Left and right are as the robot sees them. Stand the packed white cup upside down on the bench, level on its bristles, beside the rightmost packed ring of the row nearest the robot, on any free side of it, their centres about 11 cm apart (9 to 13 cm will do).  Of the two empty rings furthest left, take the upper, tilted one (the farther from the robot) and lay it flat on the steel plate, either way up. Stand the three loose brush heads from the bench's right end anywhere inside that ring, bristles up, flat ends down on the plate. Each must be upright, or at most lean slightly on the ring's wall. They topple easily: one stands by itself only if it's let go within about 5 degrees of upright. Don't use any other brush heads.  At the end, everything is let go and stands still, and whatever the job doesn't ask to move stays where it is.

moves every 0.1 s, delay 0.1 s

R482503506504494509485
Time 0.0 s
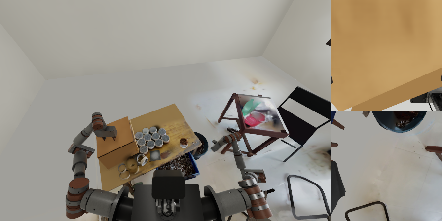C550 R615793387501596528577482561072e649769313 L390745378498600501600502500072e343724347

R464504512508487518485
R461506512509486520495
R461506512508486520500
R460507511508486520500
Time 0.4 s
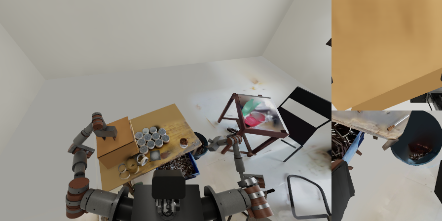C550 R597795393467587537566494575058e645774307 L390745378498600501600502500072e343724347

R461506511509486520500
R461506511508486520500
R460506512508486520500
R460505513509486521500
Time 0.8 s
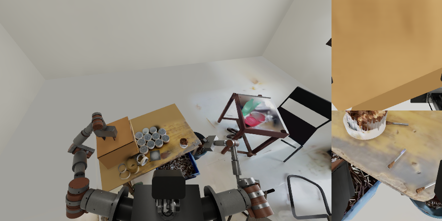C550 R580798398434566537549500587058e637779303 L390745378498600501600502499072e343724347

R460504512509486520500
R459503513508486521500
R460503513508486521500
R478502508505492511500
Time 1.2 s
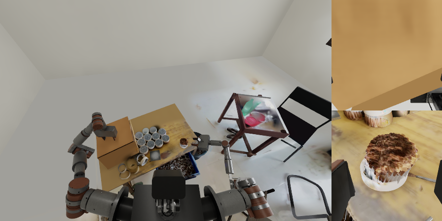C550 R562800403411537526528500596058e627781306 L390745378498600501600502499072e343724347

R496499503
R502498501
R502499501
R502498500
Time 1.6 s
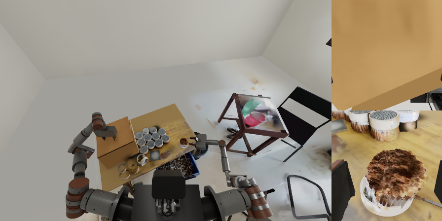C550 R560800404410535525527501596058e623781309 L390745378498600501600502499072e343724347

R501498500
hold
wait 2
R498507503502500508500
R496514506504500515500
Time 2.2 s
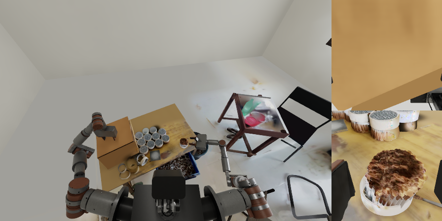C550 R560800405408529526526499596058e621780310 L390745378498600501600502499072e343724347

R495516507504501517500
R495516508504501517500
R491512508503500513500
R489510509502500510500
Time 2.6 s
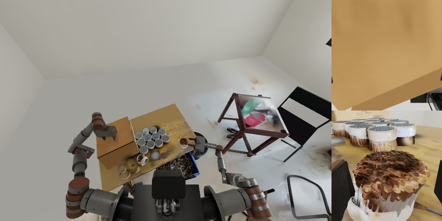C550 R557808407404506526526500596058e614779316 L390745378498600501600502499072e343724347

R484506508501500506500
R479504508
R482504506
R487504503
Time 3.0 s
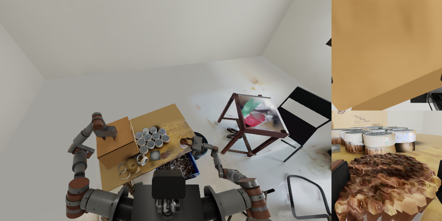C550 R550811410404501527527500596058e610775323 L390745378498600501600502499072e343724347

R493502502500500501495
R498500501500500501495
R500499500500500500490
R500500500500500500490
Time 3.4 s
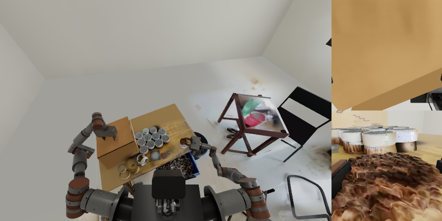C550 R548811411404500527527500596048e608774325 L390745378498600501600502499072e343724347

R500500500500500500490
R500500500500500500490
R500500500500500500490
R500500500500500500490
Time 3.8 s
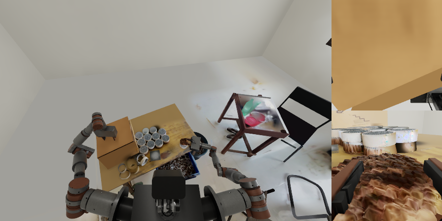C550 R548811411404500527527501596034e608774325 L390745378498600501600502499072e343724347

R500500500500500500490
R500500500500500500495
R500500500500500500495
R500500500500500500495
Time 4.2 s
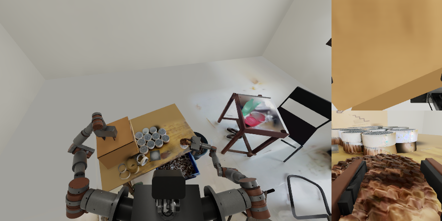C550 R548811411404500527527501596034e608775324 L390745378498600501600502499072e343724347

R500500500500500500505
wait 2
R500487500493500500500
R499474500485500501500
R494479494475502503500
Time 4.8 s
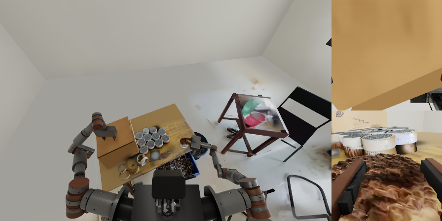C550 R548805411404502526526512596034e608777320 L390745378498600501600502499072e343724347

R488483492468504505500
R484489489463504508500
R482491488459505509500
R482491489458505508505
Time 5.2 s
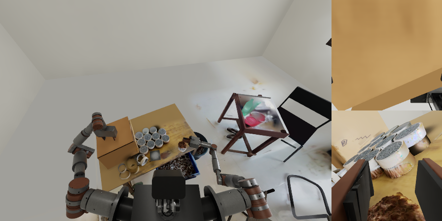C550 R542799408405508530528566570030e605781311 L390745378498600501600502499072e343724347

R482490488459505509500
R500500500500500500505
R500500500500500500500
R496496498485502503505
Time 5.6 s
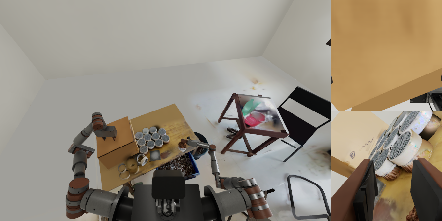C550 R539797406406512531526585546024e603783307 L390745378498600501600502499072e343724347

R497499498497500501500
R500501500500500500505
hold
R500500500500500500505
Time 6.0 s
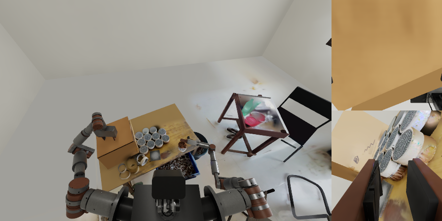C550 R538797405405512530525586544017e602783306 L390745378498600501600502499072e343724347

hold
R500500500500500500505
hold
R500500500500500500505
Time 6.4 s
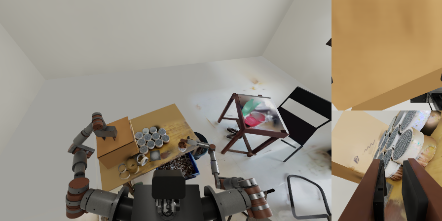C550 R538797405405512530525586544011e602783306 L390745378498600501600502499072e343724347

hold
R500500500500500500505
hold
R500500500500500500505
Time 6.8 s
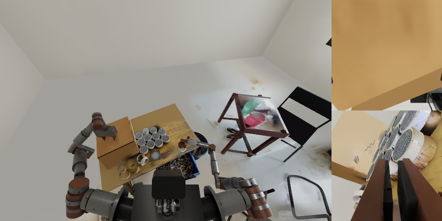C550 R538797405405512530525586544004e602783306 L390745378498600501600502499072e343724347

hold
R500500500500500500505
hold
R500499500500500500505
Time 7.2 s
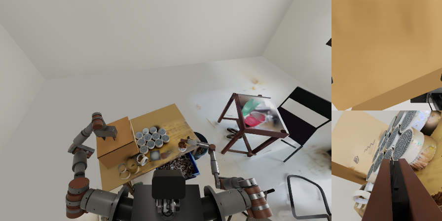C550 R538797405405512530525586544000e603783306 L390745378498600501600502499072e343724347

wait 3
R508502496511496495540
R516503493522492490540
R520504493524491488539
R519504492524490488518
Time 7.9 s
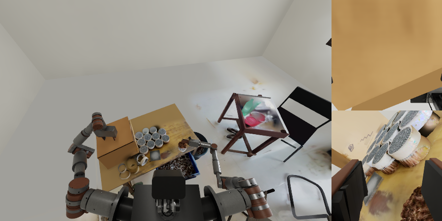C550 R543798403405517525529568567053e608783308 L390745378498600501600502499072e343724347

R519504493524490489500
R520504493524491489500
R519504492524491488500
R519504492523491488500
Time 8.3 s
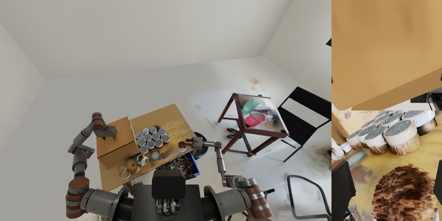C550 R551799399405525519526532591057e617782309 L390745378498600501600502499072e343724347

R520504492524490488500
R520504492524490488500
R511503496513495494500
R503501499
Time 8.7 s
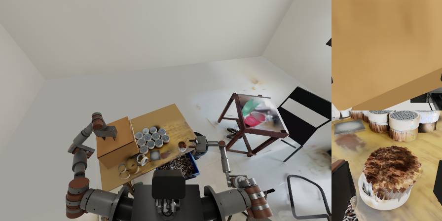C550 R558801397407534516517500599057e623781309 L390745378498600501600502499072e343724347

hold
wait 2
R496507503501500508500
R493514505502500516500
R491515505502500518500
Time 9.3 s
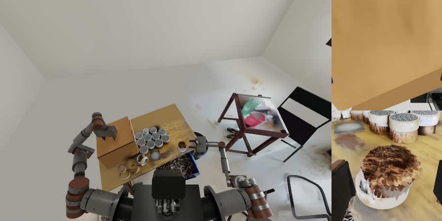C550 R557805397404523516516500599057e621781310 L390745378498600501600502499072e343724347

R491513506503500517500
R487511506502501514500
R483508506501501510500
R479505505501500505500
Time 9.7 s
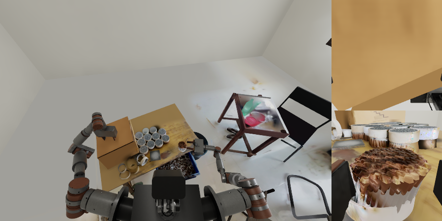C550 R552810399401501517517500599057e613779316 L390745378498600501600502499072e343724347

R476503506
R480503504
R485504503
R492502501500500500493
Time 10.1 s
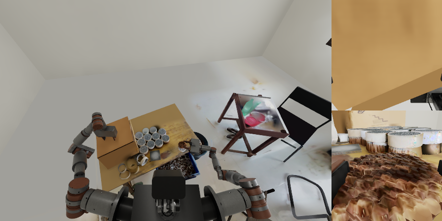C550 R544812401401500517517500599057e608777320 L390745378498600501600502499072e343724347

R498500500500500500493
R500500500500500500486
R500500500500500500486
R500500500500500500486
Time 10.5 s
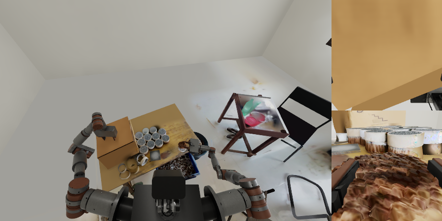C550 R543811401401500517517500599039e607777321 L390745378498600501600502499072e343724347

R500500500500500500486
R500500500500500500486
R500500500500500500493
R500500500500500500493
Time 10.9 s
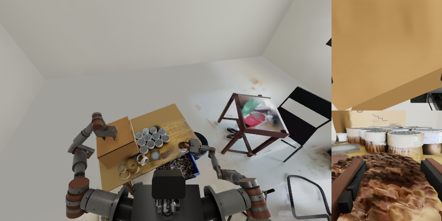C550 R543811401401500517517500599034e607777321 L390745378498600501600502499072e343724347

R500500500500500500493
hold
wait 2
R499488500493500500490
R499476500487500499490
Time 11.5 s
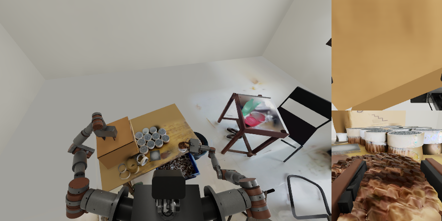C550 R543810401401501517517506598034e607777319 L390745378498600501600502499072e343724347

R497478498481501500490
R494483496474502502490
R490487495468503503490
R488491495464504503490
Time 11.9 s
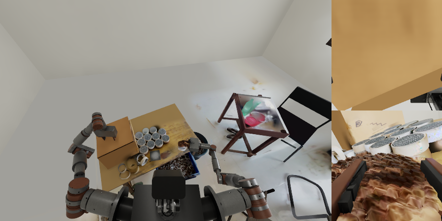C550 R540801400402506518519544588034e606781312 L390745378498600501600502499072e343724347

R487492495464504503490
R487491495463504504490
R487492495463505504490
R487493495463505504490
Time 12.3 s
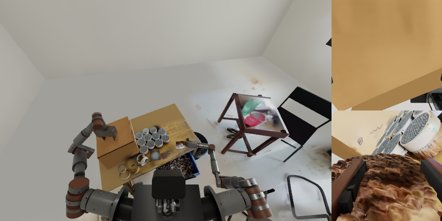C550 R534797398403512520520586547034e603783307 L390745378498600501600502499072e343724347

R487495494463505504490
R486497495463506503490
R486501495463508503490
R486503495463509503490
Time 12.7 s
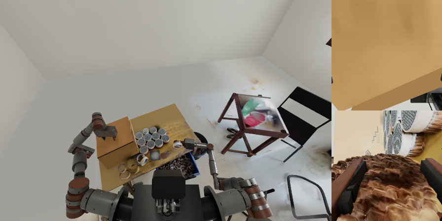C550 R529796396404519521517598489034e598784304 L390745378498600501600502499072e343724347

R486507494462510502490
R486510495463511501490
R486511495463512501490
R486512495462512501490
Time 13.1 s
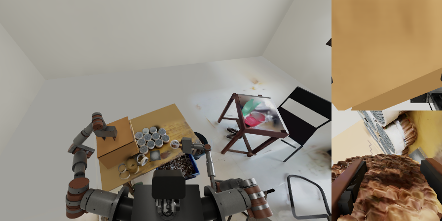C550 R523801394407531522508574433034e591783301 L390745378498600501600502499072e343724347

R485512495463512501490
R485513495463512501490
R488515496467512501490
R491516498471511501490
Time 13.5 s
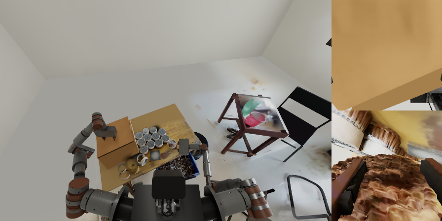C550 R517807392411542519492527404034e584782300 L390745378498600501600502499072e343724347

R496521499477509501490e500499503
R498523500482508501490e505501502
R500515499491504500490
R500503500
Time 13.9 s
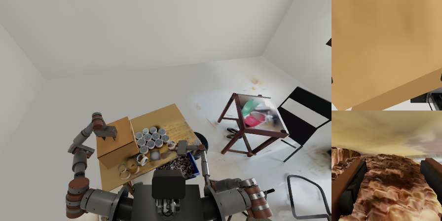C550 R516816391413546517480499402034e582781301 L390745378498600501600502499072e343724347

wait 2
R500501500
R500502500
R500502500
R500503500
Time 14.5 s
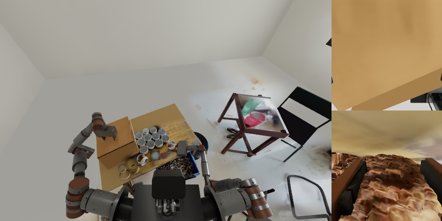C550 R516816391413546517480500402034e583782301 L390745378498600501600502499072e343724347

R500503500e510502500
R500502500e511503500
R501503499
R500502500
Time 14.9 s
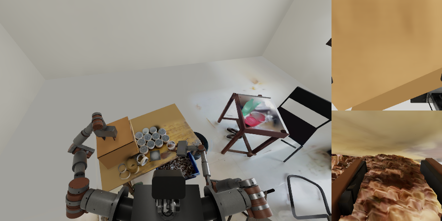C550 R516817391413546517481500402034e585782301 L390745378498600501600502499072e343724347

R500502500
R500503500
R500503500
R500502500e508501501
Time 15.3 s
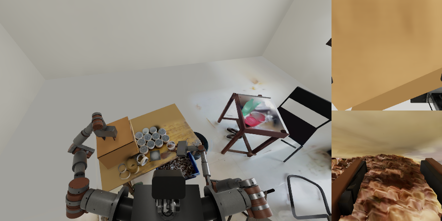C550 R516818391413546517480500402034e586782301 L390745378498600501600502499072e343724347

R500502500e509502501
R501503500
R501503500
R500500500
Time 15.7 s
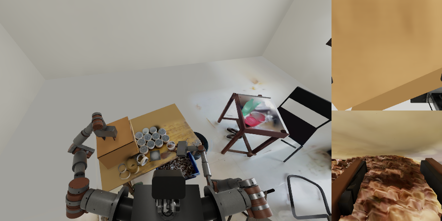C550 R516818391413545517481500402034e587782301 L390745378498600501600502499072e343724347

R500500500
hold
hold
R500501500500500500538
R500500500500500500538
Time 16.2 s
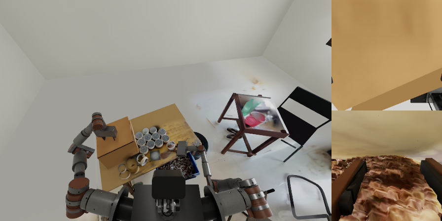C550 R516818391413545517481500402051e587782302 L390745378498600501600502499072e343724347

R500500500500500500520
hold
hold
hold
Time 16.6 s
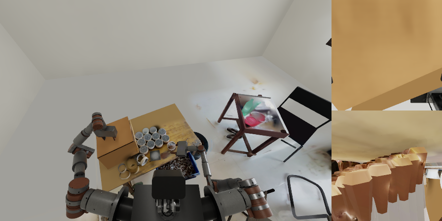C550 R516819391413545517481500402071e588782302 L390745378498600501600502499072e343724347

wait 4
R506500499498500492500
R513500497497500485500
R514499498497500484500
R514500498497500484500
R514499499498500485500
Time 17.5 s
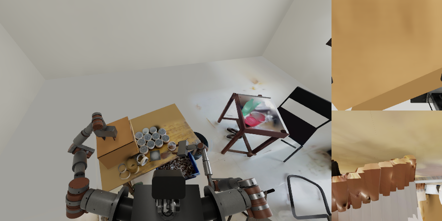C550 R522819390426566514480499402071e590782304 L390745378498600501600502499072e343724347

R515500498498500486500
R515500498498500487500
R514500498498500487500
R517495497499499492500
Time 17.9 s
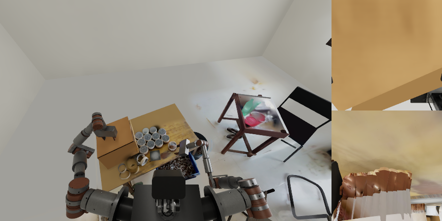C550 R528820388442580511480499402071e593781307 L390745378498600501600502499072e343724347

R520491497501498496500
R519478500510491500493
R515466502518484503493
R517474513526489492486
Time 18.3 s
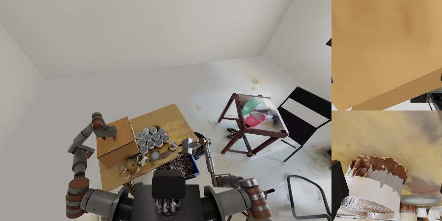C550 R535810388440579515494514401065e599782308 L390745378498600501600502499072e343724347

R518484522534495482486
R516487525536496477486
R516489525536497475486e508507477
R516493525529497472486e498503488
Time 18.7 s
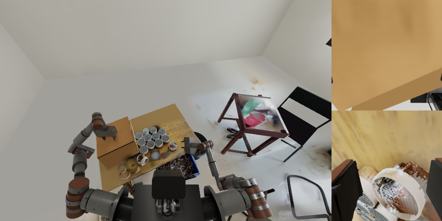C550 R544803401464575556513563424042e604783304 L390745378498600501600502499072e343724347

R515499523521499468486
R513501523512500463491
R513504523504501458500
R510502525501502457500
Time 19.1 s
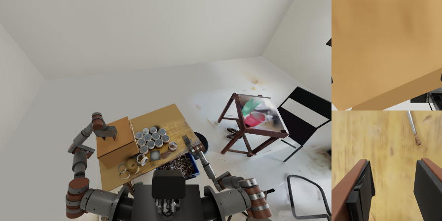C550 R551805410507571570551558436028e597781307 L390745378498600501600502499072e343724347

R510504524500504456500
R508507521499501460500
R505511517497498465500
R503522509495494474500
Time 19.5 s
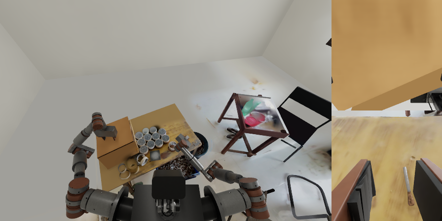C550 R556809419548555568574517434028e582772318 L390745378498600501600502499072e343724347

R499527503493491481500
R501518501496495490500
R500504500
hold
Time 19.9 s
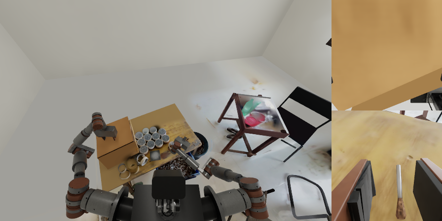C550 R556816420551550570580500441028e578769321 L390745378498600501600502499072e343724347

hold
hold
hold
L526499501501499502479
L552498502501498505479
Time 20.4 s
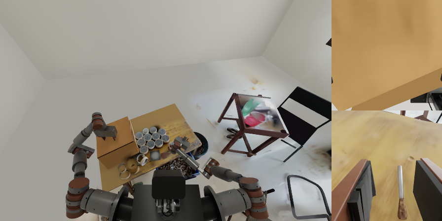C550 R556816420551550570580500441028e579769321 L393745378497600501600503501058e348722350

L560498502501499505493e542480530
L562498500502500505500e541474526
L558498498502499507500
L559499496501499506500
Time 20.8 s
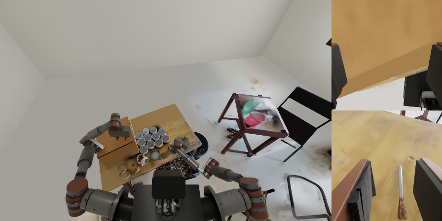C550 R556816420551550570580500441028e579769321 L420745378488599503599512504052e368716360

L561499493501499506500e557481516
L560500491502499506500e558481512
L559499489503499506500
L560501485502499507500
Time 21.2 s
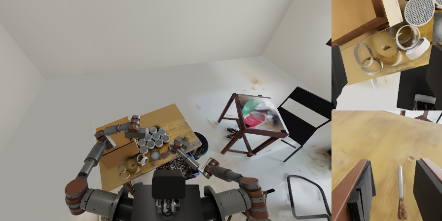C550 R556816420551550570580500441028e579769321 L445745374479598504598521508052e394711365

L557502482501498507500
L556502479502498507500e569501487
L555503475502498507500e570503481
L555505469501499507500
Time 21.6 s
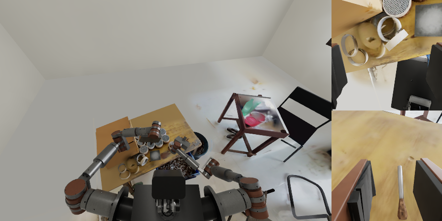C550 R556816420551550570580500441028e579769321 L469746366468595506594531512052e420709363

L531503482501500504500
L508500495
hold
hold
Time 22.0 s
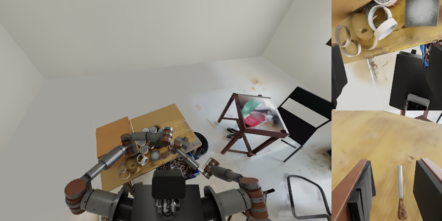C550 R556816420551550570580500441028e579769321 L477747361464593507593535512052e432709358

L499502501e500501500
L499505503e499506500
L499509505502499499500e498511499
L499515507503499498500e496517499
L498519509503499498500e494522498
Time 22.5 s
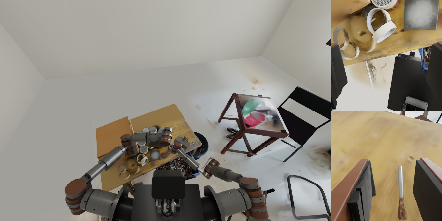C550 R556816420551550570580500441028e579769321 L477750364466593509593533514052e431714358

L496523510503498497500e492528496
L494526510504497497500e491532495
L493530511505497497500e489535493
L492532510505497497500e488538490
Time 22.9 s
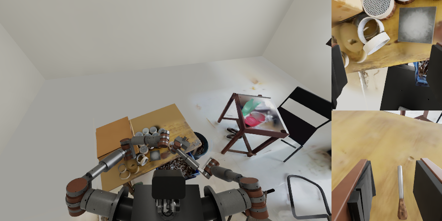C550 R556816420551550570580500441028e579769321 L475761369470594515594527520052e427726355

L489533509506496497500e487541487
L486534508506495496500e485543484
L483535506506495497500e483544481
L480535504507494498500e483544477
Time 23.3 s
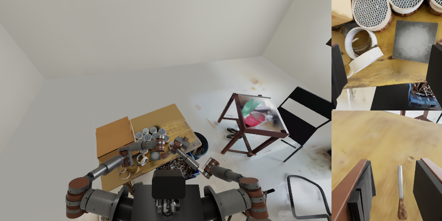C550 R556816420551550570580500441028e579769321 L469775373473594523594520529052e421744349

L478534502507494498500e482543474
L475533499507493498500e481542471
L471531497507492499500e480541468
L467529493507492500500e480538465
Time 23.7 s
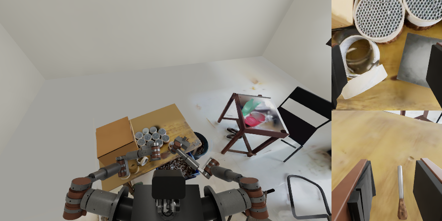C550 R556816420551550570580500441028e579769321 L458788374472591531590513541052e413762337

L465526491508492501500e479536463
L463523489508492501500e479532462
L461521485506491502500e479529460
L461517483506491503500e481525461
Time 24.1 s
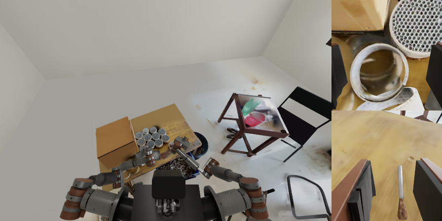C550 R556816420551550570580500441028e579769321 L442798370467586538584509553052e405776321

L460514482506492503500e481522460
L461511480506492504500e481519461
L462508479506492504500e482515463
L465506480504493504500e484512466
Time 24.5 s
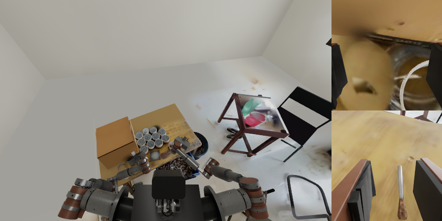C550 R556816420551550570580500441028e579769321 L425802362457580542576507564052e397784305

L468504481504494504500e486509469
L472502483504495504500e487507473
L476501484503495504500e489505477
L480500487502496503500e492504481
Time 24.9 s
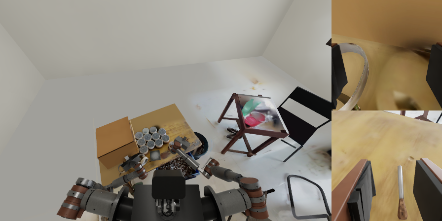C550 R556816420551550570580500441028e579769321 L413802355449574543570507571052e392787294

L486500491501498502500e494502487
L492500495e496501493
L497500498e498500497
hold
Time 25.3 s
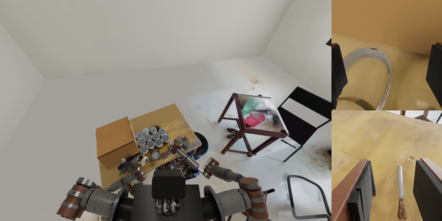C550 R556816420551550570580500441028e579769321 L409802352446573543568508573052e389788289

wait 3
L500512501499504496495
L499524503497508491495
L496523501498505495493e488502473
L495519501499502499493e498502475
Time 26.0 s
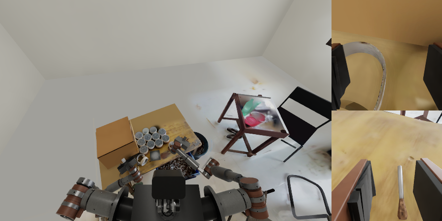C550 R556816420551550570580500441028e579769321 L408809354455577545574504567045e384789284

L496519499499500499493
L497517500500500500493
L498509500500500501493
L499502500500500500493
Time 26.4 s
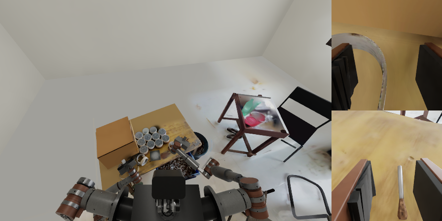C550 R556816420551550570580500441028e579769321 L408816354456578545575504566035e383789278

L500500500500500500493
L500500500500500500493
L500500500500500500493
L500500500500500500493
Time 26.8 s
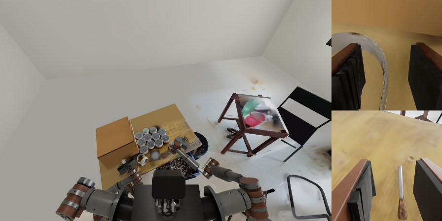C550 R556816420551550570580500441028e579769321 L407816354456578545575504566026e383789278

L501500500500500500493
L500500500500500500493
L500500500500500500493
L500500500500500500493
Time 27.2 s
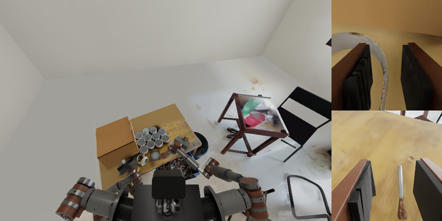C550 R556816420551550570580500441028e579769321 L407816354456578545575504566016e383789278

L500500500500500500494
L500500500500500500495
L500500500500500500495
L500500500500500500495
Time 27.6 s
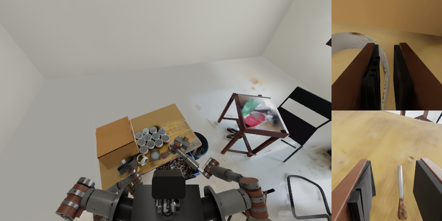C550 R556816420551550570580500441028e579769321 L407816354456578545575504566005e383789278

L500500500500500500495
hold
hold
L500500500500500500507
hold
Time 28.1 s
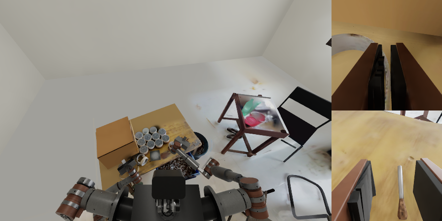C550 R556816420551550570580500441028e579769321 L407816354456578545575504566004e383789278

hold
hold
hold
L501489499
L502478499
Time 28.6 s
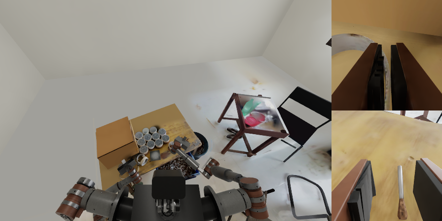C550 R556816420551550570580500441028e579769321 L407814353455578545575505567005e385789279

L520474501501504505500
L538473503503509511500e542502509
L547474509503512509500e546500506
L547475512502511506500
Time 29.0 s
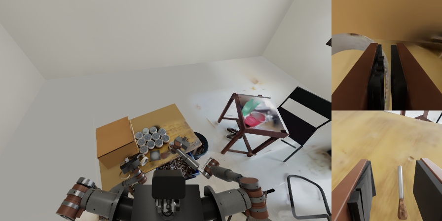C550 R556816420551550570580500441028e579769321 L420803355452571552581512558005e397789284

L547474517502512503500
L546476519501513502500e537493513
L546479522501512500500e535493509
L547484522501512498500
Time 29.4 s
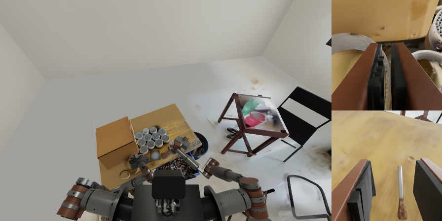C550 R556816420551550570580500441028e579769321 L440793363460568561590514542005e411786291

L547488523502512497500
L548493523502512496500
L548502523504512496500
L547509521505511496500
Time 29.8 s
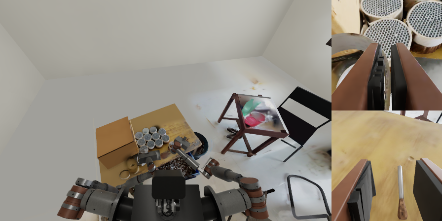C550 R556816420551550570580500441028e579769321 L462790374477567571597507525005e419784296

L543520517505510497500
L540528514507508497500
L535537509507506498500
L530542505508505499500
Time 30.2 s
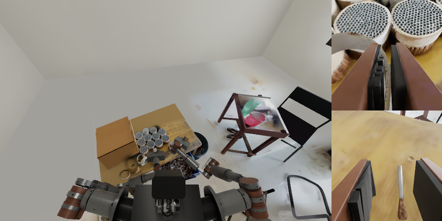C550 R556816420551550570580500441028e579769321 L480802380490561579599501512005e419783298

L515536501504502501500
L503528499
L500513501e500502491
L499503500e501502491
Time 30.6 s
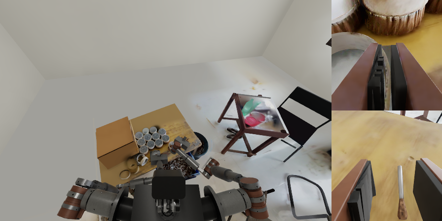C550 R556816420551550570580500441028e579769321 L484814381491557581599501510005e418784296

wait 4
L500501500
L500502500
L500502500
L500503500
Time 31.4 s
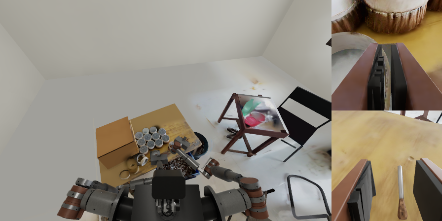C550 R556816420551550570580500441028e579769321 L484814380491558581599501510005e419784294

L500503500e501501493
L500502500e501501492
L500503499
L500503500
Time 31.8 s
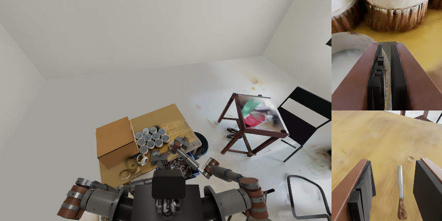C550 R556816420551550570580500441028e579769321 L484815380491558581599501510005e419784293

L500503500
L500502500
L500502500
L500503500
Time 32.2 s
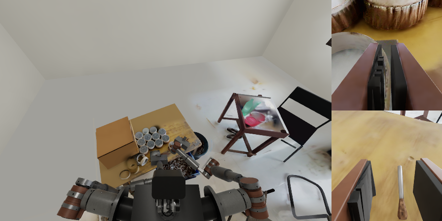C550 R556816420551550570580500441028e579769321 L484816381491557582599501510005e419784293

L500500500
L500500500
hold
hold
L500499500500500500514
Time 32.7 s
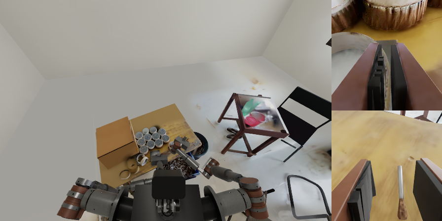C550 R556816420551550570580500441028e579769321 L485816381491557582599501510005e420784293

L500498500500500500514
hold
hold
hold
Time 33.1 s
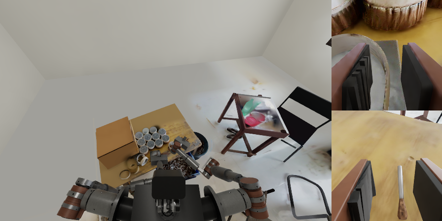C550 R556816420551550570580500441028e579769321 L485815381491557582599501510018e419784293

hold
L500487498
L500475496
L490465503504504495500
L480458512507508491500
L468458503510511487500
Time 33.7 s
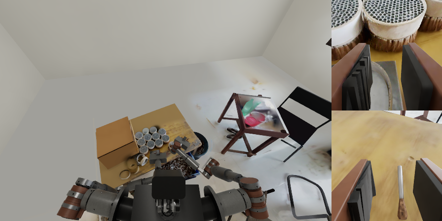C550 R556816420551550570580500441028e579769321 L480801382500553585600494504018e409786290

L462460491513513484500e423512473
L456474477513514484500e409505455
L453488466512514484500
L449503468512514486500
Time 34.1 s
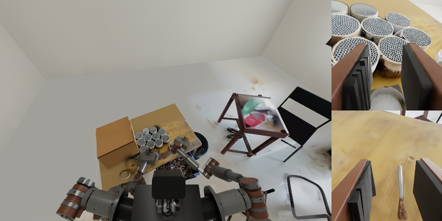C550 R556816420551550570580500441028e579769321 L464787374531531590593469479018e376786280

L445510474512513487500e398461464
L465511486506507495500e447475478
L489507496
hold
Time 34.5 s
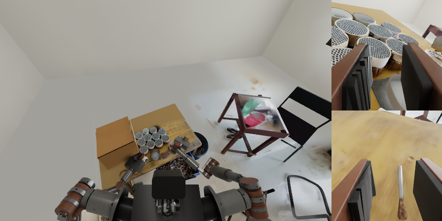C550 R556816420551550570580500441028e578769321 L450790367544517588585462465018e348777270

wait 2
R500500500500501500495
R501501500500501500495
R501501499500501500494
R502501499500501500494
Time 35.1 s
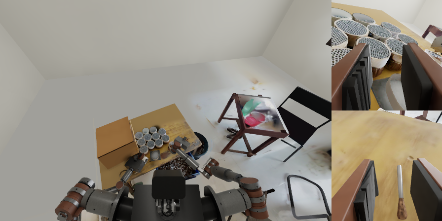C550 R556816420552550569580501440021e578769321 L450790367544517588585461465018e348777270

R502501500
R503502499500501500500
R502502499
R501502500e502496507
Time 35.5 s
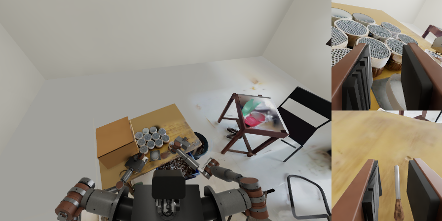C550 R557817420552550569580501439019e579769321 L450790367544517588585461465018e348777270

R502502500500501500500e502496508
R502500501
R501501500500501500500
R502502500
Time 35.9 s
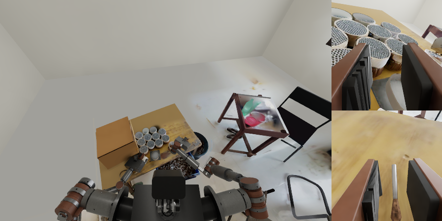C550 R557818419553550569579500439019e579769323 L450790367544517588585461465018e348777270

R501502500
R500502500
R501502500
R501503500
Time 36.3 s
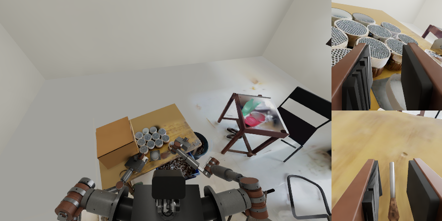C550 R558819419553550568579500438019e579768323 L450790367544517588585461465018e348777270

R500503500e499496505
R500502500e499496506
R500500500
hold
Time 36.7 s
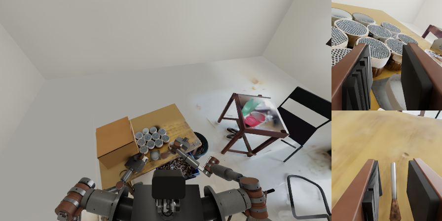C550 R558819420553549569579500438019e580768324 L450790367544517588585461465018e348777270

hold
hold
R500500500500500500495
R500500500500500500495
R501500500500500500492
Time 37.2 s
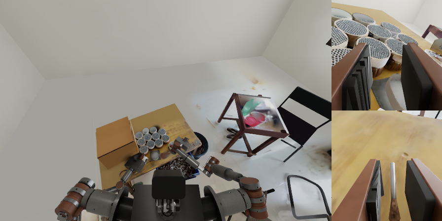C550 R558819419553549569579500438015e580768324 L450790367544517588585461465018e348777270

R500500500500500500492
R500500500500500500495
R500500500500500500495
R500500500500500500495
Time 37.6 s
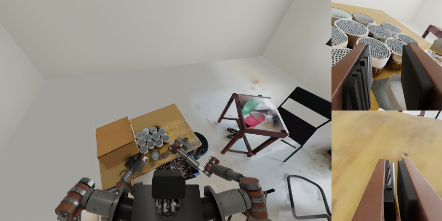C550 R558819420553549569579500439005e580768324 L450790367544517588585461465018e348777270

hold
hold
R500501500500501500505
hold
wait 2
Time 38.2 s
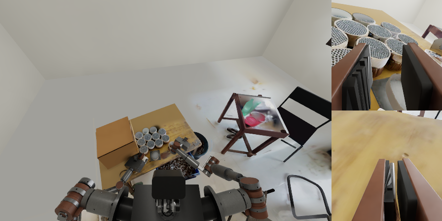C550 R558819420554549569579500438005e580768324 L450790367544517588585461465018e348777270

hold
R499486499499501502500
R498472499498502504500
R484468492496504509500
R470467484493506514500
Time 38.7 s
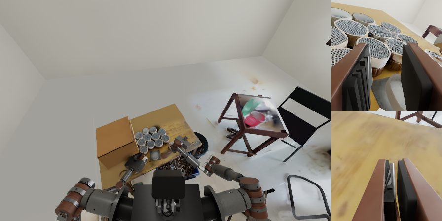C550 R555810417553556564576503435005e578767325 L450790367544517588585461465018e348777270

R463469481492507516500
R460470480491508518500
R454481478489510522500e473479508
R450491475487512526500e475479508
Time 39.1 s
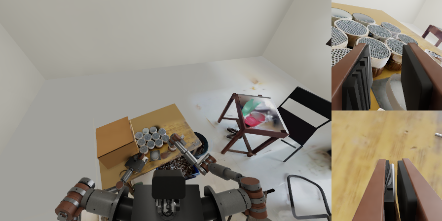C550 R538800407540578547564513424005e568761326 L450790367544517588585461465018e348777270

R449494475486512528500
R447498473485513529500
R446500471484514530500
R447500472484514530500e493496499
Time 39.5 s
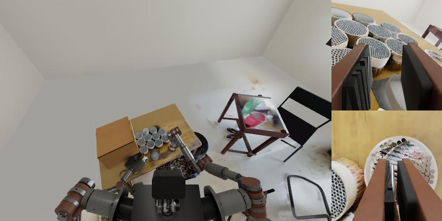C550 R515799396508597522541517410004e559755326 L450790367544517588585461465018e348777270

R449502472485513527500e499501499
R452504474486511525500
R452508474488509521500
R453513473490508517500
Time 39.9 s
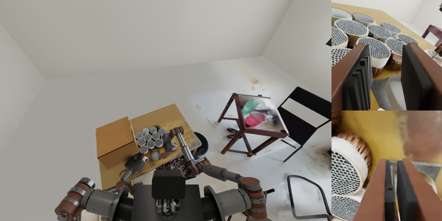C550 R493800384472596503519509402004e556756322 L450790367544517588585461465018e348777270

R458516477492507514500e502510490
R465519481493505512500e509510496
R480525490495503507500
R487528496497502504500
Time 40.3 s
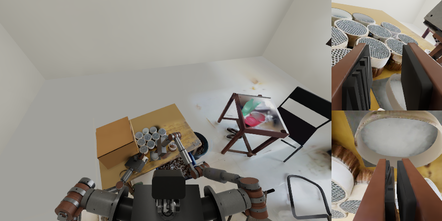C550 R478808377455589497509501400004e556759318 L450790367544517588585461465018e348777270

R493515498e507503504
R499503498e507502505
hold
hold
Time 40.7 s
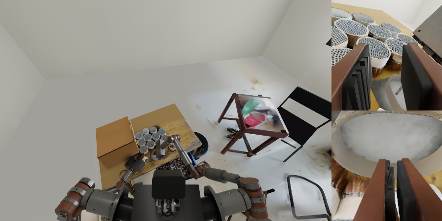C550 R476812376453588496509500400004e557760318 L450790367544517588585461465018e348777270

hold
R500501501
R500502501
R500502501
R501502502e515501514
R501502502e518501516
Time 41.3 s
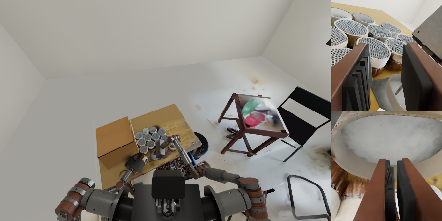C550 R475813376453588496508500400004e558760319 L450790367544517588585461465018e348777270

R503503504
R501502502
hold
R500501501e510499510
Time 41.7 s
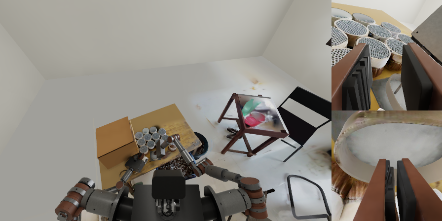C550 R476814377454589496509500400004e562760323 L450790367544517588585461465018e348777270

R500502501e512498513
R502503502
R500502501
R500502501
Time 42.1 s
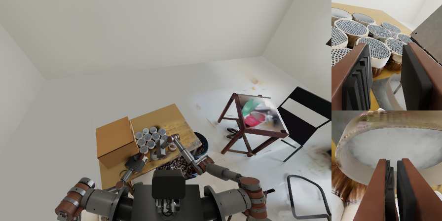C550 R476815378454589496509500400004e565759326 L450790367544517588585461465018e348777270

R500503501e509498509
Re511497511
hold
R500502500
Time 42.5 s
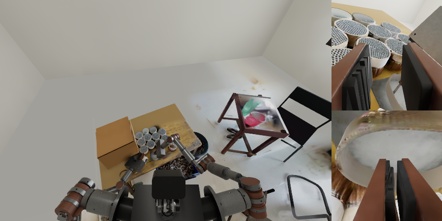C550 R476815378454589496509501400004e566759327 L450790367544517588585461465018e348777270

R500503500
R500503500
R500503500e508498508
R500502500e510497509
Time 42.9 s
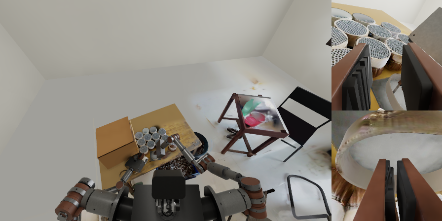C550 R476816378453588496509500400004e567759328 L450790367544517588585461465018e348777270

R501502501
R501503500
R500500500
hold
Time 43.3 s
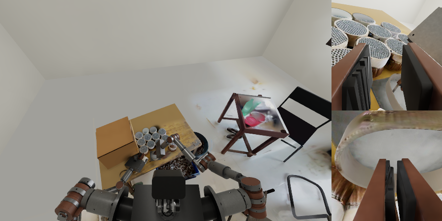C550 R476816378453588496509501400004e568758330 L450790367544517588585461465018e348777270

hold
hold
R501502500500500500514
R500501500500500500510
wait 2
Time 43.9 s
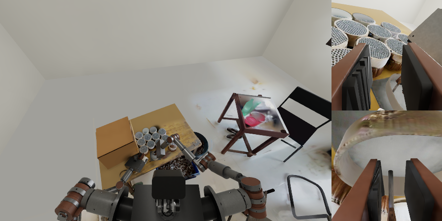C550 R476817378454589496509500400014e569758330 L450790367544517588585461465018e348777270

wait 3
R505491500
R509481501
R510479502
R511479501
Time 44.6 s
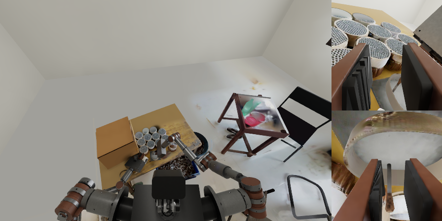C550 R479811378454589496509500400014e572759331 L450790367544517588585461465018e348777270

R523479506506495496507
R535480510511489493507
R543481514515486491500e532496518
R549482515517484489500e535495519
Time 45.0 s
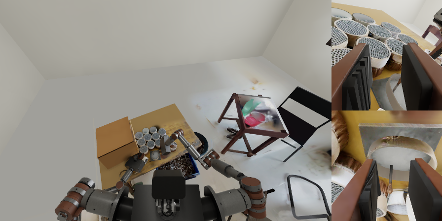C550 R493802381462592503523513404021e580758336 L450790367544517588585461465018e348777270

R551487516519482487500
R549491516520481486500
R550495516523479485500
R549499516524478484500
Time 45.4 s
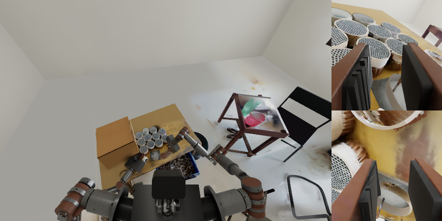C550 R514797388477594524555533423021e597756342 L450790367544517588585461465018e348777270

R550501515523478483500
R549500515523478484500e548500498
R550500514523477484500e552501494
R550501513523477484500
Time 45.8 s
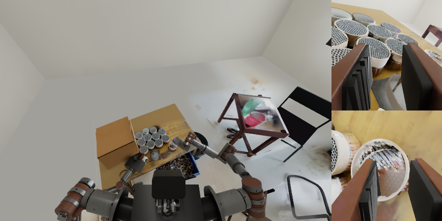C550 R534796395486585551585537462021e618754343 L450790367544517588585461465018e348777270

R549503514522479484500
R549504513522479484500
R550515513519482486500
R548525512516485488500
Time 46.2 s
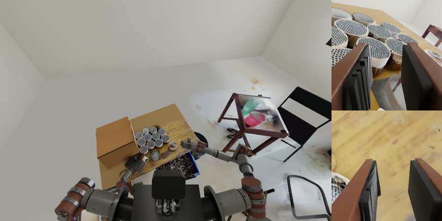C550 R554798402482566573597523502021e643751338 L450790367544517588585461465018e348777270

R545531510514486489500
R546535510514487489500
R532534506512488491500e525505472
R524534503510491491500e513511475
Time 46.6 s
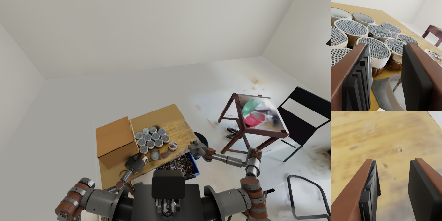C550 R571812406475552582596505526021e659749328 L450790367544517588585461465018e348777270

R512520500504496495500
R503506498
hold
hold
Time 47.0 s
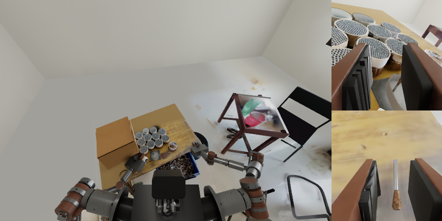C550 R573817406474550582595500530021e661751324 L450790367544517588585461465018e348777270

hold
R500501501
R500501502
R500501502
R501502502
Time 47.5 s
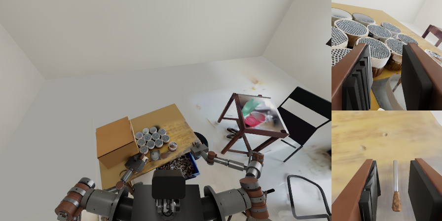C550 R573817406474550582595500530021e661751324 L450790367544517588585461465018e348777270

R501501502500501500500
R500501503
R500501503500501500500
R501501502
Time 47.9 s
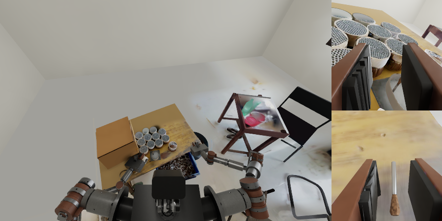C550 R573817407475550583596500529021e660751324 L450790367544517588585461465018e348777270

R500502501
R500503501
R499503501
R500502500
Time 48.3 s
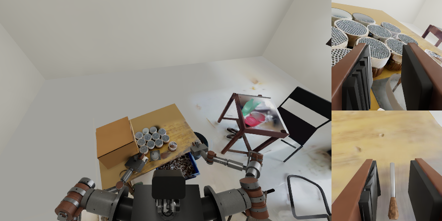C550 R574818408475550583596500529021e660752324 L450790367544517588585461465018e348777270

R500502500
R500503501
R500502501
R500500500
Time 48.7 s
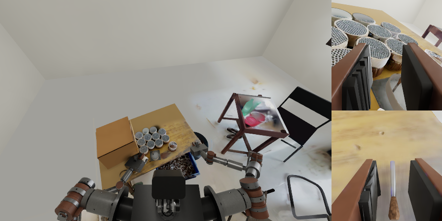C550 R573819408475550583596500529021e660752324 L450790367544517588585461465018e348777270

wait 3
R500500500500500500495
R500500500500500500495
R500500500500500500491
R500500500500500500491
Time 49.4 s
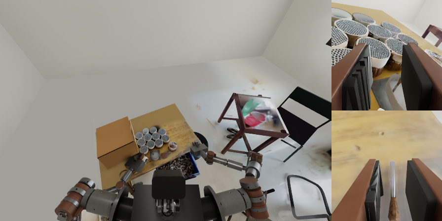C550 R574819408475550583596500529012e660752324 L450790367544517588585461465018e348777270

R500500500500500500494
R500500500500500500495
R500500500500500500495
R500500500500500500495
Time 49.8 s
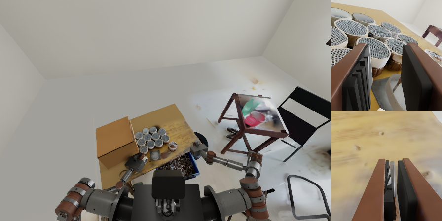C550 R574819408475550583596500529005e660752324 L450790367544517588585461465018e348777270

R500500500500500500495
R500500500500500500505
hold
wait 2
R498485500498502501500
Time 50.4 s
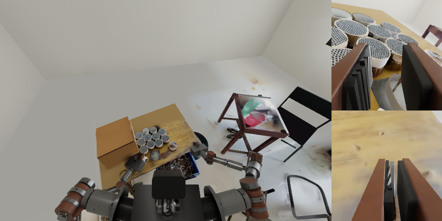C550 R574819408475550583596500529005e659751325 L450790367544517588585461465018e348777270

R496471499496504503500
R479465495491509507500
R465465490487513509500
R455464488486514511500
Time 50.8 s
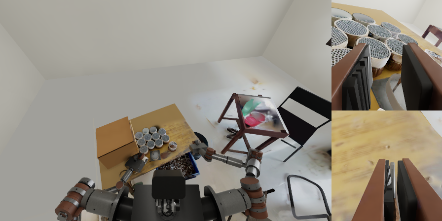C550 R567806405483560578598511513005e653750331 L450790367544517588585461465018e348777270

R453466487485515512500
R450476486482517514500
R448487486480520516500e435520512
R447494484478522517500e430522505
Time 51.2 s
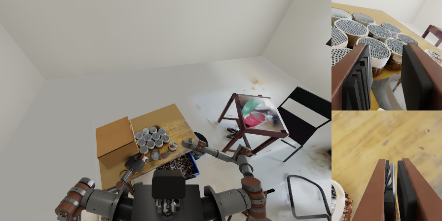C550 R547796400489577563593530480005e631754339 L450790367544517588585461465018e348777270

R445498483477523518500
R447499484476523518500
R447498483476522518500
R448499483476523517500
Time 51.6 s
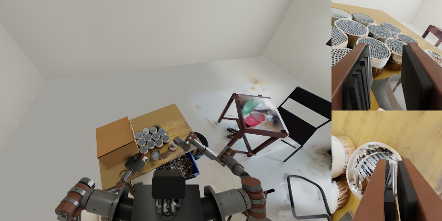C550 R526797392484592536569536437005e604760339 L450790367544517588585461465018e348777270

R448499483477523517500e444505487
R448502483478522516500e447505483
R447507481478520515500
R447512481481517513500
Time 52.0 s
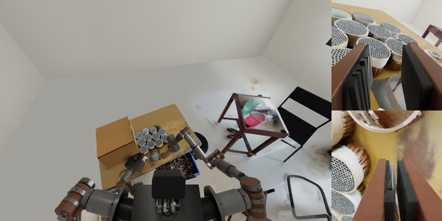C550 R504798385470595511535522409005e582761334 L450790367544517588585461465018e348777270

R447516481484515511500
R454518484486513509500
R460520486488511508500
R473524491492507506500
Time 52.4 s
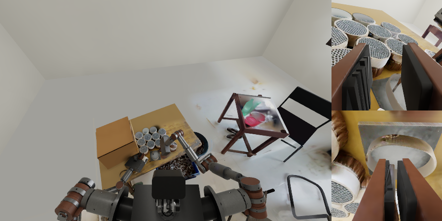C550 R483806378457590499512504401005e570761328 L450790367544517588585461465018e348777270

R484528496495504503500
R493517498497502501500e502499502
R498504498e505499505
hold
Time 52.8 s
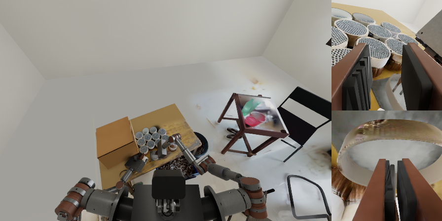C550 R479813377454589496509500400005e567761326 L450790367544517588585461465018e348777270

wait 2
R500501500
R500502501
R500502501
R500502501e507499506
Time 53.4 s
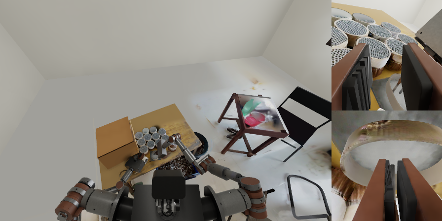C550 R479814377454589496508500400004e568760327 L450790367544517588585461465018e348777270

R500502501e509499507
R501502501
R501502501
R500502500
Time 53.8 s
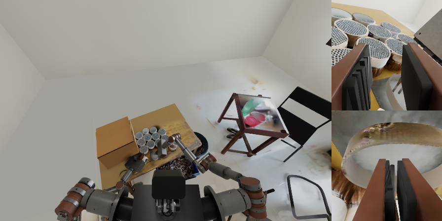C550 R479814378454589496508500400004e570760329 L450790367544517588585461465018e348777270

R500502500
R500502500e507499505
R500503500e508498507
R501503500
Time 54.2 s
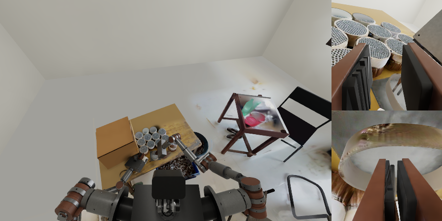C550 R479815378454589496509500400004e571760330 L450790367544517588585461465018e348777270

R500502500
R500502500
R500500500
hold
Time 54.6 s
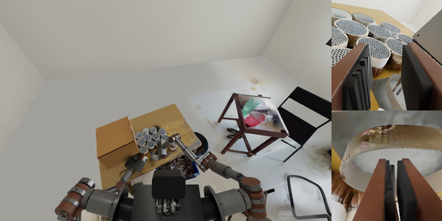C550 R479816378454589496509500400004e571759330 L450790367544517588585461465018e348777270

hold
hold
R500501500500500500514
R500501500500500500510
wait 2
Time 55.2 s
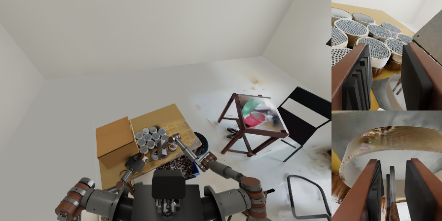C550 R479816378454589496508500400015e572759330 L450790367544517588585461465018e348777270

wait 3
R505490500
R509481501
R510478502
R511478502
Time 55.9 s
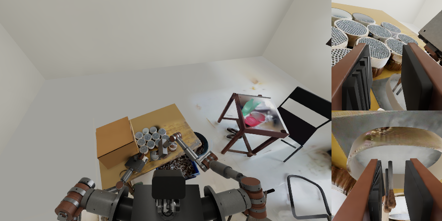C550 R482810378454589496509499400015e574759332 L450790367544517588585461465018e348777270

R524479507504496496507
R537480512508493491507
R545479515511491489500
R549479517512490488500
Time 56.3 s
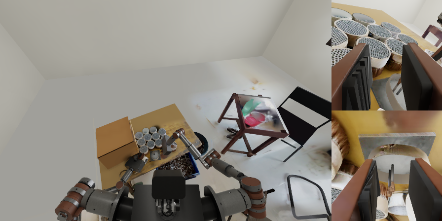C550 R496801381464593500518508402021e581758337 L450790367544517588585461465018e348777270

R551483519513489486500
R555486519514487484500
R558492520517484481500
R562497522520482478500
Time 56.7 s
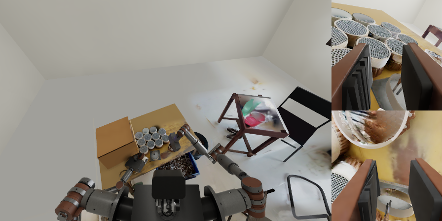C550 R520795389486598517542521412021e595754344 L450790367544517588585461465018e348777270

R563499521520482478500
R564499521520481478500e543499502
R565500521520481477500e546500498
R563501520520482477500
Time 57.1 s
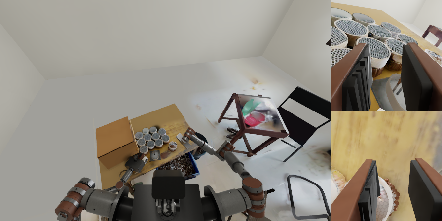C550 R547794399509588547573526437021e613751347 L450790367544517588585461465018e348777270

R562503519519483479500
R561506518518483480500
R554518515514487483500
R548529513510491487500e540507477
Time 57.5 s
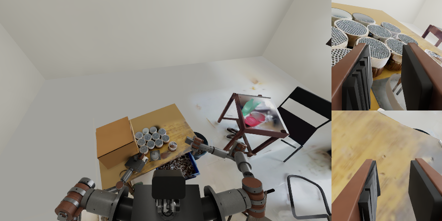C550 R571797407517567572592516464021e635749343 L450790367544517588585461465018e348777270

R545534511509491488500e536509474
R546536510509492489500
R533533508508492490500
R522531504507493490500
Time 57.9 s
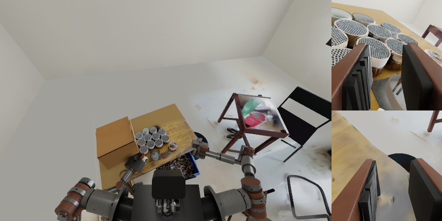C550 R589811413517553583597504478021e648751335 L450790367544517588585461465018e348777270

R510518501504496495500
R504506499
hold
hold
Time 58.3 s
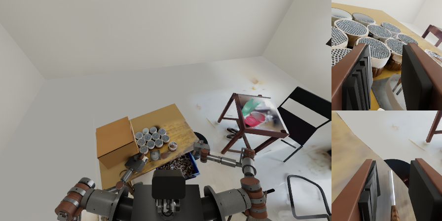C550 R591816413516550585598500481021e650752332 L450790367544517588585461465018e348777270

hold
R500501499
R499502499500498500500
R499502499500497500500
R501502499500497500500
R501502499500497500500
R501503499500497499500
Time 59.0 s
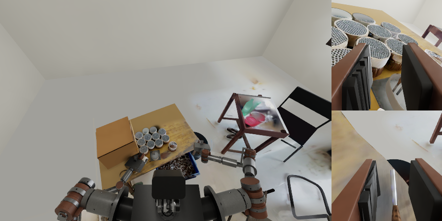C550 R591817413512550586599501486021e652752331 L450790367544517588585461465018e348777270

R500502499
R501502499
R500502500
R500503500
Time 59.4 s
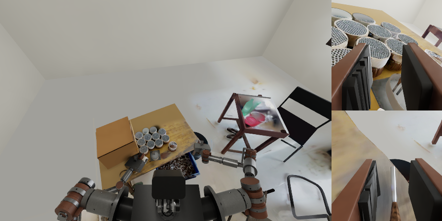C550 R591818413511550586599500488021e652752331 L450790367544517588585461465018e348777270

R500503500
R500502499
R500502499
R500502500
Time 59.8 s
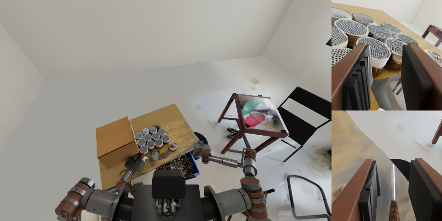C550 R591819412511550586599500488021e652752331 L450790367544517588585461465018e348777270

R500502500
R500503500
R500503499
R500500500
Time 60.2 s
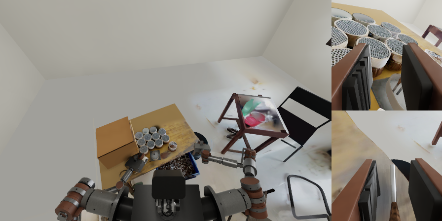C550 R591819413510549587599500488021e652752331 L450790367544517588585461465018e348777270

hold
R500500499
R500499498
hold
R500501499500500500495
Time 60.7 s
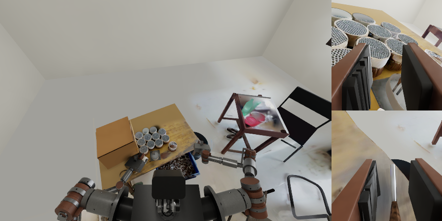C550 R591819413510549586599500488021e652752331 L450790367544517588585461465018e348777270

R500501500500500500495
R500500500500500500490
R500500500500500500491
R500500500500500500494
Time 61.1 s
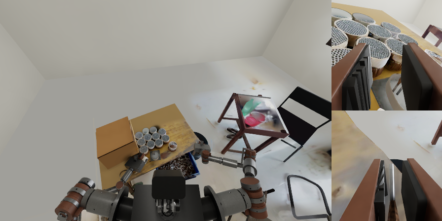C550 R591819413511549586599500488009e652752331 L450790367544517588585461465018e348777270

R500500500500500500495
R500500500500500500495
R500500500500500500495
hold
R500500500500500500505
hold
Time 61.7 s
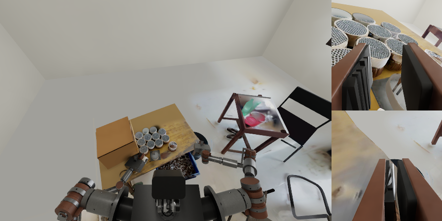C550 R591819413511549586599500488005e652752331 L450790367544517588585461465018e348777270

hold
hold
R499486499499501501500
R498472499497503503500
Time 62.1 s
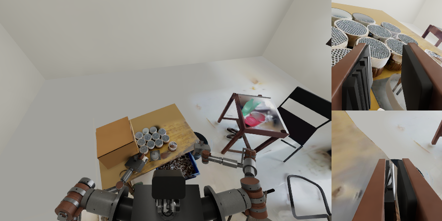C550 R591818411511551585599500487005e651751332 L450790367544517588585461465018e348777270

R481468494494506507500
R466469489492508509500
R456469488491508511500
R455469487491509511500
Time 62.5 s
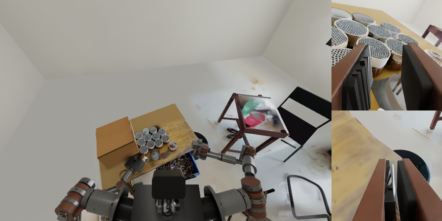C550 R580804407514562577596510474005e644750337 L450790367544517588585461465018e348777270

R450474485489511513500e454513513
R447480484487512515500e448515510
R442490481484515518500
R439498479482517521500
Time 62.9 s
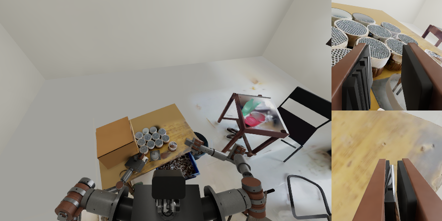C550 R558796400512579560585523452004e624755342 L450790367544517588585461465018e348777270

R437500478481518521500
R438500478480518521500
R436499477480518521500e441513486
R438500477481518521500e444512482
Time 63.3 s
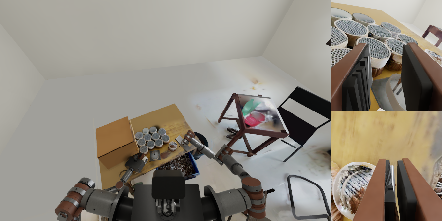C550 R532796390497595532559527424004e600759340 L450790367544517588585461465018e348777270

R437502476480518521500
R439501477481517520500
R442505478484514517500
R446511479487511513500
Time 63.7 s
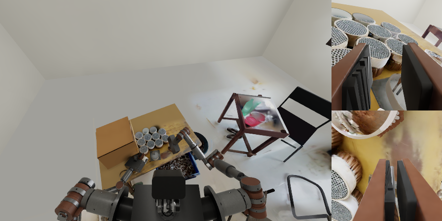C550 R506798381474596509530517406004e581762332 L450790367544517588585461465018e348777270

R448513480489510511500
R449514481490509511500
R456517484491507509500
R464519486492506507500
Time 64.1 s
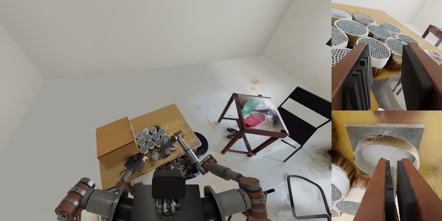C550 R485804373459591499514506401004e570763325 L450790367544517588585461465018e348777270

R475522492495505505500
R484527495496504504500e501502498
R494516498498502502500e505501503
R501504499
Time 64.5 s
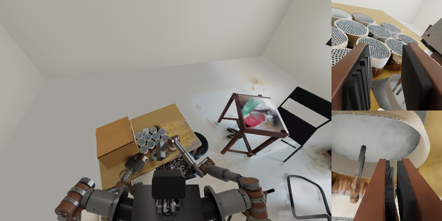C550 R477813371454589496508500400004e567763322 L450790367544517588585461465018e348777270

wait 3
R500501501
R499502501
R499501501
R500502501e507497510
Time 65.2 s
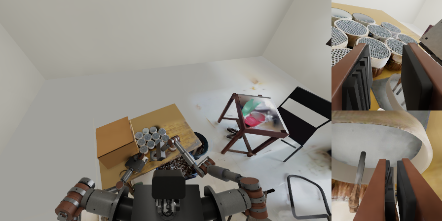C550 R477813371454589496508500400004e568763323 L450790367544517588585461465018e348777270

R500502502e508496511
R501503503
hold
R500501500
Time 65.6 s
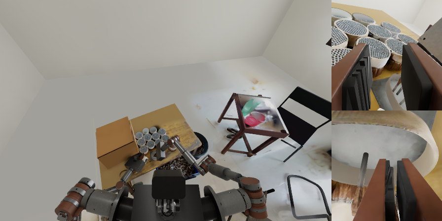C550 R477814372454589497508500400004e570762326 L450790367544517588585461465018e348777270

R500502501e506497507
R500503501e507496509
R501503501
hold
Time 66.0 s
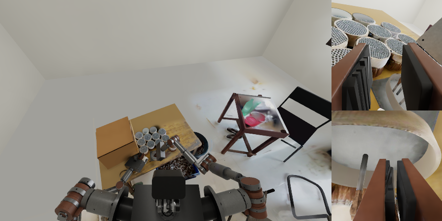C550 R476815372454589497508500400004e571762327 L450790367544517588585461465018e348777270

R500502500
R500502500
R500502500e505497506
R500503500e505497507
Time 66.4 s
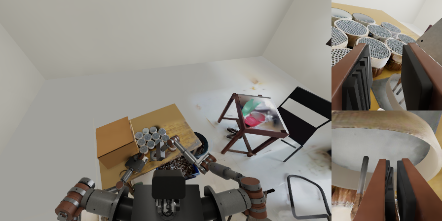C550 R476816371454589496508500400004e571761328 L450790367544517588585461465018e348777270

R502503502
R501502500
R500502500
R500502500
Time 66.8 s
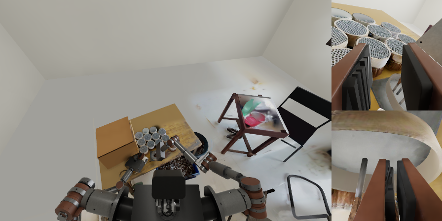C550 R476816372454588497508500400004e572761329 L450790367544517588585461465018e348777270

R500500500
hold
hold
hold
R500501500500500500514
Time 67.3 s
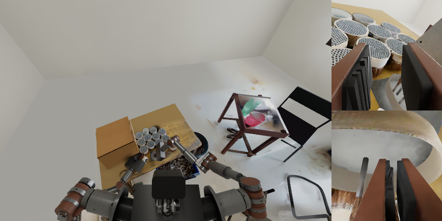C550 R476816372453588497508501400004e572761329 L450790367544517588585461465018e348777270

R500500500500500500510
hold
hold
hold
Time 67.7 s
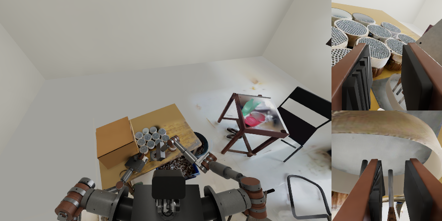C550 R476817372454589497508500400014e573761329 L450790367544517588585461465018e348777270

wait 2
R504491500
R508483500
R510480502
R510480502
R518481502500500500540
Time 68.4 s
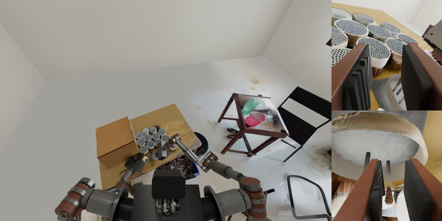C550 R480809372454589496508500400014e577762331 L450790367544517588585461465018e348777270

R526481503500500500540
R535482505500501500522
R541483504
R543484505
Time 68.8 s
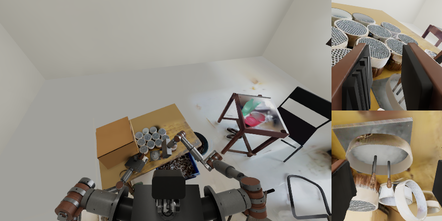C550 R494800373454589496508500400056e586763333 L450790367544517588585461465018e348777270

R543483505
R525491504
R506499502
hold
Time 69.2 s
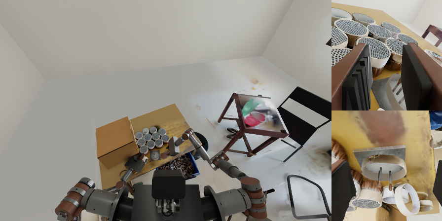C550 R505796374454589497508500400056e594764334 L450790367544517588585461465018e348777270

hold
hold
hold
hold
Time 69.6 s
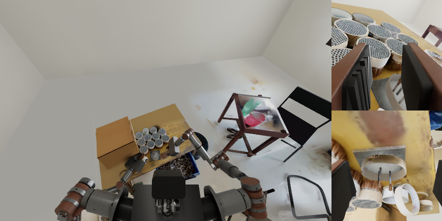C550 R505796374454589497508500400056e594764334 L450790367544517588585461465018e348777270

hold
hold
hold
hold
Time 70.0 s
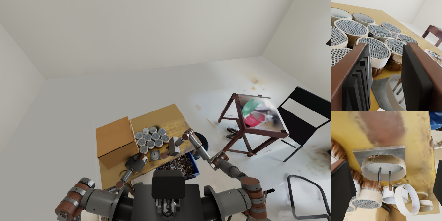C550 R505796374454589497508500400056e594764334 L450790367544517588585461465018e348777270

hold
hold
hold
hold
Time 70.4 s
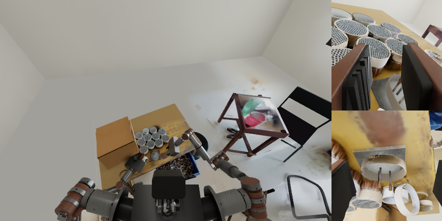C550 R505796374454589497508500400056e594764334 L450790367544517588585461465018e348777270

done
